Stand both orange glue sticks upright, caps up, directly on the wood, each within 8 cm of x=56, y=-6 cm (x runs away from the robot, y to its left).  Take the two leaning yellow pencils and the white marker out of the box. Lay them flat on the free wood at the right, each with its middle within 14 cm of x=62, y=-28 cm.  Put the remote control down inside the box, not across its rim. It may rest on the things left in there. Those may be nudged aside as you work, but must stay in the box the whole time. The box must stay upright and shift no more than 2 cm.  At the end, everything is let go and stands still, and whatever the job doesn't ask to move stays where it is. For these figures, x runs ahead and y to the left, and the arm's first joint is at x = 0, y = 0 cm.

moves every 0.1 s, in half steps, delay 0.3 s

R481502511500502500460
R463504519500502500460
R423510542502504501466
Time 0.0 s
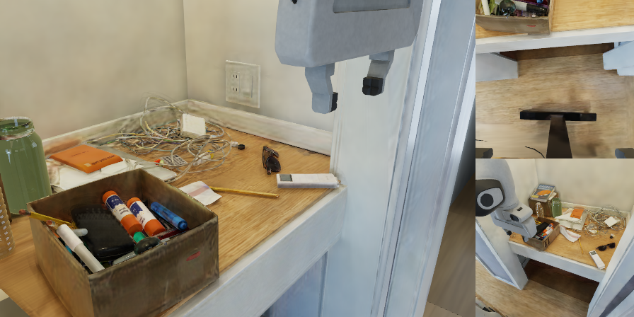C523 R526527349502600496570501572079e606437272

R388518557500506500488
R354526572499510497507
R330534582497510496500
R318538589497512496500
R313540594496512498500
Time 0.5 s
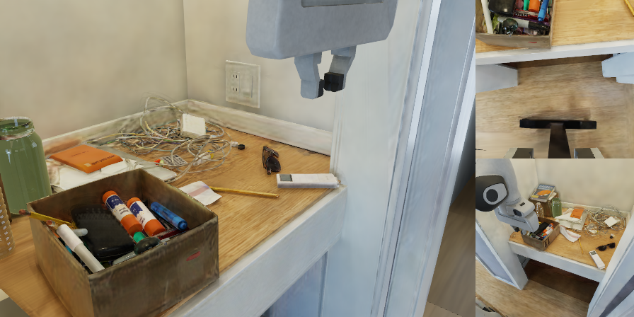C523 R515526356499600500571500571026e597435279

R326540591496512498500
R338538586496510498500
R373532570497508496500
R400526555499506497500
R438518534500504496500
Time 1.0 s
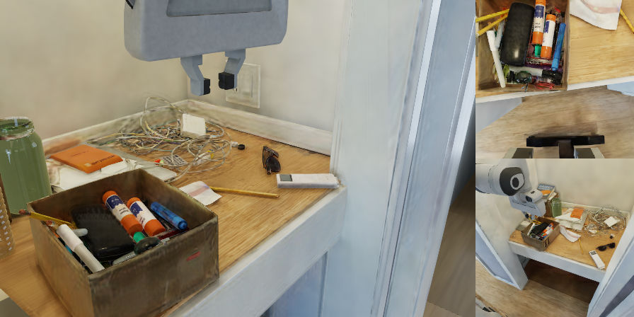C523 R486530370499600500575501566026e575433299

R466510519
R485506508
R494504504
R496504500500502496500
R496504498
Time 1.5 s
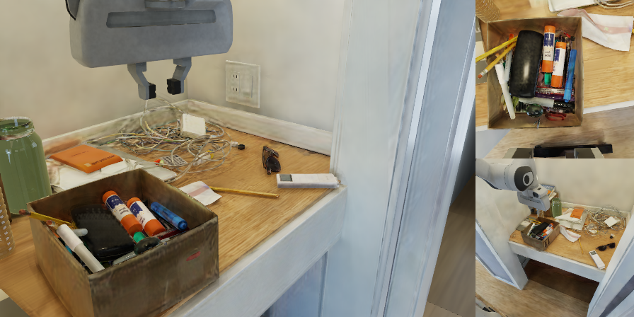C523 R474533377498600500576502565026e563436309

R498504499
R500504500
hold
hold
hold
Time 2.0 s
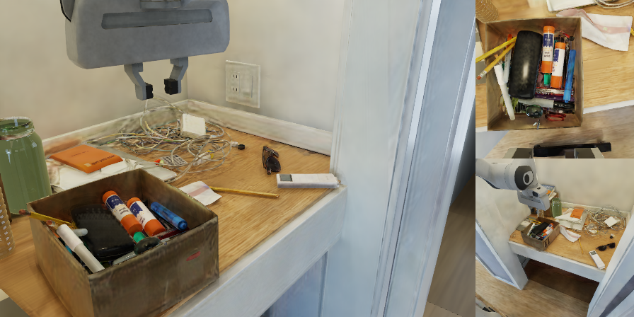C523 R474533377500600500576500564026e562436310

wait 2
R486508497497508496500
R469516495494514495500
R433534491488526489500
R403552489481536484500
R370570486475546478500
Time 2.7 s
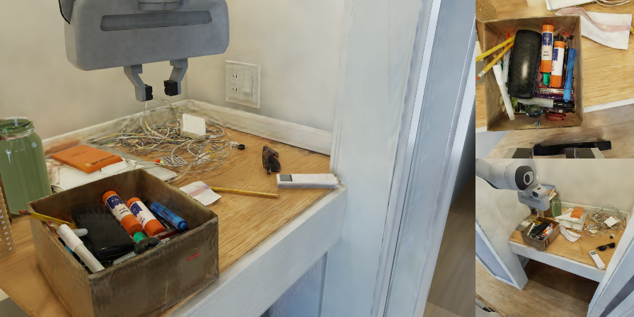C523 R473533377501600499578500562026e559438312

R348584486471554478500
R335590486469560477500
R328592489466562478500
R341588491470556480500
R356582492472548484500
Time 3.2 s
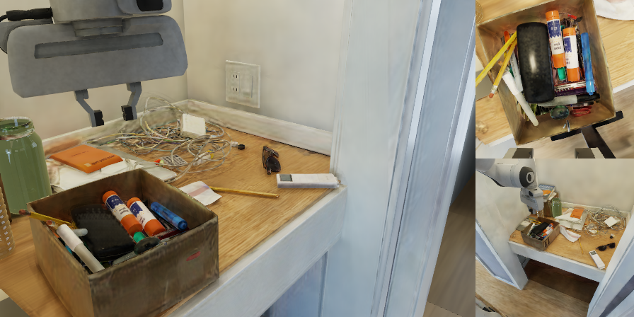C523 R455543372512598485592494538026e544449321

R391566494480532490500
R420552493486520497500
R447528498490510502500
R465508498494506504500
R476494499495504504500
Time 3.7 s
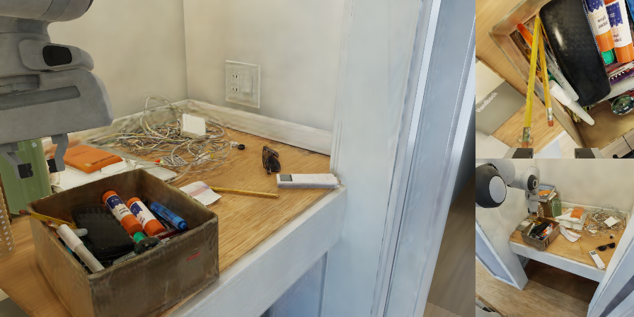C523 R434559369518593468598486513026e526470330

R483490498495502506500
R486490497495502506500
R487494495495502504500
R491498495
R495500497
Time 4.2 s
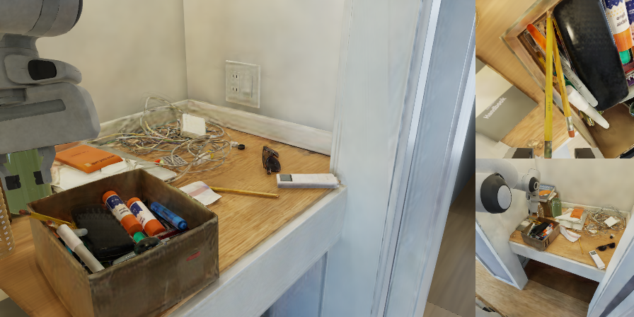C523 R431560369517593467598486511026e522476332

hold
hold
hold
hold
hold
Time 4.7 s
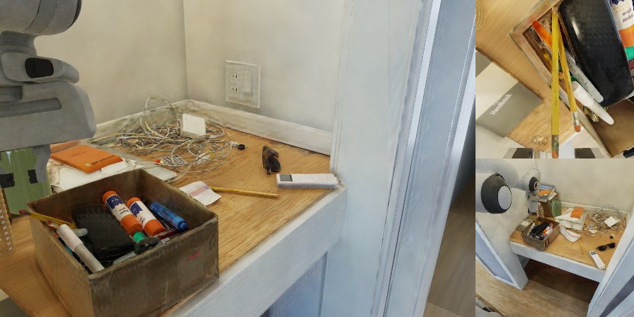C523 R429560369515593465599487510026e522476332

R503514495
R505528491
R505528491
R505534489
R505534489
R505532489
R507530490
R505522494
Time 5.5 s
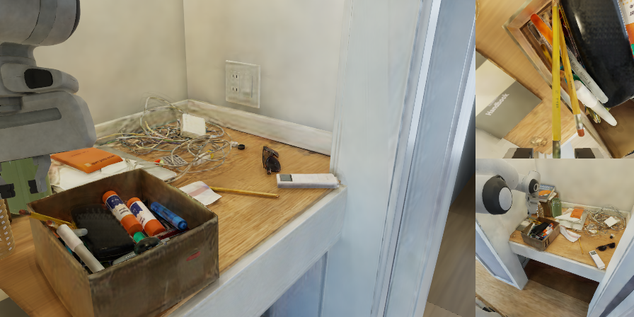C523 R430564367517592465598486510026e521477332

R505520494
R505520494
R505522494
R506522492
R505518494
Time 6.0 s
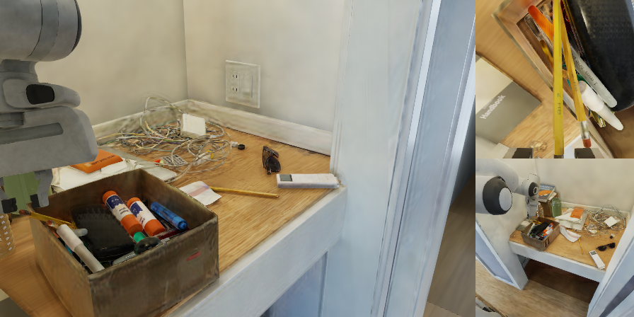C523 R430568366517592465598486510026e521478332

R505512496
R503508499
R503506499
R504502500
R505500498
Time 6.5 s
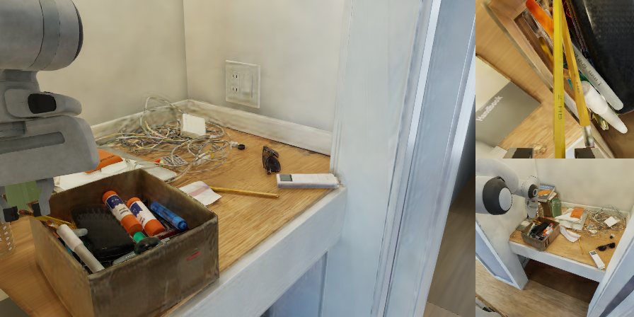C523 R430570365517592465598486510026e521478331

R505494498
R505492498
R504490500
R504492500
R502496501
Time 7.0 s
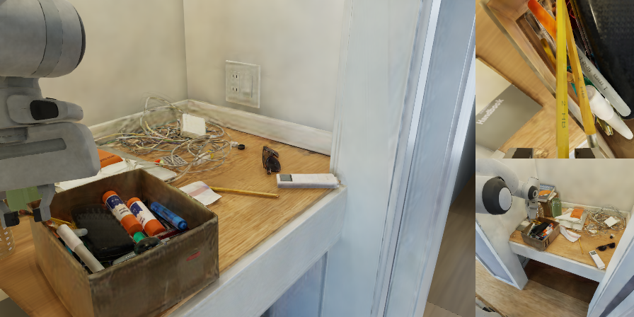C523 R431571365515593466599487510026e521477331

R502502501
R501504503
R501504503
R499502502
R498502504
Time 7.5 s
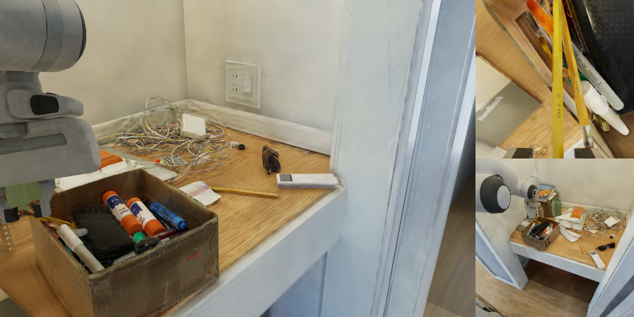C523 R431570364516593466599487510026e522476331

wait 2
R497502501502502501473
R497502501502502501473
R498502499500502500488
R499502497500500500493
R499502497500500500494
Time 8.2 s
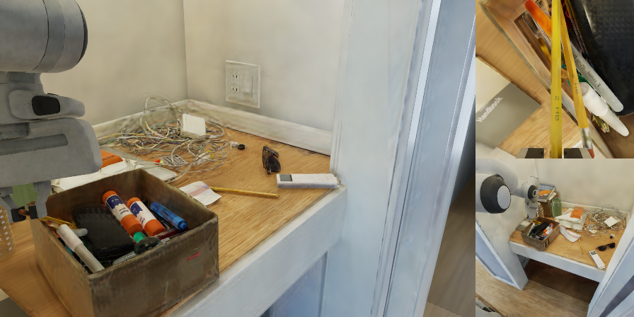C523 R431570365515593466599488510007e522476331

R501502498500500500494
R498488481
R498474465
R496448446504500500494
R497424431509500500494
R511398470530498502494
R529384517549496505494
R570414583555496508494
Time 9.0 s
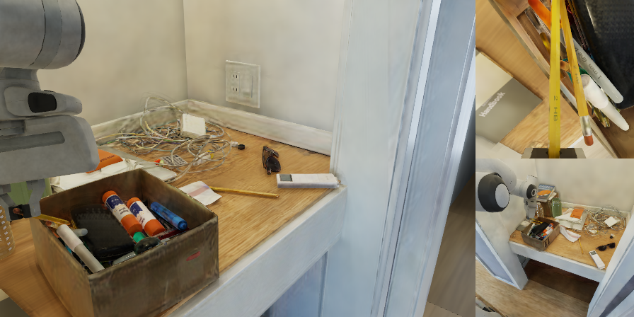C523 R430566361514593467599488510007e523472329

R604448622550496507494
R628486646541498507494
R636508652537496507494
R633518648534494508494
R626516640534492508494
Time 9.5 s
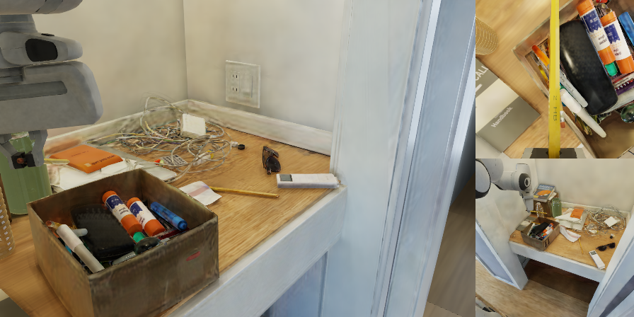C523 R437552374508599494599492509007e531459323

R621518633529490508494
R615518630528490507494
R614528630524492506494
R614536630521492504494
R610550628517492502494
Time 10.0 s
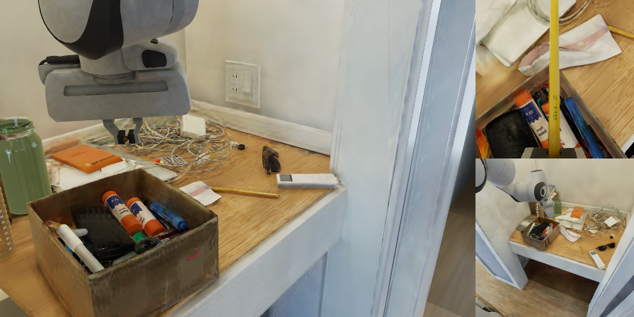C523 R461558404501599514600498509007e539454328

R605562629515494501494
R599574631513494500494
R596580634512494499494
R592584637510494498494
R587584643509494500494
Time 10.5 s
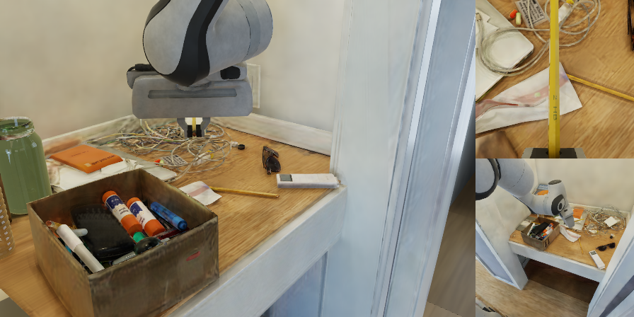C523 R484566429497597525600500510007e544457337

R562606621508494502494
R536630597505494503494
R505632561504496502494
R482626536
R470598523
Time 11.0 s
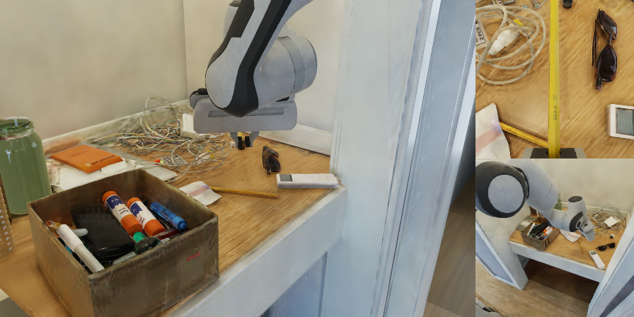C523 R505582450498595530599499511007e546468350

R470572519
R475548519
R479534519
R480520517
R481514515
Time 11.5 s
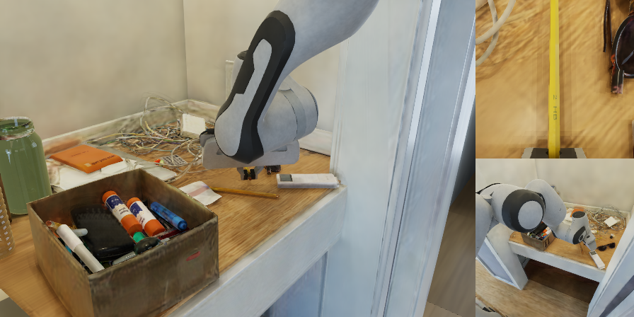C523 R505600453497595530599499512007e544481357

R484510514
R485508512
R486508511
R487508509
R487510507
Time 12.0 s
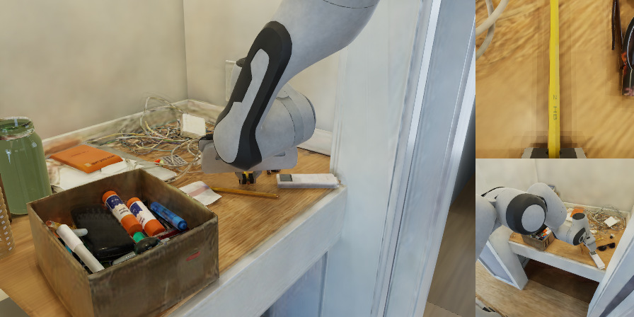C523 R504601454497595531599499512007e544483358

R490508506
R495506504
hold
hold
R503496499
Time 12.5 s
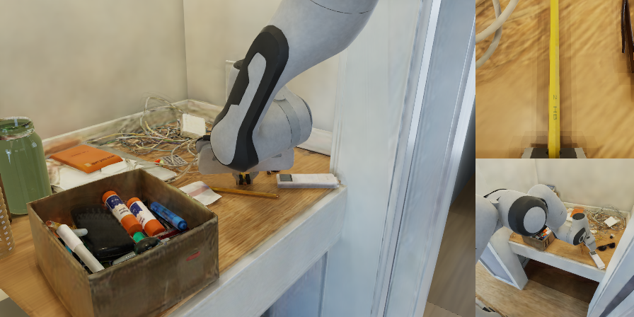C523 R502603455496595531599500513007e543485358

R504496497
R502496496
R502498496
R502496496
R502496496
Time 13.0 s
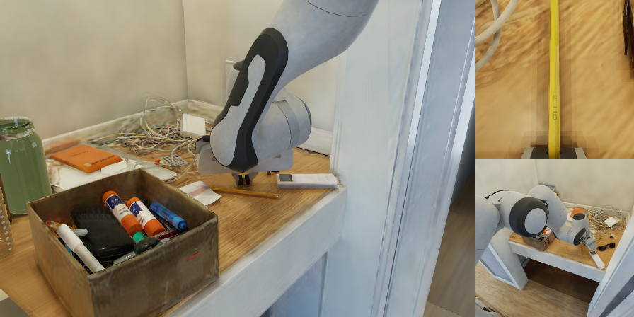C523 R502603455496595531599500512007e543486359

R502496496
R502496496
R502496496
R502496496
R501496498
R501496498
R501498498
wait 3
R502500496500498500515
R502500496500498500515
R501500498500498500514
hold
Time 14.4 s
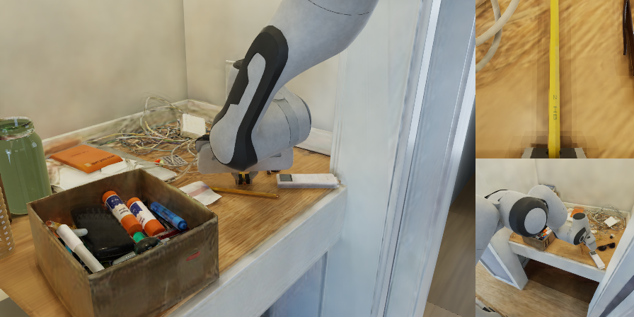C523 R502602455496595531599500513007e544485359

hold
hold
hold
hold
R500480500
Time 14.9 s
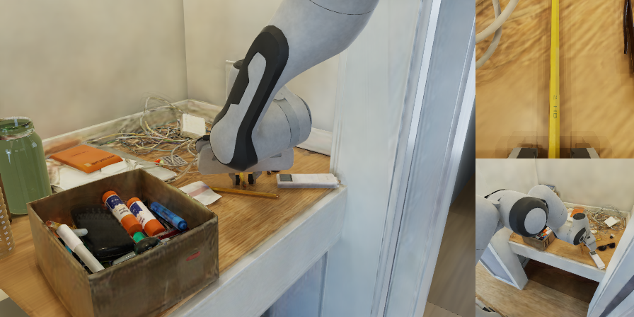C523 R502602455496595530599500513021e544483358

R500458500
R488426483496500500505
R477400466491500500505
R452392426483500498500
R430392395477498497500
R416398370471498496500
R410406360468500497500
R411412358468502497500
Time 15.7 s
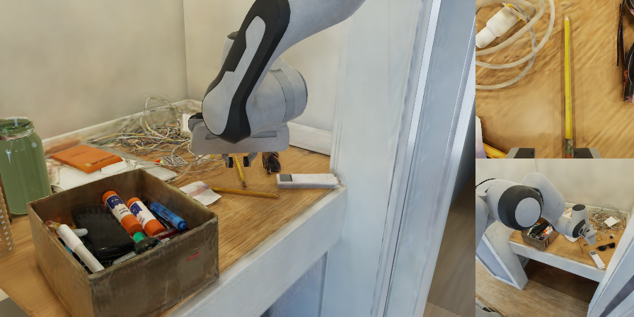C523 R496587449495597525599501515024e545474353

R413416362470504498500
R412426363470506498500
R408436363470506498500
R401450364470506498500
R396462364470504498500
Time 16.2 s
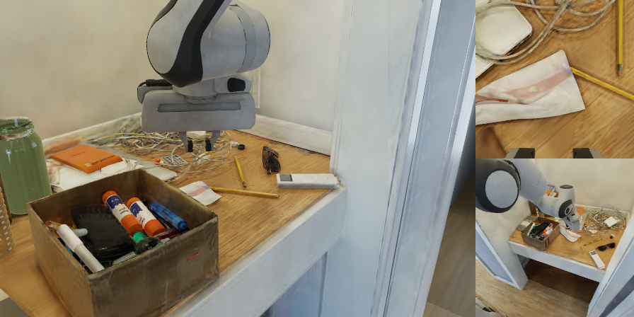C523 R477569423496600505598503518024e544461342

R390472368471504496500
R385480372471504496500
R382482375471506496500
R378486378471506496500
R387506391472506497500
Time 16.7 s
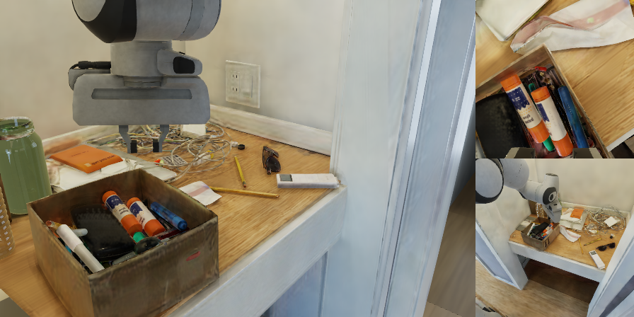C523 R458560395498599485598505519024e542456334

R394528404475506496500
R424550437483506498500
R449562467488506496500
R470552494495508497500
R478536509496508498500
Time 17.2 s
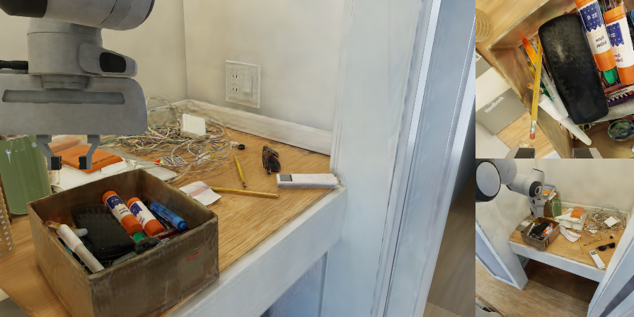C523 R441558371499595470598507520024e536459331

R478520513497510501500
R478512513499510502500
R478510513499508502500
R479512514500508500500
R483514512500506500500
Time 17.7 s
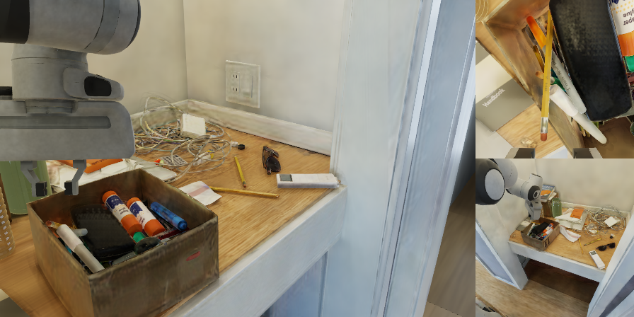C523 R439563368500595467598507520024e533462332

R487514509
R491510504
R496504500
hold
R499494497
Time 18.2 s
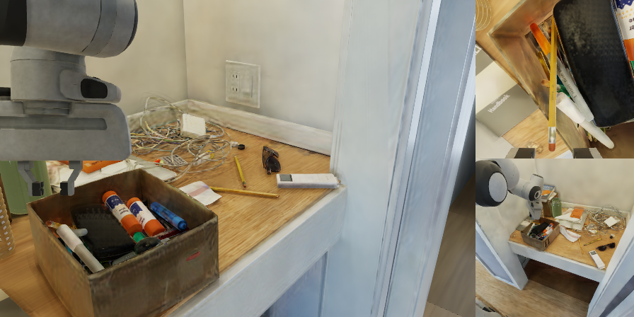C523 R437565370499594467598507517024e532464333

R501494498
R504496500
R507498499
R507498499
R505498498
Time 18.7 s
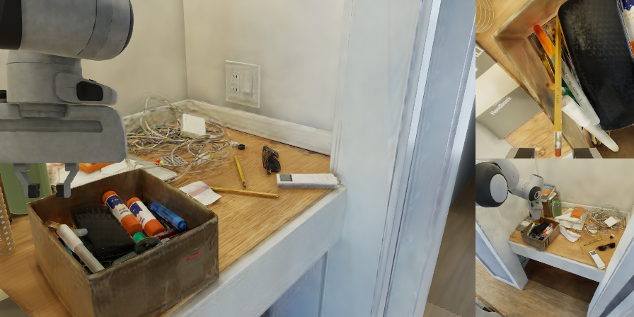C523 R436565370499595467598507517024e531465333

R506498496
R506498496
R506498496
R506498496
R506498496
R505496498
R504496497
R503496499
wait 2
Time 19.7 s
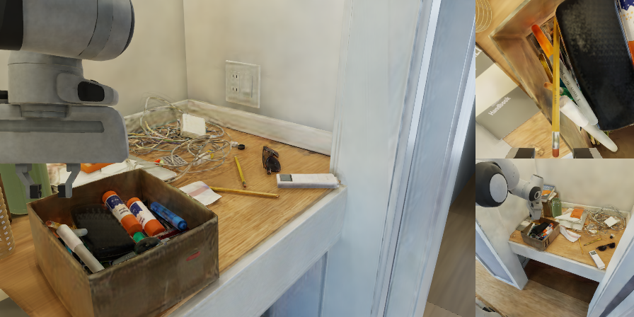C523 R437565370499595467598507517024e531465332

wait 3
R500516496
R500528491500502500500
R498528490
R494534490
R488536492
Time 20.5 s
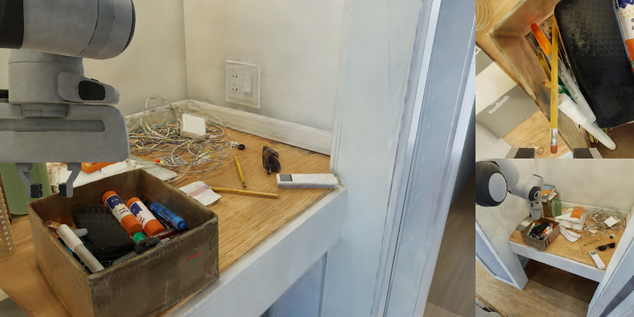C523 R438565369500594467598506517024e531464332

R484538492
R483538494502504505500
R482532495502504505500
R481530497
R481530497
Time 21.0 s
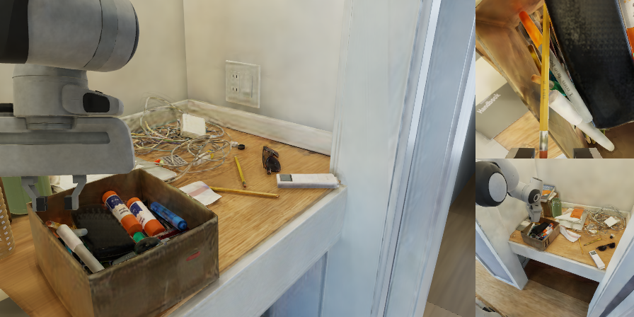C523 R439569367501594466599505516024e531464332

R479532496
R480532495
R479528496
R480522499
R481518502
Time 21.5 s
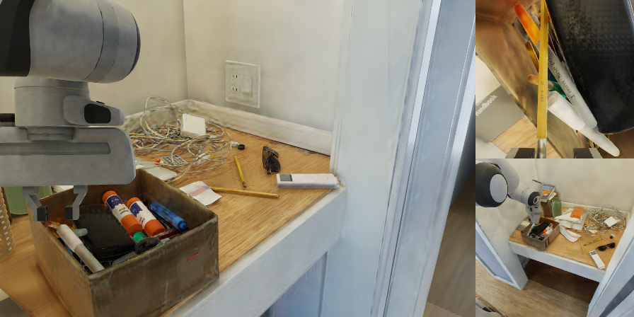C523 R439572366500594466599505516024e531465332

R481516502
R481516502
R484514501
R487512500
R490506502
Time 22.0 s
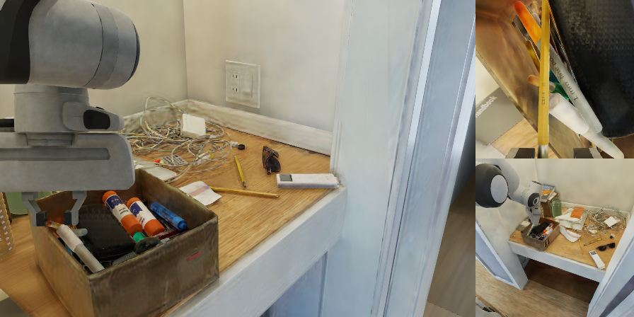C523 R438573366499594467599506515024e530466332

R492500503
R494496504
R496496503
hold
hold
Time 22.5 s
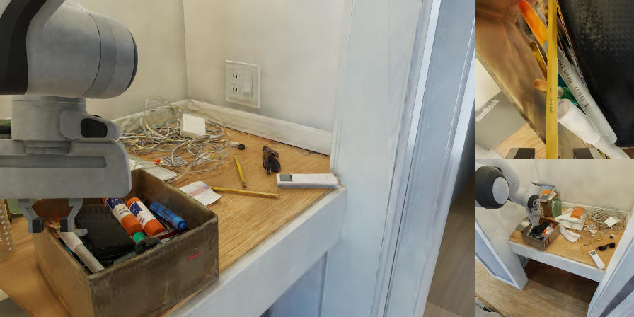C523 R437575366498595467599507515024e529467333

hold
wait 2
R503498499499500497476
R503498499501500498476
R503498499501498498489
R503498499501498498494
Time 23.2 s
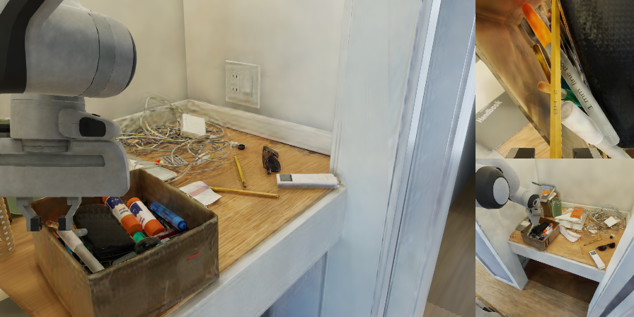C523 R437575366498595467599508515011e529467333

R502498501501498498494
R502498501501498498494
R505486487
R506474470
R511454447
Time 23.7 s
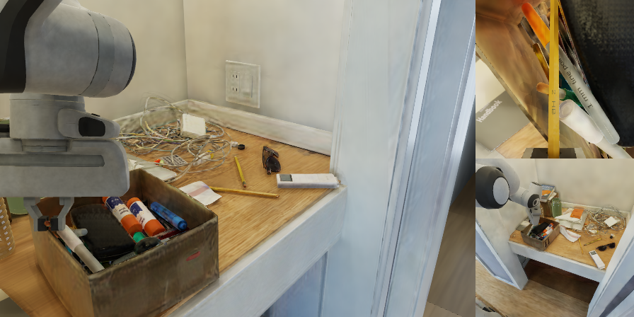C523 R437575366498594467599507515006e529467332

R517436428
R523410442517500502494
R530392468533502506494
R557402533546504506494
R585420588554506505494
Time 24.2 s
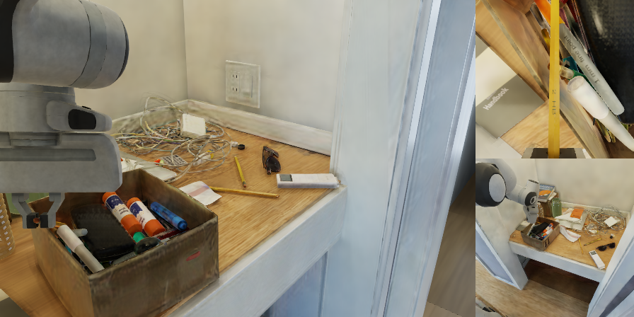C523 R435569360498595468599507516006e531463329

R611454626550506503494
R625482642544506502494
R627500643539504502494
R625506638535502502494
R621510633533500501494
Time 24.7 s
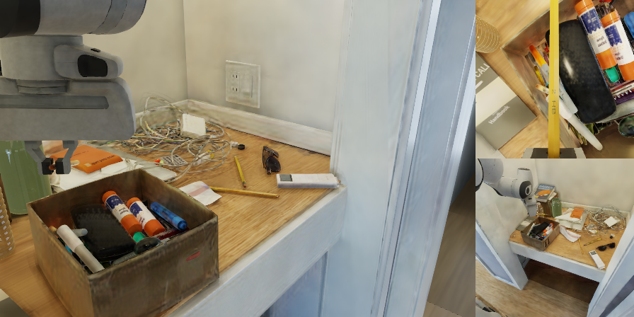C523 R445555375496600495599504515006e539452323

R620512630530498502494
R620520626526496502494
R619526623523496503494
R617540622519494503494
R615552621517494502494
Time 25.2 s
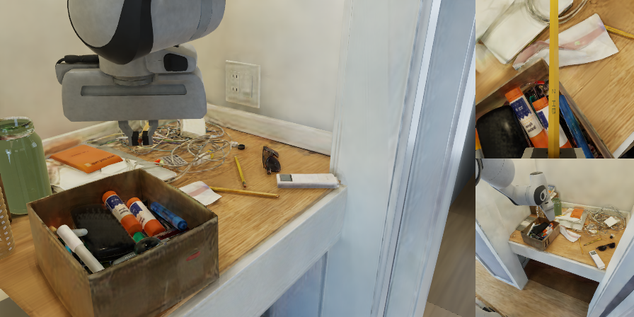C523 R466558403498599515599501511006e544451327

R614564621514494503494
R612572620513494502494
R609574621511494501494
R605572625511496501494
R599574627512496504494
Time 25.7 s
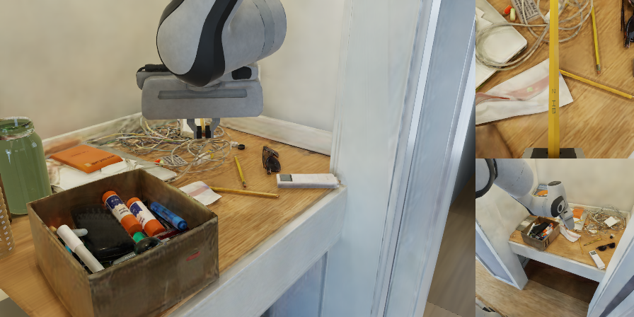C523 R488566427497597524599500511006e547454336

R596578629512496504494
R570602601509496505494
R542626571507496504494
R511622539506496505494
R492610521504496506494
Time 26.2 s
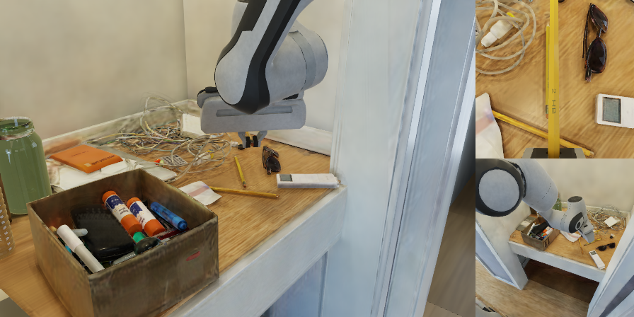C523 R510579448499596528599498511006e549465349

R486580513504496506494
R490556515504496506494
R495534515506496505494
R499524515506498505494
R500514513504498505494
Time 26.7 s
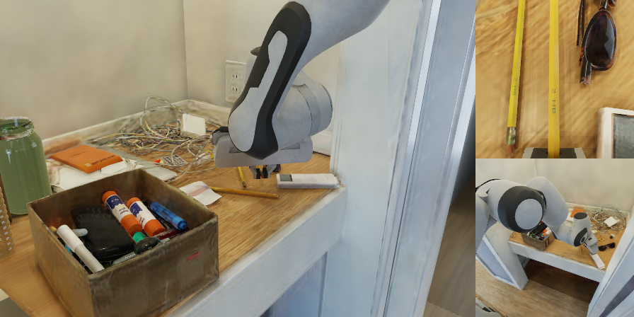C523 R511599451499596528599498512006e548477357

R502508510504498505494
R502502510504498505494
R503500508504498505494
R503500508504498505494
R504500506504498505494
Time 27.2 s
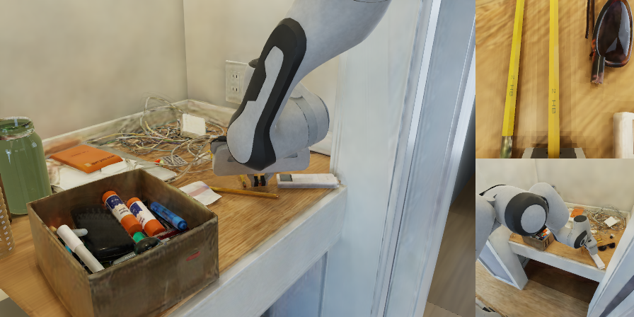C523 R511602452498596529599498512006e547481358

R504502505
R505502503
hold
hold
R497498496
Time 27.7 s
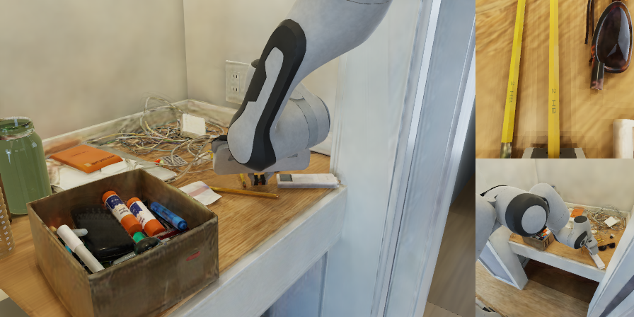C523 R511602453497595531599499513006e547481359

R497498496
R500498496
hold
hold
hold
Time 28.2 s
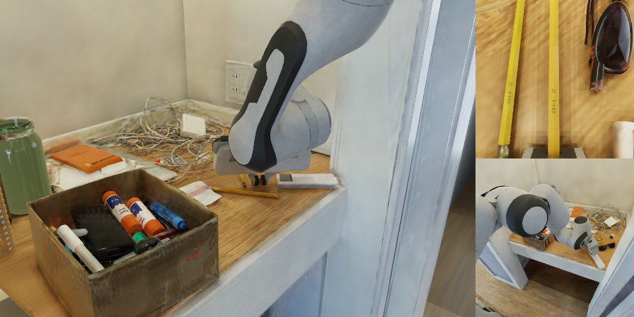C523 R511602453496595531599500513006e547482359

hold
hold
hold
hold
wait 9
R500502500500500500514
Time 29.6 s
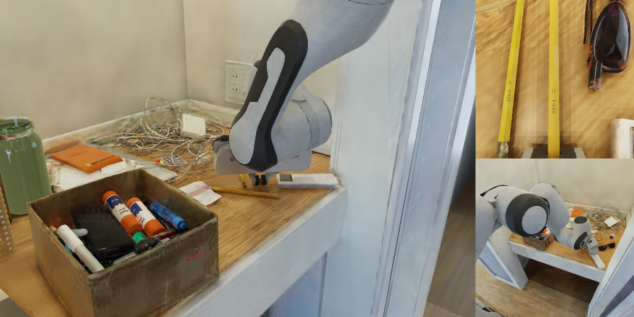C523 R511602453496595531599500513006e548481359

R499502502500500500511
R499500502500500500510
hold
hold
hold
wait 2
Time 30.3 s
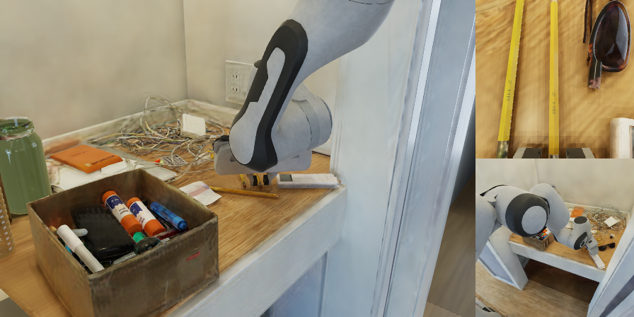C523 R511602453496595531599500513016e548480358

R497480501
R497458501
R488426483497496501505
R481402459494492499505
R459396412487484498500
R444398375484476496500
R433404349480472495500
R430410337480468495500
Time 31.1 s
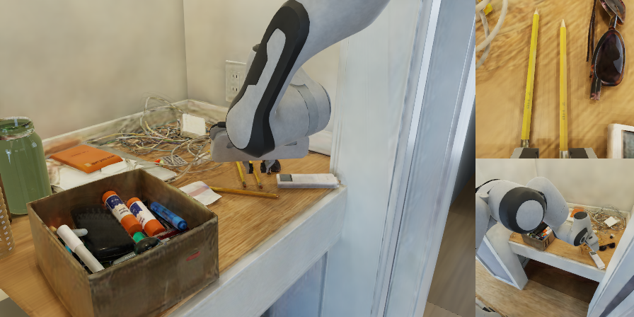C523 R507591452493595531599501517019e549473355

R432412333480468495500
R438414336480468495500
R439422337481468493500
R437430338480466495500
R433448336482466495500
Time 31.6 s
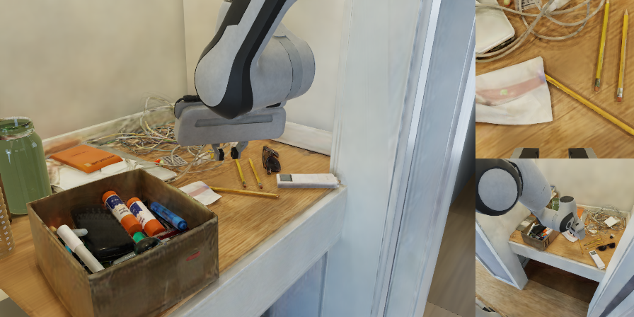C523 R490574425488598519593504536019e551457342

R431462335482466495500
R430480337482464495500
R428490338480464495500
R426498341480464495500
R425500343480464495500
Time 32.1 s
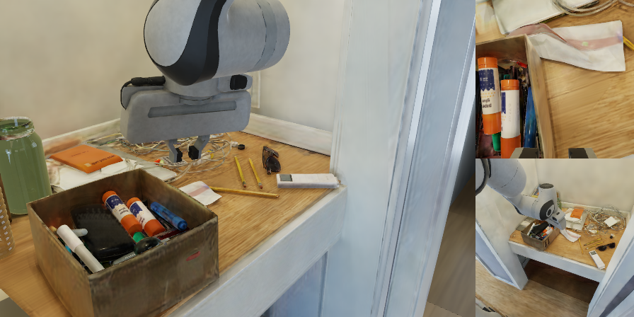C523 R474564395486599505582508556019e553447330

R431514362484468496500
R438528379487472495500
R461544422491482495500
R477556457493492496500
R490550488495498497500
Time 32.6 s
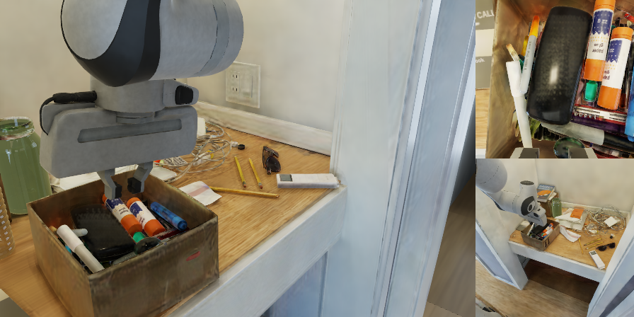C523 R459564365488599492567514573019e549446325

R494536504
R493522510
R491512513
R491510513
R491510513
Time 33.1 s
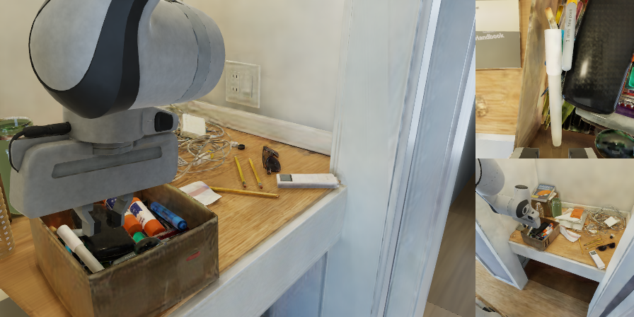C523 R457570358490599488564515575019e546448325

R490510511
R492510507
R494508504
R496504500
hold
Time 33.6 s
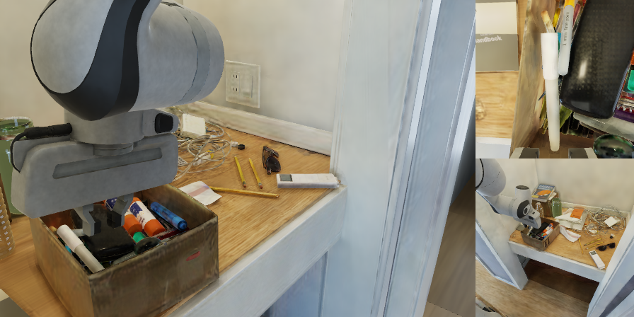C523 R457571360489599488565516575019e546449326

hold
R501496498
R501496498
R503498499
R503498499
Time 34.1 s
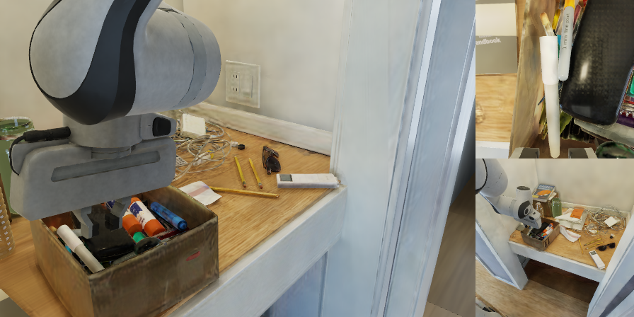C523 R456572360489599488565516574019e545450327

R503496499
R503496499
R503496499
R503496499
R503496499
R503496499
R503496499
R503498499
R504498497
R504500497
R505500498
R505500498
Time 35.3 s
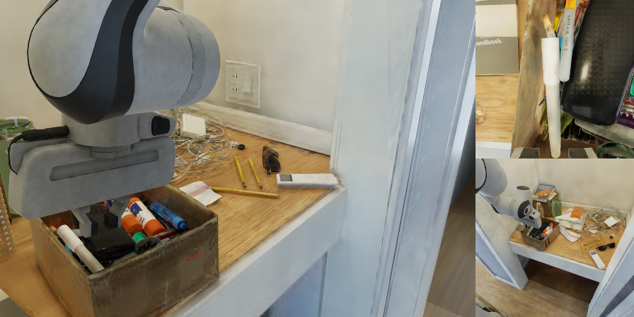C523 R456571360489599488565516575019e545450326

R503518495
R501534494
R497554492
R493566492
R489572495
R487560498
R487552500
R486544502
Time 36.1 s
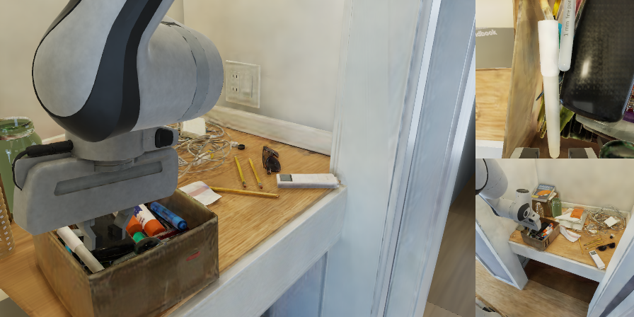C523 R457577358490599488565516575019e543451327

R485540503
R484536505
R482536504
R482534504
R481536506
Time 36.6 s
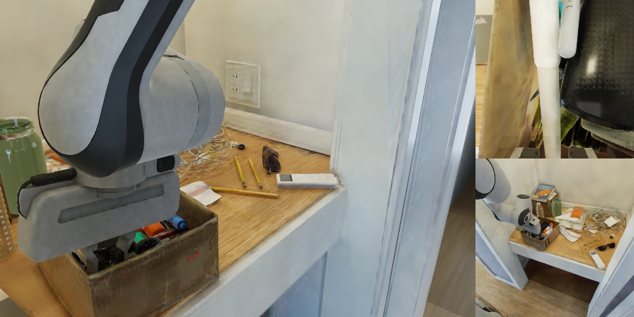C523 R457583357490599488565516575019e540454329

R481534506
R480528508
R480524508
R480520508
R480516508
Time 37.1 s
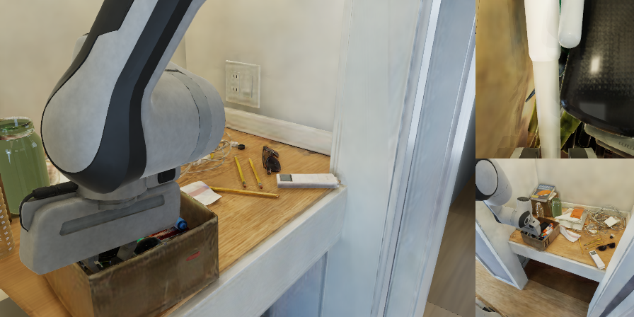C523 R457586356490599488564516575019e539456330

R483516507
R483516507
R486516506
R488514505
R492508503
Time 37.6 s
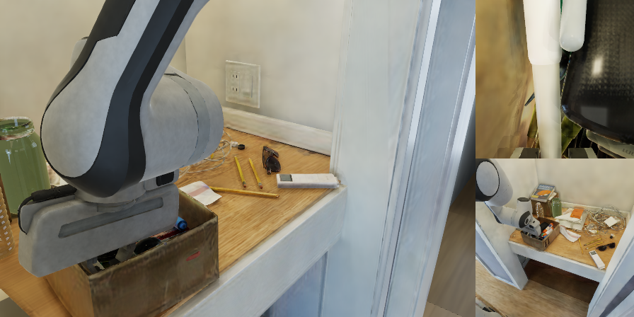C523 R456587357490599488565516575019e538457330

R496502500
hold
hold
R496500498500500500495
R496500498500500500495
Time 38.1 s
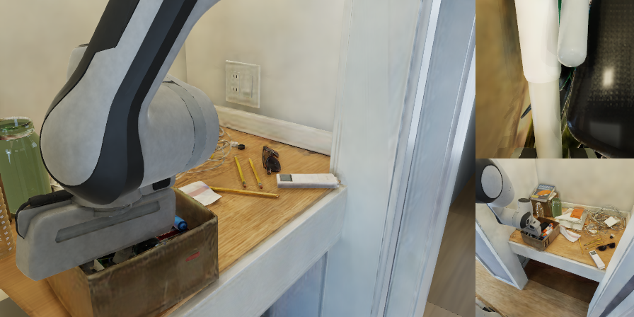C523 R455589358490599488565515574019e537458331

R496500498500500500495
R503502499498500499495
R504502500498500499495
R504502500498500499495
R504502500498500499508
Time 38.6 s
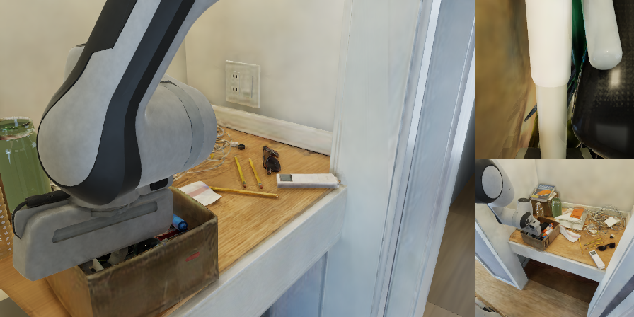C523 R454589357490599489565515575013e537458331

R504502500
R503484504
R502468510
R503438513
R507410517
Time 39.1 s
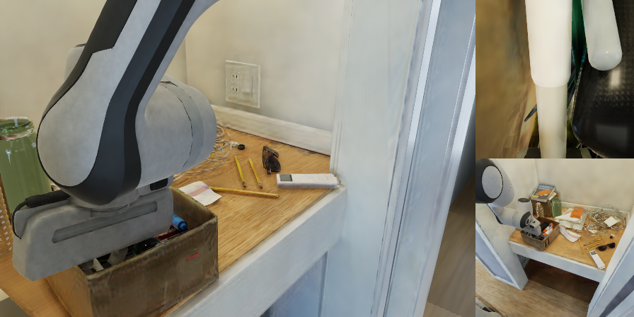C523 R454589357489599489565516574013e537458331

R523366525499494497500
R537332532499490493500
R574348562501466485500
R607378586501446476500
R632424607502430470500
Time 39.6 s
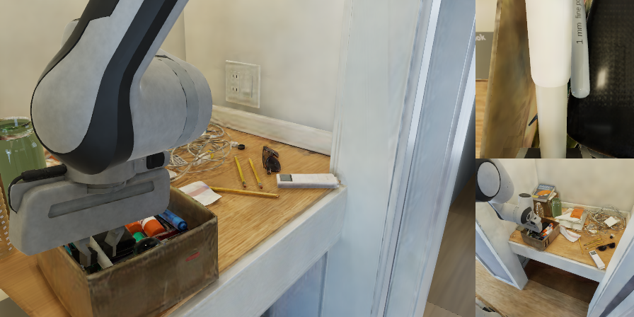C523 R454578362490599489564515575013e541455330

R641460621503424463500
R640488627502426465500
R635502627501430467500
R626518627500442473500
R622530627497452479500
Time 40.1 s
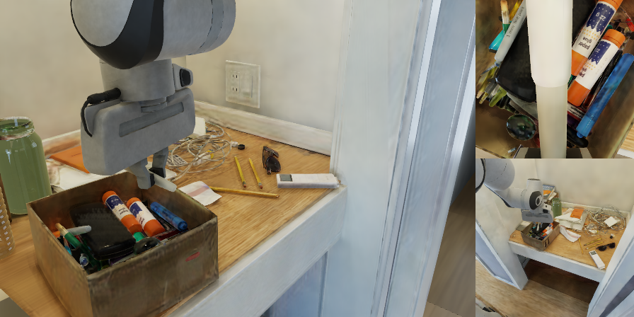C523 R475564383512599493533503594013e550449330

R617542627497466483500
R615550628496474487500
R611558630498478490500
R606562632498480495500
R582588607499484497500
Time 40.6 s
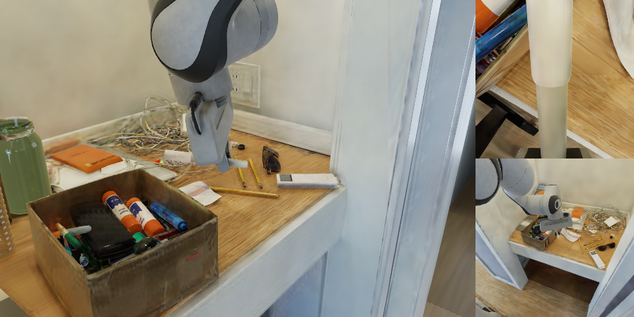C523 R499571408527596499506499600013e553453338

R560612584499488497500
R529612548498490499500
R505602525498492499500
R493574514500494500500
R491548513
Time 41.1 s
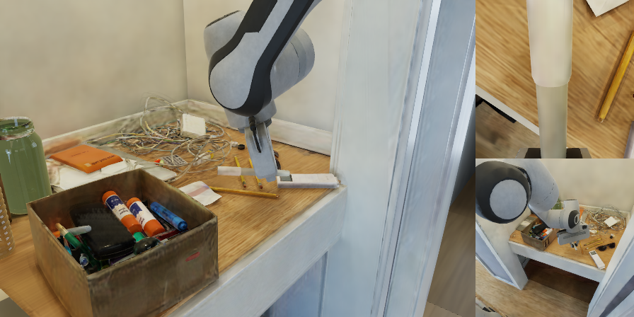C523 R516589426530595500499500600013e553464350

R493524514
R495510513
R498498513
R499492511
R499492511
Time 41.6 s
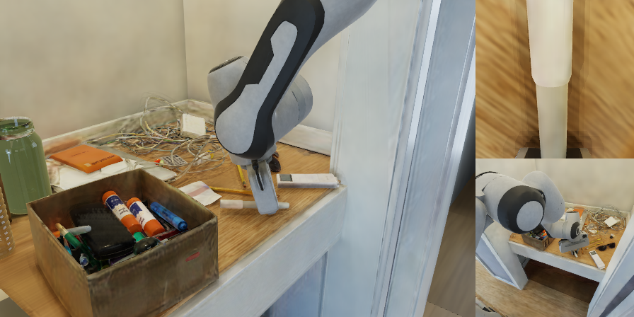C523 R515603427530595499497502600013e551473356

R499492511
R499492511
R499492511
R499492511
R499492511
R499492511504498500514
R499492511504498500511
R499492511504500500508
R503494508
R503494504
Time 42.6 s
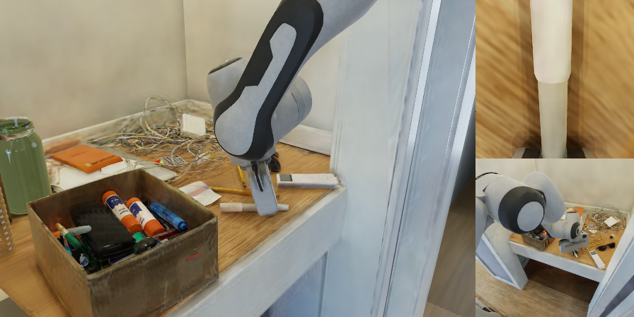C523 R515603427530595500497501600025e550474356

R500494500
R499474497
R499452497
R486416484499508502508
R474386467501514503508
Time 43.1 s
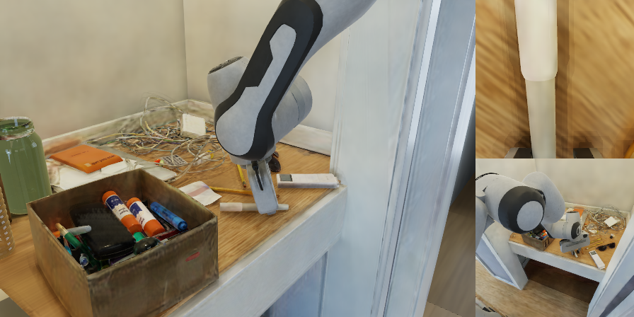C523 R515602429530595501497500600025e550473355

R445366432501532507506
R420360397501546512500
R405364373499554515500
R403370361499558515500
R402388358501566516500
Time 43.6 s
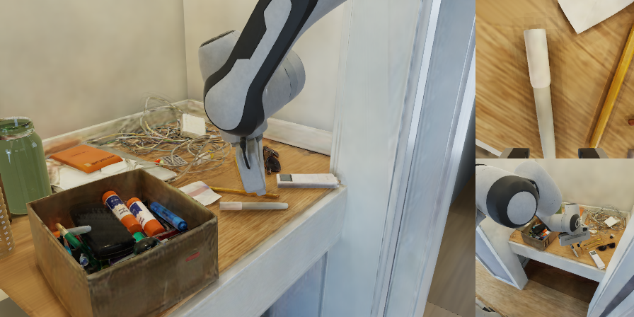C523 R506587427526597503509495599031e550466350

R402404358502572519500
R403438361503580521500
R404466366503582521500
R413492380504578522500
R420508392504574522500
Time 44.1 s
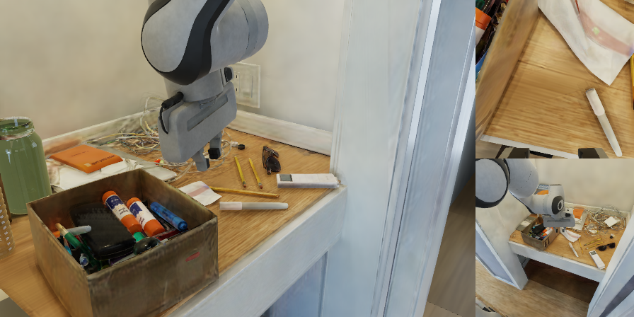C523 R482568406513599500549494587031e548455337

R449522420503556517500
R474528444499538511500
R497520471497522505500
R508514488496514503500
R510506494496508503500
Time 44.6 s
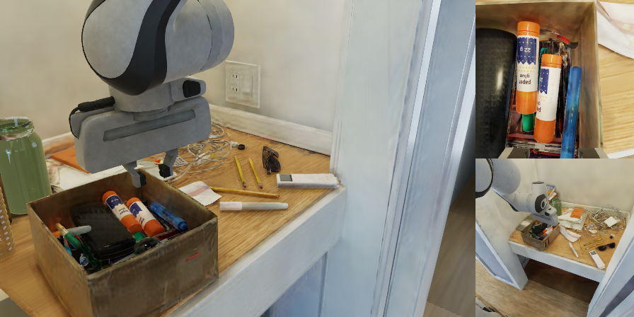C523 R465570388502600501580498560031e544452330

R508502493496504503500
R505500489
R506500488
R505500489
R505498491
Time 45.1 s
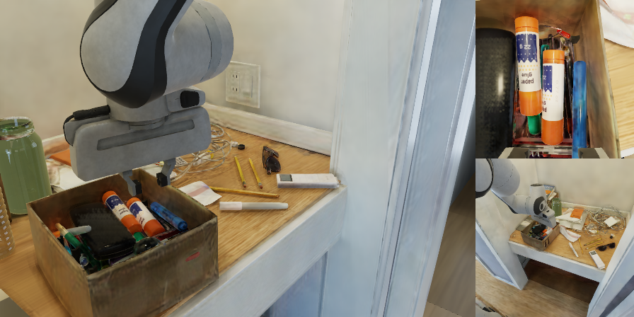C523 R466571388501600501583498556031e543453330

R505496494
R505494496
R504494497
R501494498
R501494498
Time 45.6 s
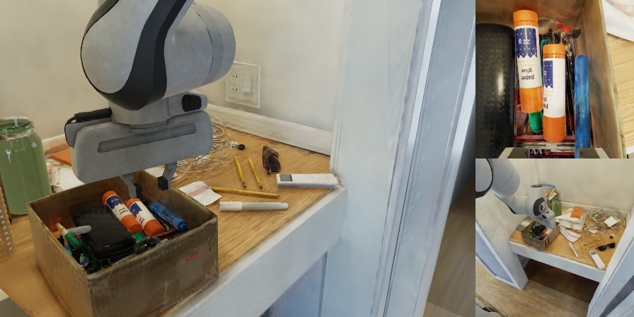C523 R466572387500600500583500555031e543452330

hold
hold
hold
hold
hold
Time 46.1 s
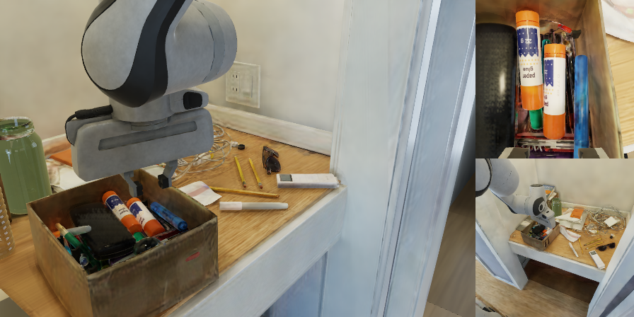C523 R466571387500600500583500556031e544452330

R498522504
R495544504
R495562506
R491574509
R490572511
R491564513
R490552515
R489542517
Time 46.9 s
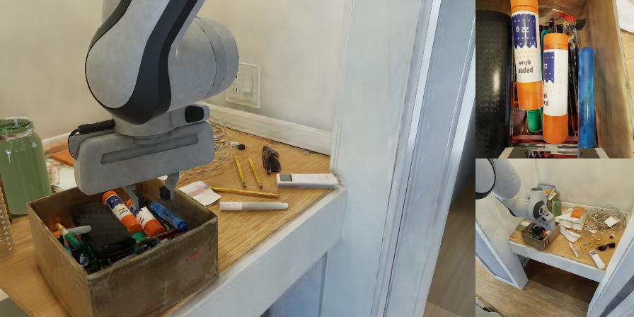C523 R467578385500600499583500556031e542454331

R488534519
R488530519
R488532519
R488536519
R489542517
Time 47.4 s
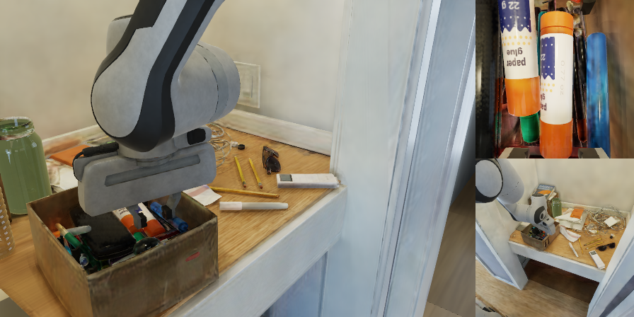C523 R467584385500600499583501556031e540457333

R489538517
R489532517
R489522517
R488516519
R490512515
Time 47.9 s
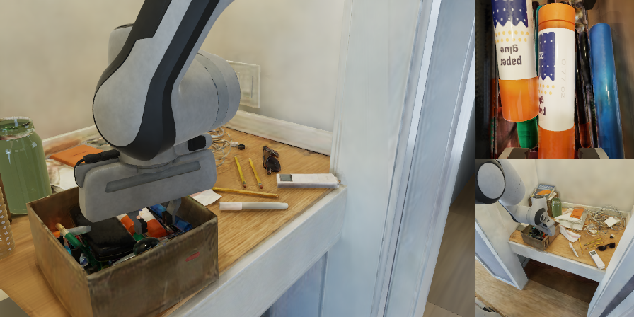C523 R467587385500600498583501556031e539459334

R492510512
R496508507
R498508504
R499508502
R499508502
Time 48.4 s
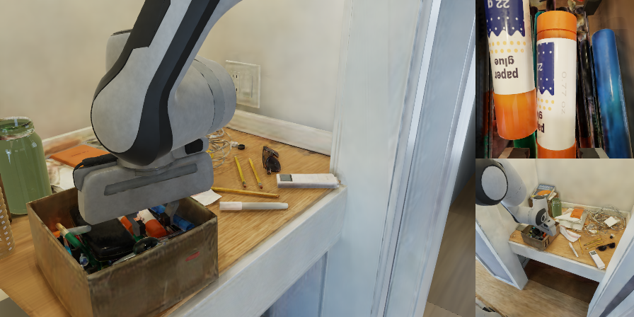C523 R466588387500600500583500556031e537461335

R499508502500502500495
R499508502500502500495
R499508502500502500490
R500508500500502500490
R500508500500502500495
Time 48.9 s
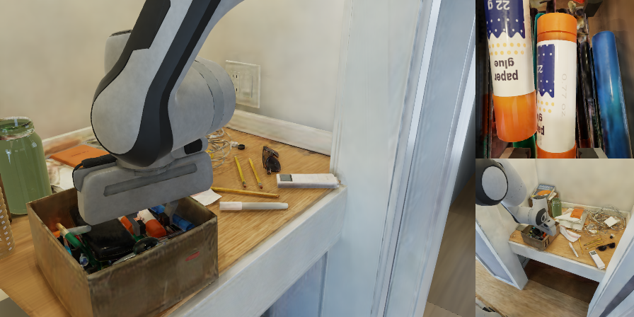C523 R466588387500600500583500556025e537461335

R500508500500502500490
R500508500500502500495
R500508500500500500495
R500508500500500500495
R500508500500500500505
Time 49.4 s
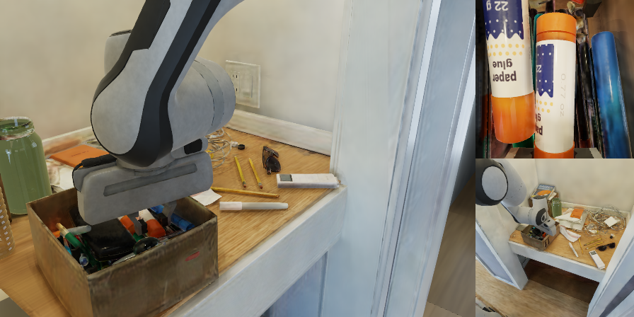C523 R466588387500600500583500556024e537461335

R502490501
R504474505
R505436503
R506400501
R524368501484514505500
R538344504469526513500
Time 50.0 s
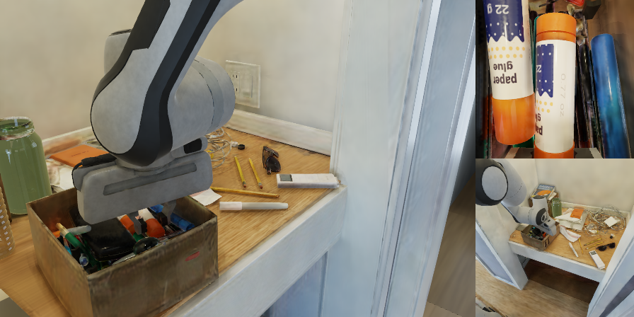C523 R465587388499600501583500556024e539459335

R557360507448542523500
R572388508438548529500
R577416508432552533500
R574436504431554534500
R566440498429554534500
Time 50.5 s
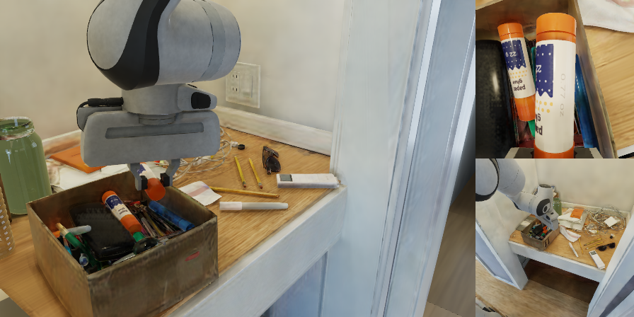C523 R469568392490598484591516538024e547453334

R558438496430554536500
R548442493429554538500
R541446494431556539500
R530464493431556539500
R522484489431556539500
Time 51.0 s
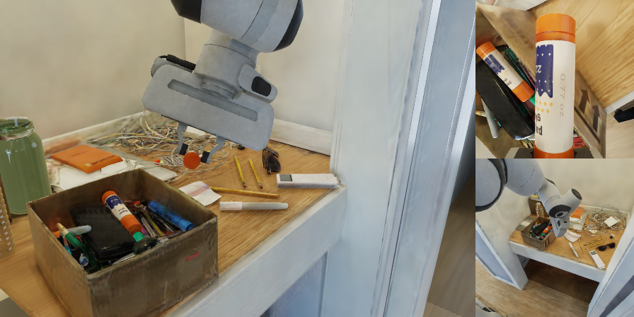C523 R483561397459579454591540488024e559451340

R514500487431556539500
R510508485429558538500
R508508488429558538500
R507504490429560538500
R509500496429560538500
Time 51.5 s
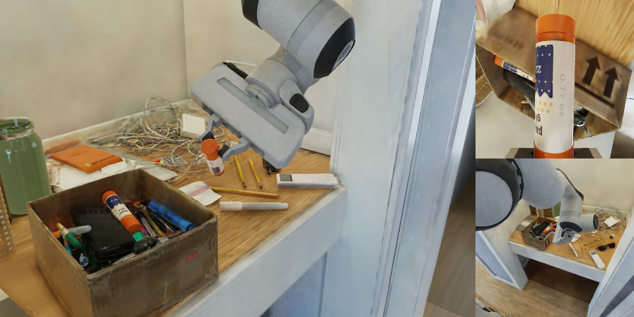C523 R489561398427546450568542440024e567455347

R510498498430560541500
R512502499431560539500
R513508500433560540500
R510528498451542531500
R505544498470526523500
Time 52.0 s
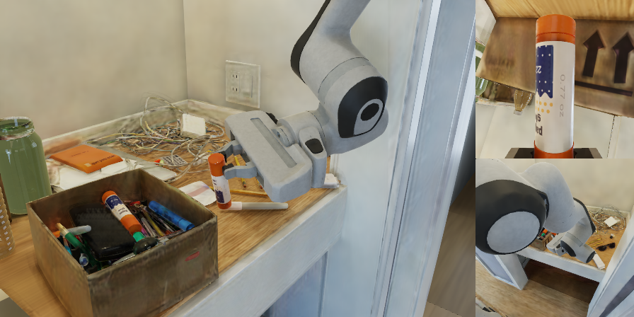C523 R491568399405510471530518406024e573463356

R499538502486514515500
R494526508495510513500
R492510512500508513500
R492502512501506512500
R494500512503506508500
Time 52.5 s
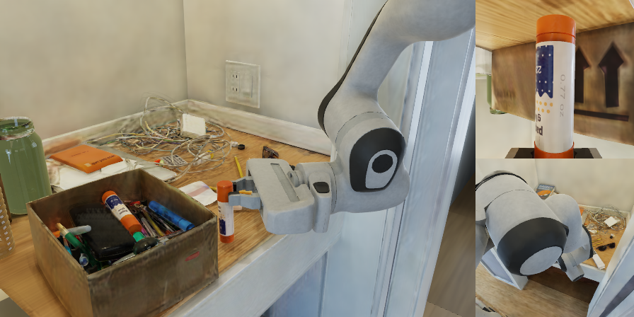C523 R494580397401498487513499401024e576472363

R495506509504506506500
R495506509504506506500
R498506508504506506500
R498506508504506505500
R499506506503506504500
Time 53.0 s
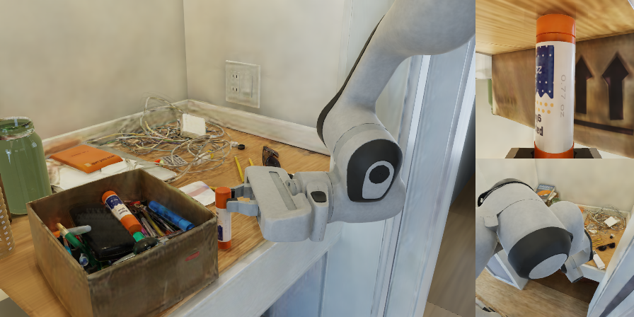C523 R493581398401495487513498401024e576475365

R499506506503506504500
R499506506503506504500
R499506506503506504500
R499504506503506504500
R499504506503506504514
R499504506503506504514
R499504506503506504511
R496494507503506504500
R496486507
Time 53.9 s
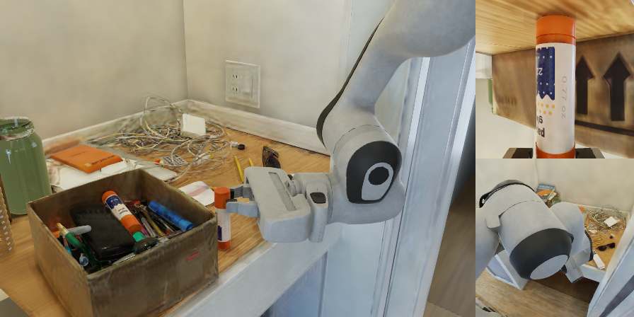C523 R493582398401494487513498401038e576476365

R497480505
R514474503
R533468501
R538442499
R538416495
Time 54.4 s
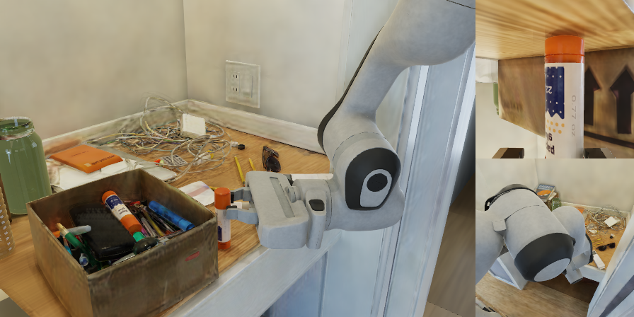C523 R493583400401493490510500401038e577477366

R514402480516480490500
R490396466531464480500
R466410456547448470500
R453432451557440462500
R448450453565436457500
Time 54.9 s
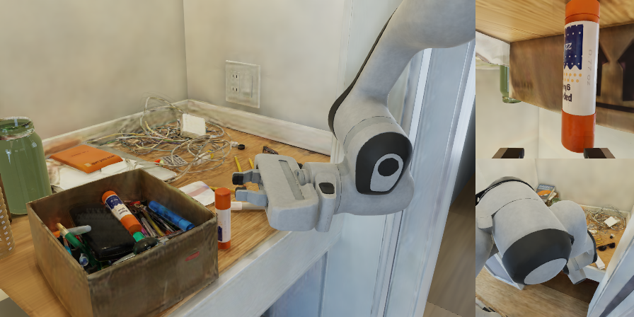C523 R496573402401493486513507401038e577471362

R448462460569436457500
R452470467570436459500
R459472470572436460500
R462474474572436460500
R463474477574438461500
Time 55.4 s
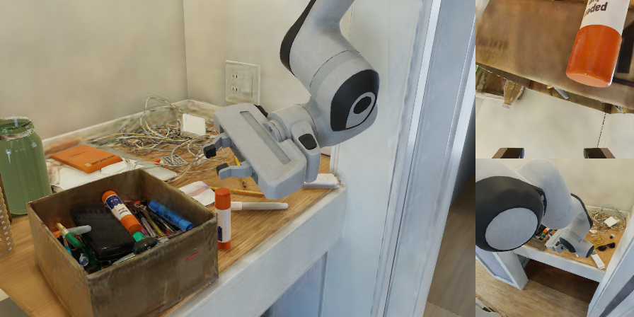C523 R485562395415526454553535423038e569458351

R462482478573438463495
R462488478571438462495
R463504479571440462490
R465516480571440462490
R466526483571442462495
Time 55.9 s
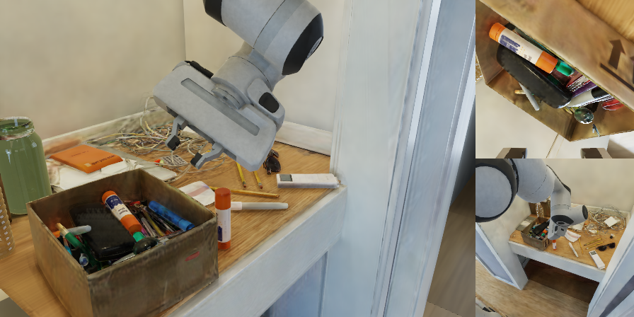C523 R475558389447565446585545472030e559452342

R465528485571442462493
R464528486570442464490
R463526488570442464493
R464526491566446466496
R465526494563450469495
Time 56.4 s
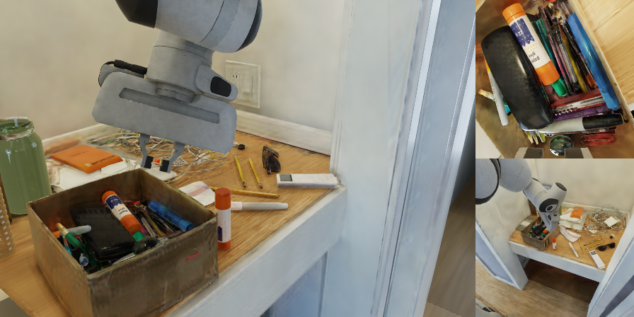C523 R467563385483593468593526526002e550451333

R476534499547464479500
R485538503534476486500
R498530513520490492500
R507520517512496495500
R507510517509500496500
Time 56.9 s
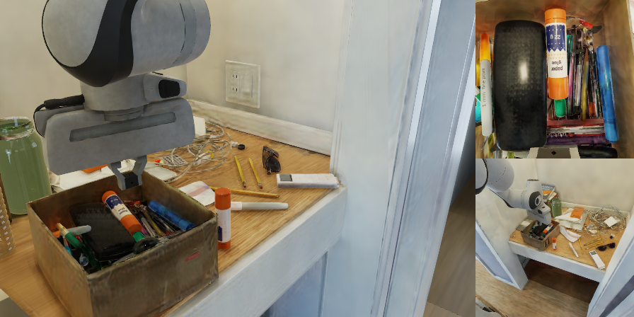C523 R459568380505600499581496558000e541452327

R505502516508502497500
R503500513508502497500
R500500509507502499500
R499500506505502498500
hold
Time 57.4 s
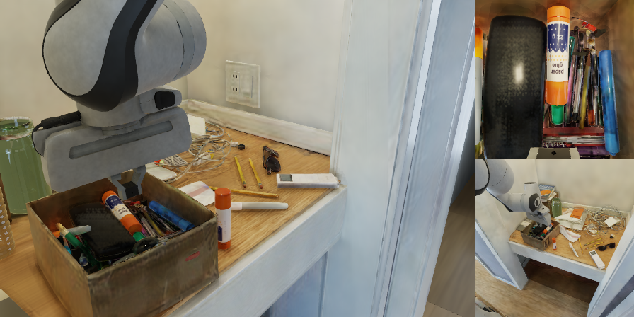C523 R460570382507600503580493559000e539453327

hold
hold
hold
hold
R501522503
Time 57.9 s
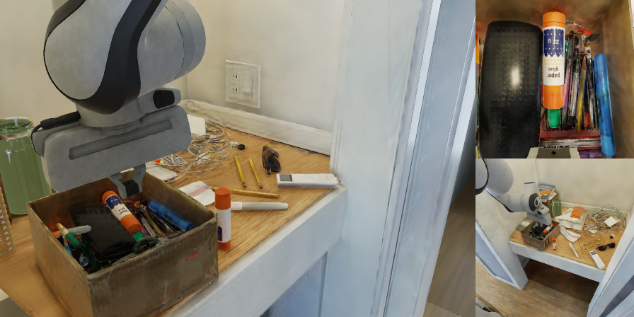C523 R460570382507600505581491559000e539454327

R503544504
R503562504
R503568504
R503564504
R501544503
R496532503
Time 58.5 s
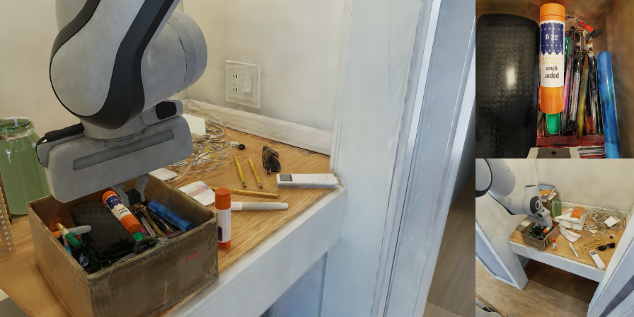C523 R461577383508600505581491558000e537456328

R495524504
R494520504
R495520504
R495518504
R494512508
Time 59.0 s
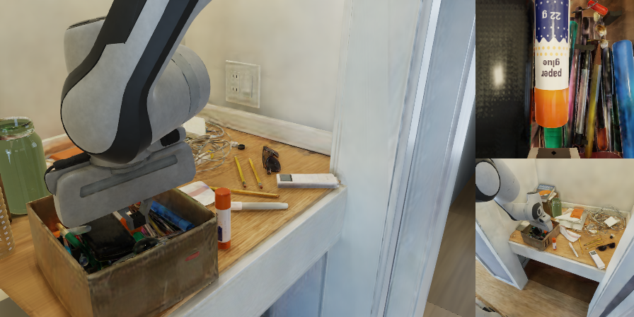C523 R461585383508600505581491559000e534460330

R490508511
R487506512
R489506508
R493506505
R494504504
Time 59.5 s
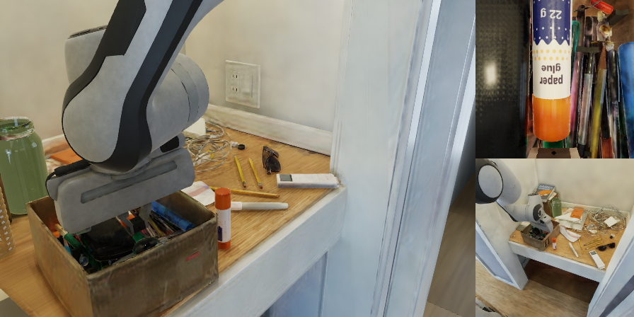C523 R460587385508600505581491558000e533462331

R494504504
R494504504
R494504504
R494504504
R495504502
R497504505500494500500
R503504508500488500500
R505504512500484500500
R511504514499480502500
R514504516499480502500
R518504518499480502500
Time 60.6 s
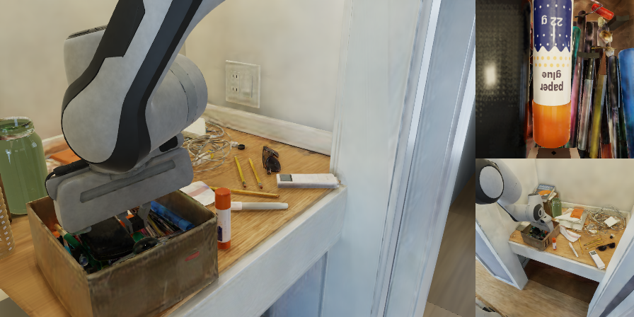C523 R460587385508600506579490560000e533462332

R520504522499480502500
R520504522498478504500
R520502522498478504500
R517500520497478505500
R516498517497478505500
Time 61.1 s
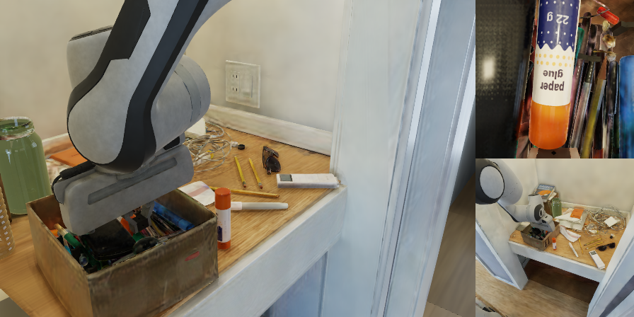C523 R462587387509599507572489569000e533462332

R514498516499480506500
R514498516500480504500
R514496516500480504500
R514496516498480504500
R514496516497480505500
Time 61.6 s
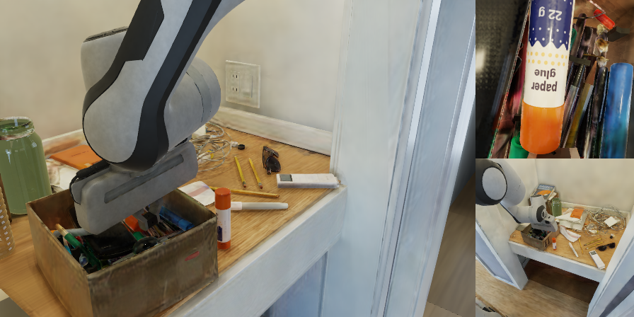C523 R465588390508599507564490576000e535462334

R512494513497484505500
R508494506499490506500
R504494502499492506500
R501494498500494504500
R501492498498494504500
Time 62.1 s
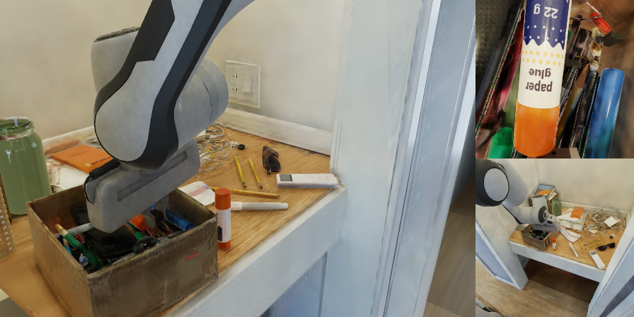C523 R467588392507599508557490581000e536462335

R501492498498496504500
R501492498
R503492499
R503492499
R503492499
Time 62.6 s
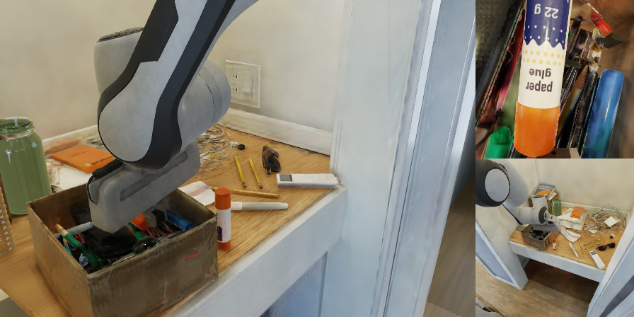C523 R466588392506600507556491582000e536462336

R501492498
R501494498
R501496498
hold
hold
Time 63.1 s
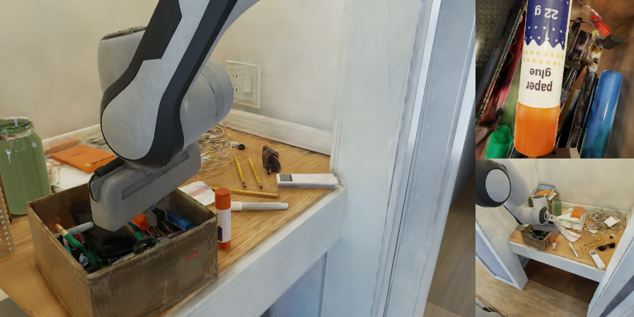C523 R466588392505600507555491583000e537462336

hold
hold
hold
hold
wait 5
R507502495
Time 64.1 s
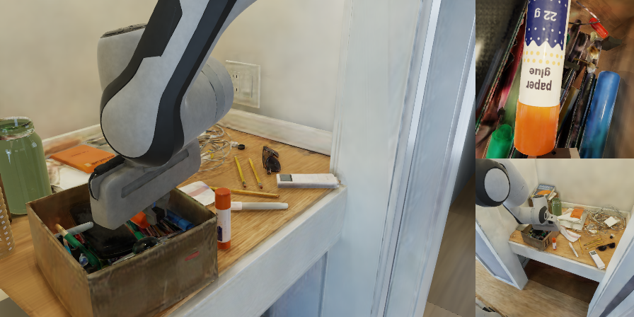C523 R467587392505600507555491583000e537462336

R511500492
R514500489
R517498488
R513496493
R509494496
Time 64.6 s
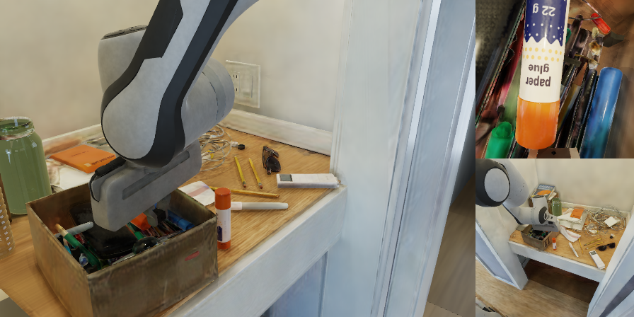C523 R467588392505600507555491583000e537461336

R505494498
R504496500
R504496502
R502498501
R504498502
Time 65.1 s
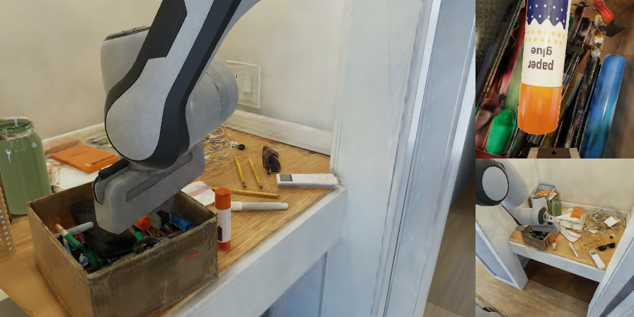C523 R469588390506600507555491583000e538461336

hold
hold
hold
hold
hold
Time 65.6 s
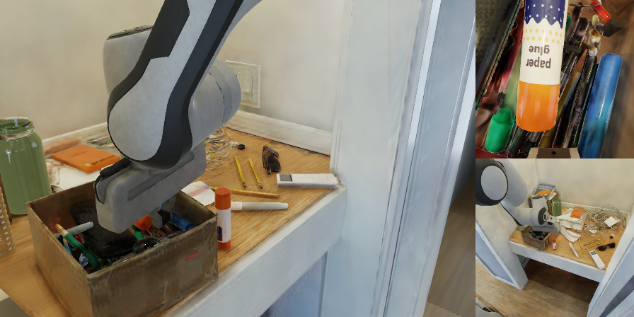C523 R469587391505600507555491583000e538460335

hold
hold
R492484503500508500500
R484470505500516500500
R464468513500516500500
R446472522498512499500
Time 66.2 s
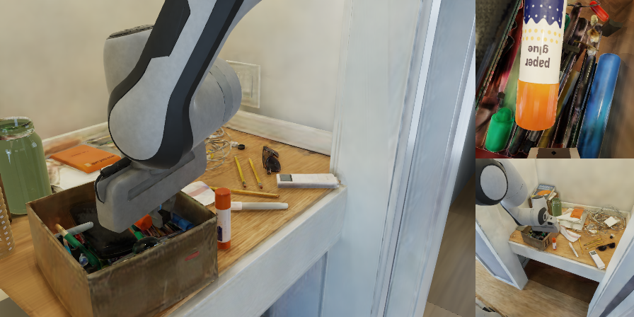C523 R469587391505600507556491582000e538460335

R439484523497508496510
R439498523497504496510
R453510517496502495529
R469520513496502495522
R479522510496502495512
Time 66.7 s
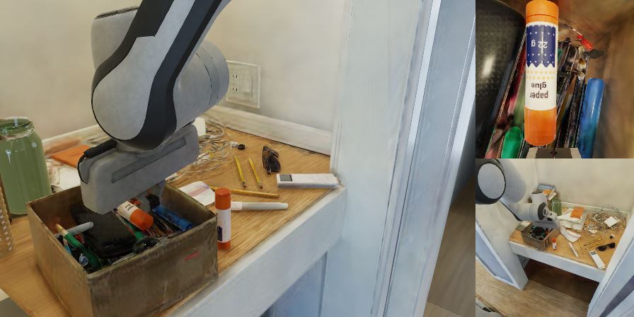C523 R463581393504600509562491578009e538460334

R485518508496502495500
R487514504
R487512504
R487510504
R489508504
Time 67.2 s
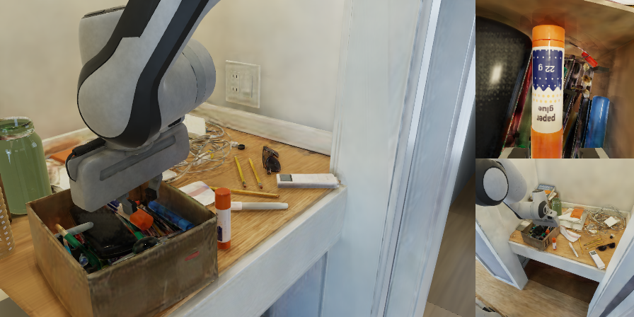C523 R460582394505600508562491578031e536462335

R494504504
hold
hold
R504496500
R503496499
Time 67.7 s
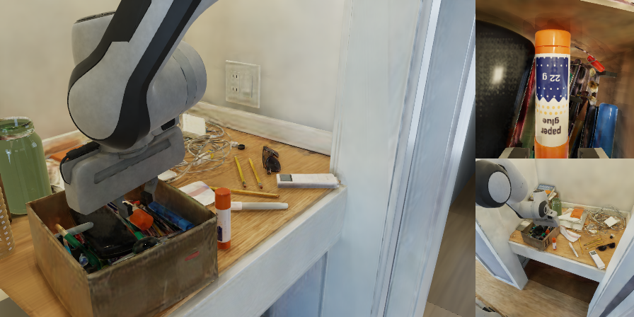C523 R458583395506600507563491578031e534464336

R504498497
R504498497
R504498497
R504498497
R504498497
R504498497
R504498497
R504498497
R504498497
R504498497
R503496499
R503496499
R500496500
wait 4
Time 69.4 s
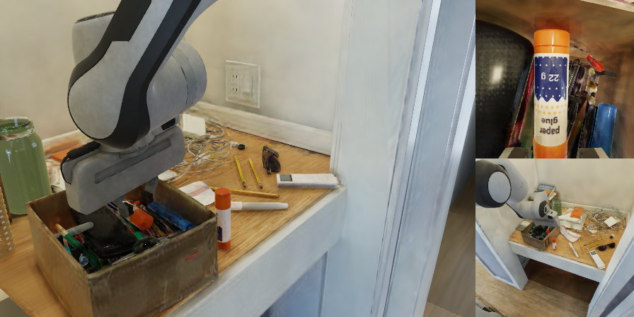C523 R459583395506600507562491578031e534464336

hold
R500508500
R498516499
R497518501
R496522503
R494526504
R491526504
R491528504
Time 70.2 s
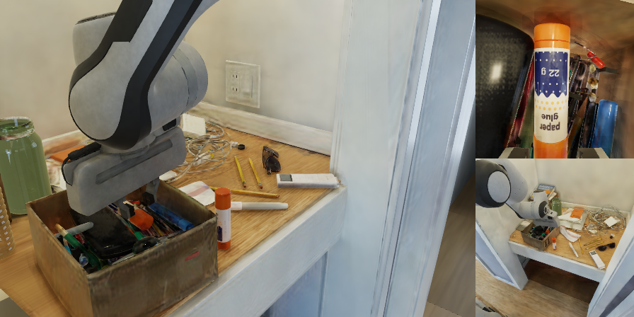C523 R460584394507600506562491578031e534464336

R490530506
R490526506
R489522508
R487520507
R487516507
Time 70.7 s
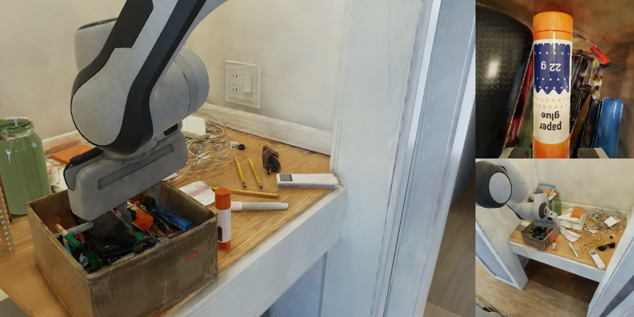C523 R460586394507600506562491578031e534465336

R487516507
R487516507
R490514506
R490512506
R491510504
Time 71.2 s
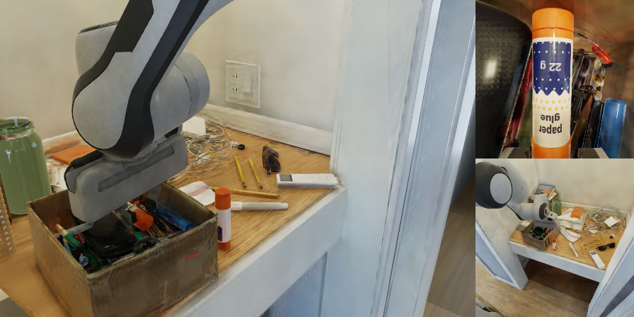C523 R460587394506600506562491578031e534465336

R491508504
R491508504
R492508503
R492508503
R492508503502502501495
R492508503502502501495
R494508504502502501490
R494508504500502500490
R494508504500502500490
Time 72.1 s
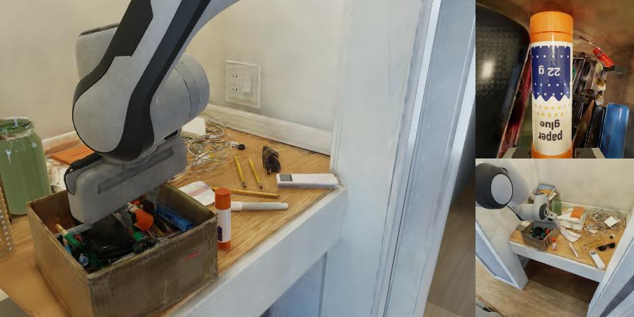C523 R459587394506600507562491578024e533466337

R494508504500502500495
R494508504500502500495
R494508504500502500495
R494508504500502500505
R501494498
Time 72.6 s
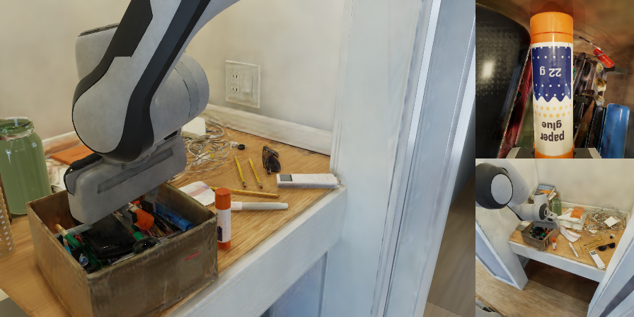C523 R459587394506600507562491578023e534465336

R508480493
R509446491
R509410491
R526372497487516504500
R545342500472528511500
R569356506454542515500
R591386510439550518500
R603418510431554521500
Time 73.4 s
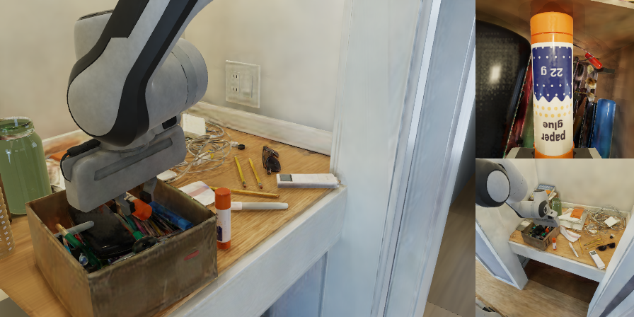C523 R459578395503600502567496574023e537462336

R602440507428556522500
R594448505427558524500
R585444501427558524500
R576442500428558526500
R569440501428558526500
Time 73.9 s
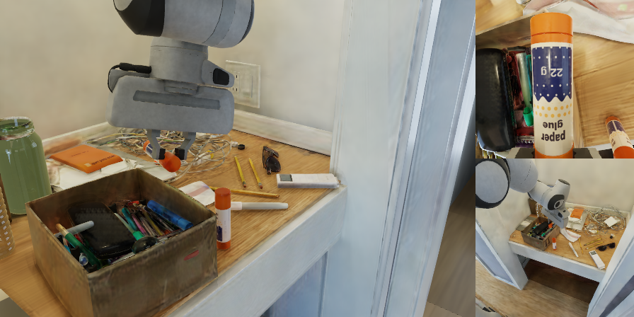C523 R475564401483592465587530538023e551455340

R560450501428558526500
R552464499428558526500
R538484495426558525500
R530496493424558526500
R524500492424558526500
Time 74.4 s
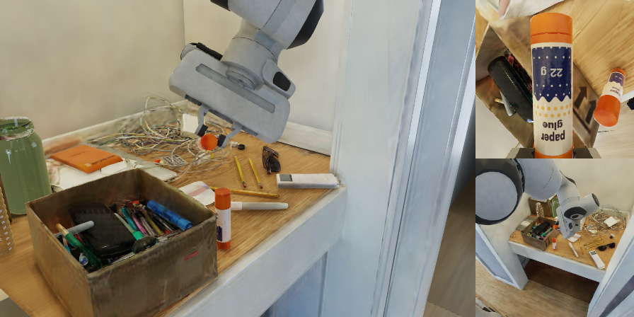C523 R489557405450566444585551484023e562456347

R522498493424558526500
R522494496423560528500
R523490498425560529500
R525488499425560529500
R527488500426558530500
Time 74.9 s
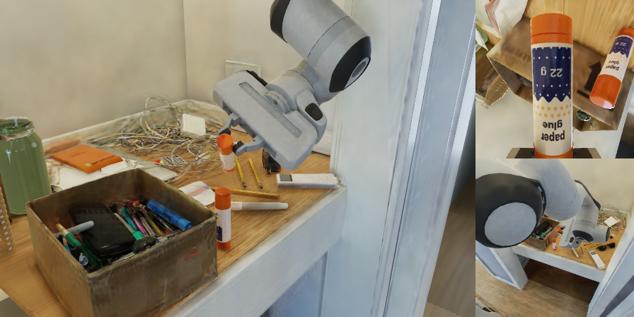C523 R495562408419531450559543431023e571462355

R527502500428556531500
R527516500433554531500
R518540496452536525500
R509556491470520519500
R499548493484506514500
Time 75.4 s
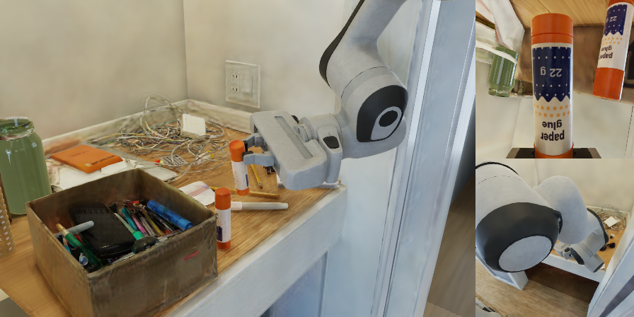C523 R500567411402501481519512403023e577467360

R492532498493502514500
R491514504498500513500
R492502507501500512500
R494498508502500510500
R495504504503500508500
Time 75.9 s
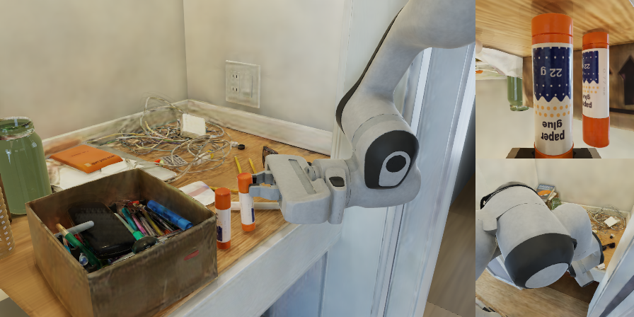C523 R502581409401496490510498401023e580476365

R495504502503500508500
R496504500502500505500
R496504498
R496504498
R496504498
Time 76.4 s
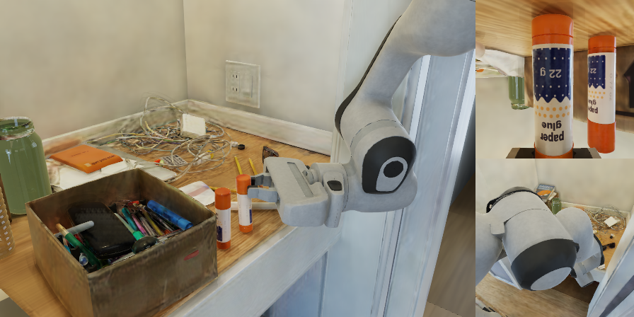C523 R502581410401494490510499401023e580478367

R496504498
R496502498
R496502498
R496502498502500505515
R496502498502500505515
R496502498502500505511
R497494501
R498484504
R498478504
R516472504
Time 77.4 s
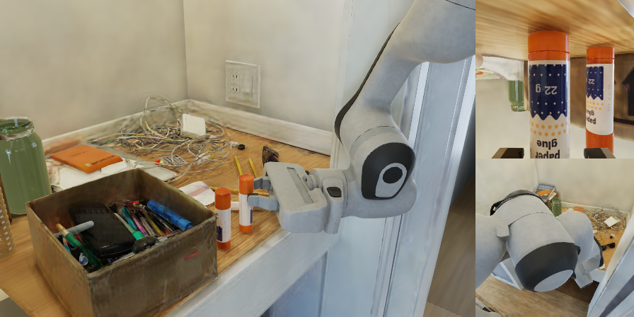C523 R502584409401493490510499400038e580480368

R535470502
R541446498
R538422495
R516404499498500468522
R491398504499504436522
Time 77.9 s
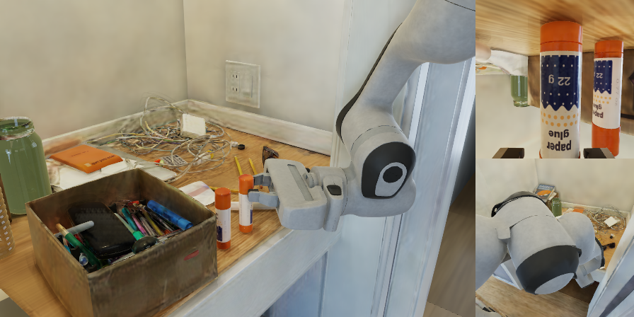C523 R503581412401490492508501400038e581478366

R475408514499508405512
R463416519500512386500
R483436529502512377500
R510456537503510376500
R544482554503508376500
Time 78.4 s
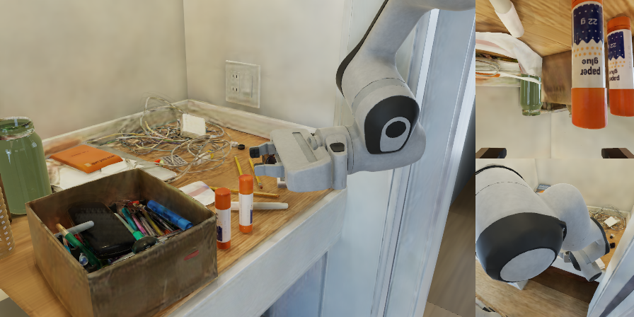C523 R502569419403524495505499400059e577463356

R561502565503508385500
R555510559503510414500
R562526572505510415500
R548524556504508439500
R559536575505506424500
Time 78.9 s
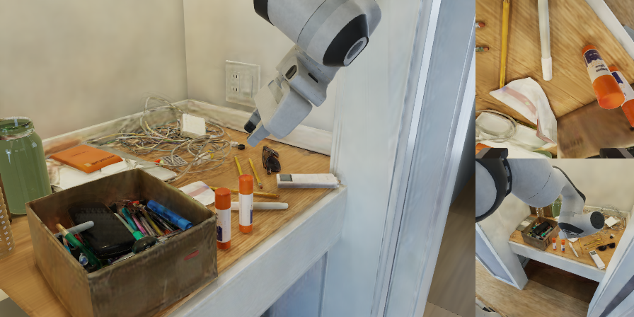C523 R505564427445584496504498400059e563451342

R577552595506506431500
R598566617504506435500
R601578619503506454500
R600584616501504467500
R573578586499504479500
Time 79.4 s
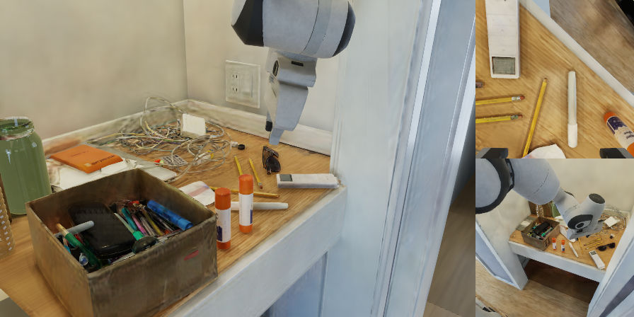C523 R518570439486599499502500400059e556457345

R543566560499502488500
R518540536499500493500
R503516521
R497498514
R499490511
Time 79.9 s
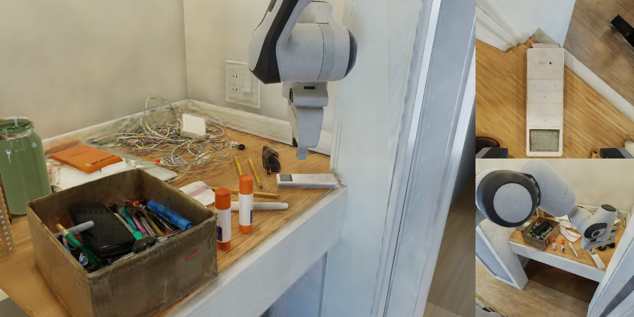C523 R532585453498600499499499400059e552469354

R501488507
R504492505
R505496503
R506498501
R503500499
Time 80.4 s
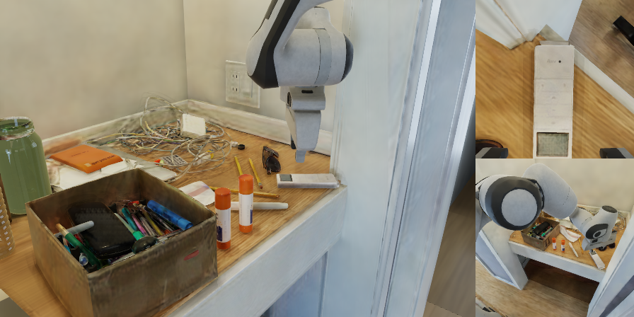C523 R531585455499600500500500400059e552472356

hold
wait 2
R499516497
R501532498
R501552498501504498500
R502562501
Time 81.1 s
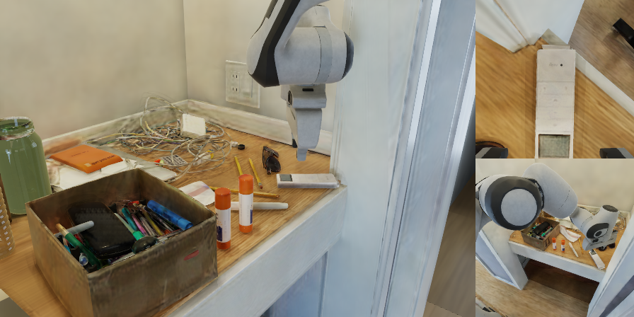C523 R531585455500600499500499400059e551473356

R500562504
R495556509505502503500
R495546511504502505500
R492538512506504505500
R489530512505504507500
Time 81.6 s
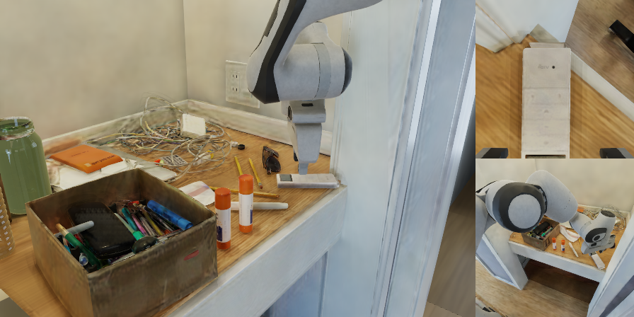C523 R533594453503600497500497400059e550476358

R490522511505504507500
R488520510505502507500
R490520511505502507500
R490522511505504507500
R490524511504504509500
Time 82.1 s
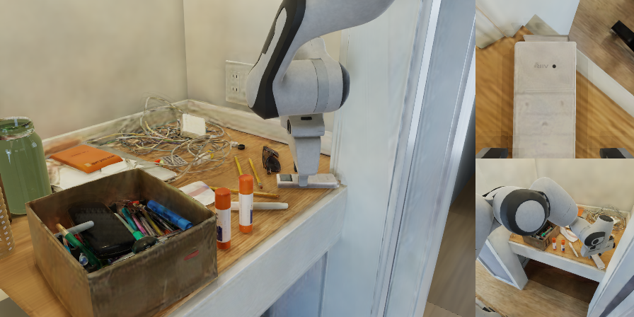C523 R533599453504600498499498400059e549480359

R491520509504504509500
R491514509504502509500
R490508511504502509500
R490506511504502509500
R490504511504502509500
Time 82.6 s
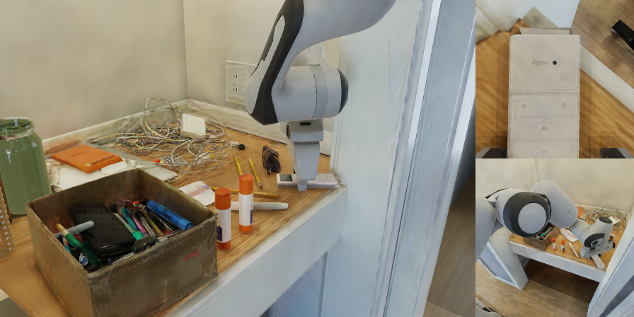C523 R533602453504600497499498400059e549482360

R491506509504502509500
R495506506505502507500
R500504504
R501502503
hold
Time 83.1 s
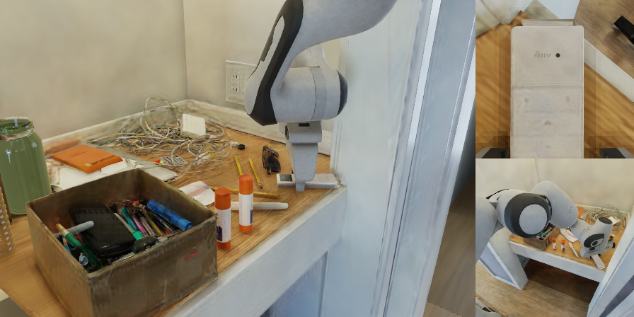C523 R531602454501600499498499400059e549482360

hold
hold
hold
hold
hold
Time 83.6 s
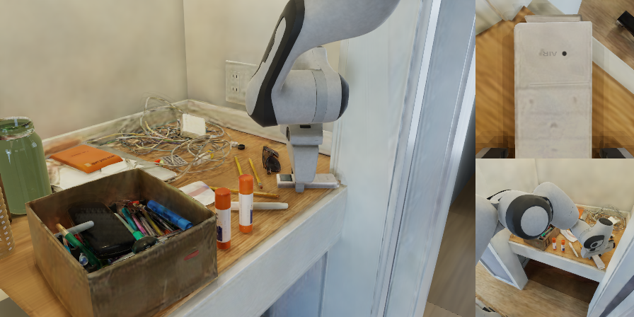C523 R532602455500600500498500400059e550483361

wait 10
R501498498498500499494
R501498498498500499494
R501498498498500499489
R501498498498500499489
R501498498498500499494
R501498498498500499489
R501498498498500499494
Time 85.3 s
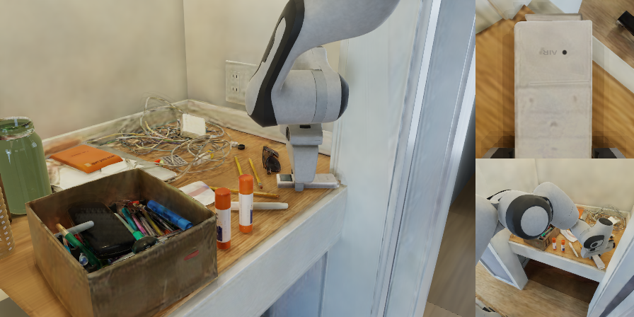C523 R532602455500600500498500400042e550483361

R501498498498500499494
R501498498498500499494
R501498498498500499504
R496478498
R491460500
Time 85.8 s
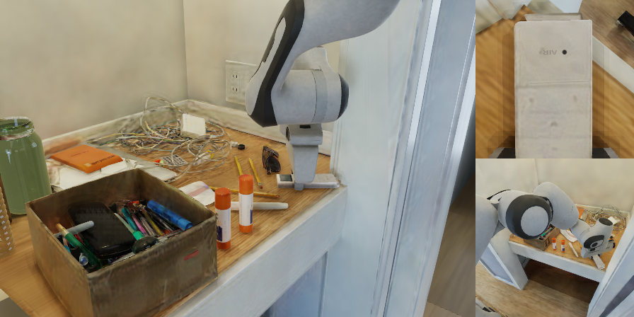C523 R532602455500600500498500400042e550482361

R479430492500488500500
R471408483502476501500
R457382465500452500500
R448362447501432498500
R439352431501414498500
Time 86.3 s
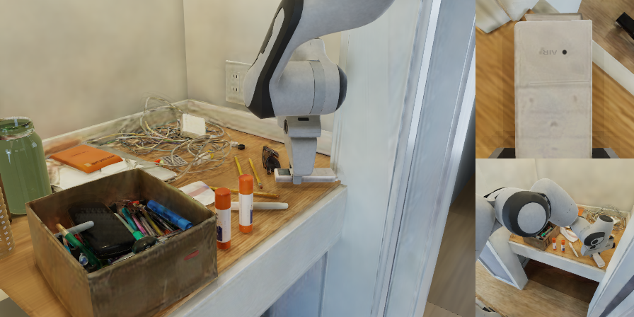C523 R529596455499600500502500400042e549478358

R431348420500406500500
R423372405500398500500
R417398397500392500500
R414438391501388498500
R410466389501388498500
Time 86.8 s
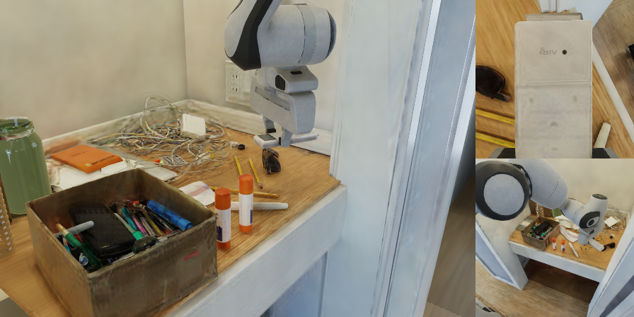C523 R516570445500600500551500414042e551463348

R411486392501388498500
R411492397503388499500
R410490403504388500500
R410488407505386503500
R408486408507386504500
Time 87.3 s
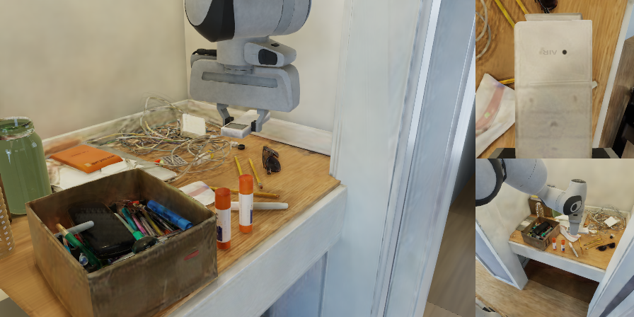C523 R497562424501600497595499469042e552452337

R403484408506386505500
R395488402507402504500
R385492395507418504500
R390522399507446504500
R395552406507468504500
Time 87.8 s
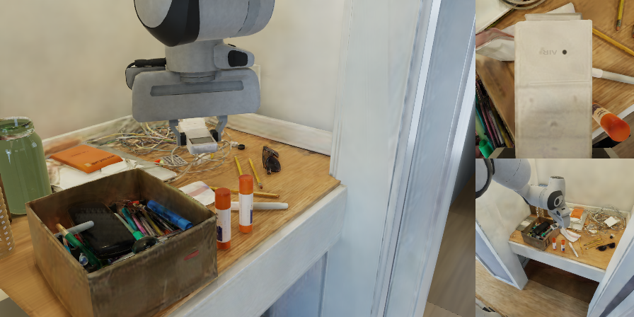C523 R479560404502600497592500538042e550450332

R434592449506484505500
R465626489506494505500
R486624518504500505500
R495608531504502505500
R491578531504502505500
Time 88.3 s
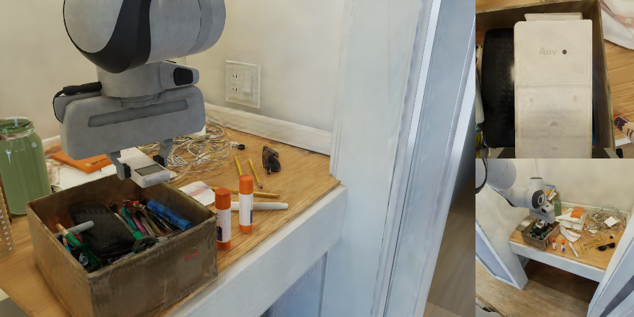C523 R463568385502600498580500560042e544452329

R484554528506502505500
R478536525506500505500
R477528524506500505500
R476520521506500505500
R477516522506502505500
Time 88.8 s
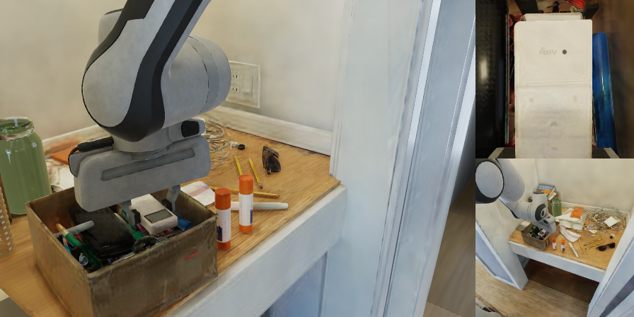C523 R466583386503600497581500559042e539458334

R477512522506502505500
R477510522506502505500
R477510520506502505500
R477510520506500505500
R480510517504500505500
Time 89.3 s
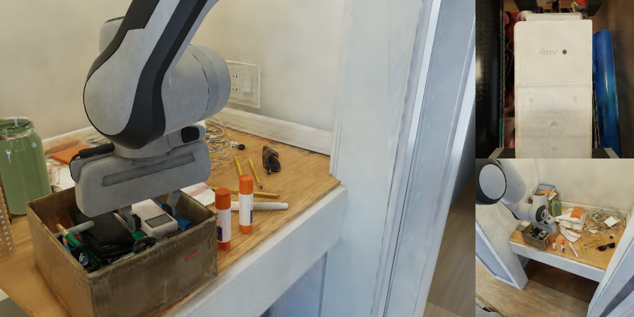C523 R466584386503600497581500559042e538460335

R487510512
R493506505
R496502503
hold
R499496497
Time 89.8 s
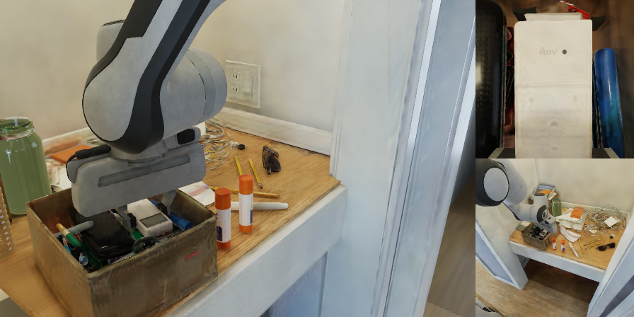C523 R463586389501600500581500559042e537461336

R500496496
R500496496
R500496496
R502498496
R502498496
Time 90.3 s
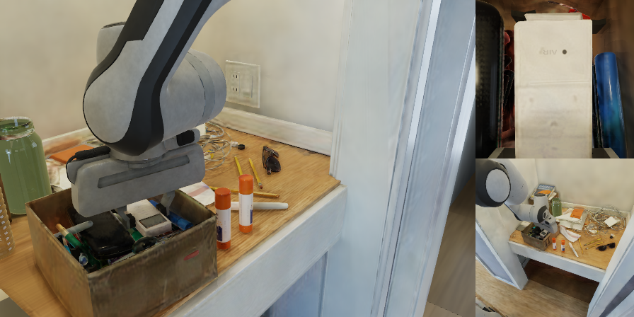C523 R463586389500600500581500559042e537462336

R502498496
R502498496
R502498496
R502498496
R502498496
R502498496
R502498496
R502498496
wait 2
R503498499
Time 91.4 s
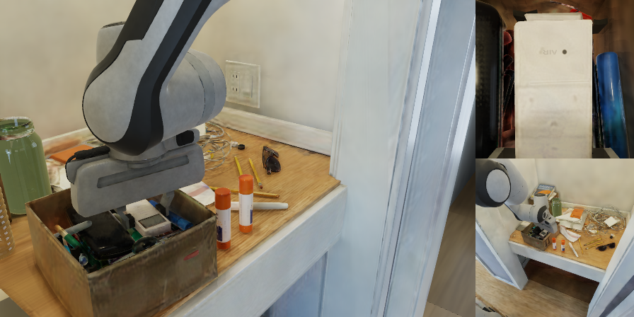C523 R463586389500600500581500559042e537462336

R504498500
R504498500
R504498500500502500514
R502498501500502500509
R502498501500500500506
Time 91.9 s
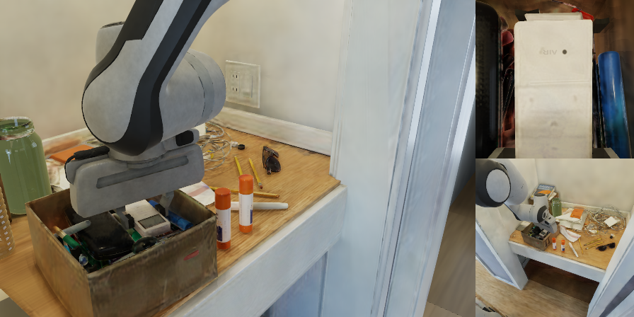C523 R463586389500600500581500559042e537462336

hold
hold
hold
hold
hold
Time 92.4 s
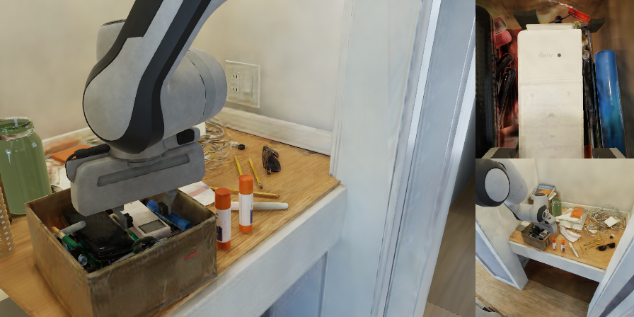C523 R463585389500600500581500559049e538461336

R500488500
R500472500
R500450500
R503434499
R505408498
R506390496
R507384495
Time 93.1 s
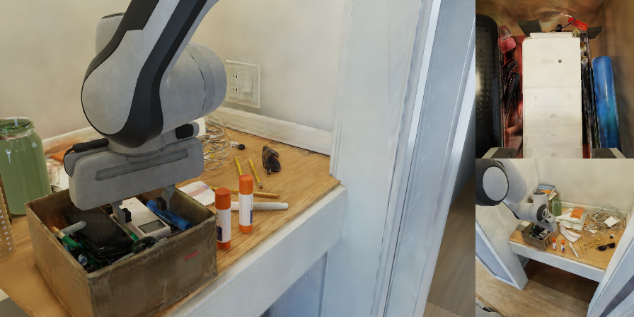C523 R462581389499600501581500559049e539459334

R508386493
R509410491
R511434492
R511466492
R510488494494500499500
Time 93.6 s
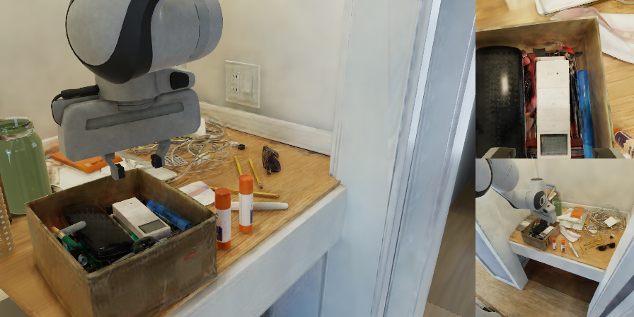C523 R462561390500600502581499559049e544451329

R507500495494500499500
R506502496494498499500
R504500497494498499500
hold
hold
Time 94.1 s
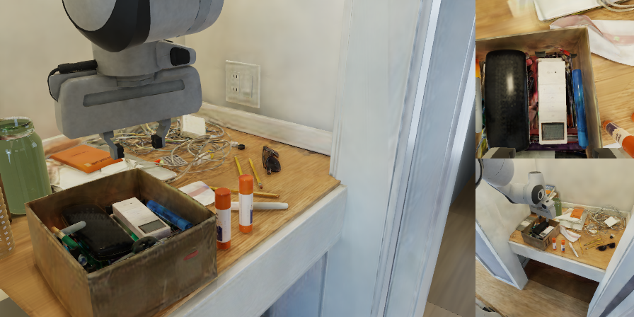C523 R463557389500600502581498558049e547449327

hold
R497496501
R496496503
R496496503
hold
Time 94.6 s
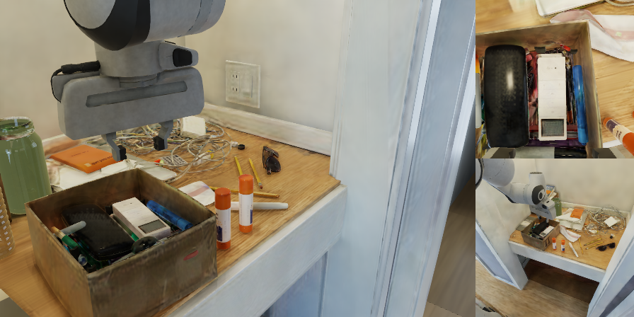C523 R463557389500600500581500559049e547449327

hold
hold
hold
hold
hold
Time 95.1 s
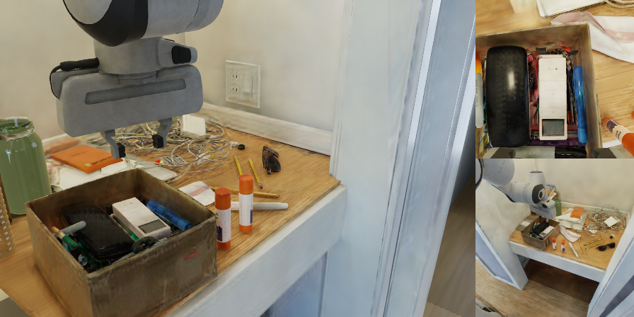C523 R463556389500600500581500559049e547449327

hold
hold
hold
hold
hold
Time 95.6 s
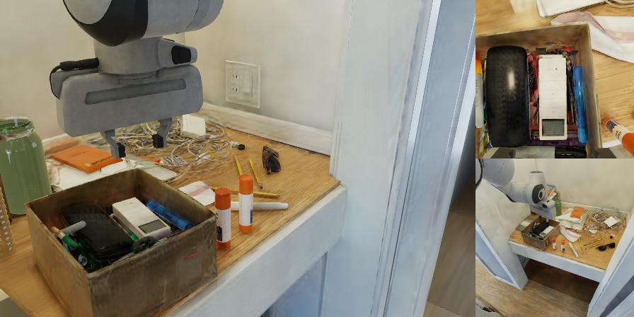C523 R463556389500600500581500559049e547449327

hold
hold
hold
hold
hold
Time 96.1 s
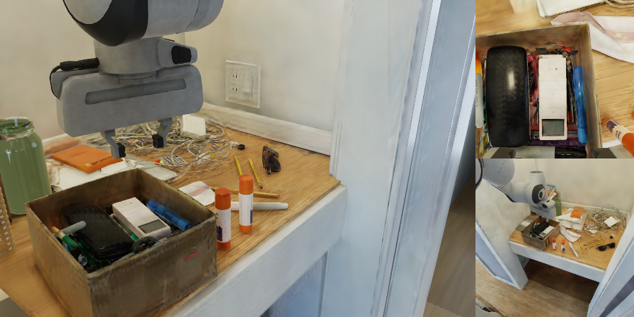C523 R463556389500600500581500559049e547449327

done
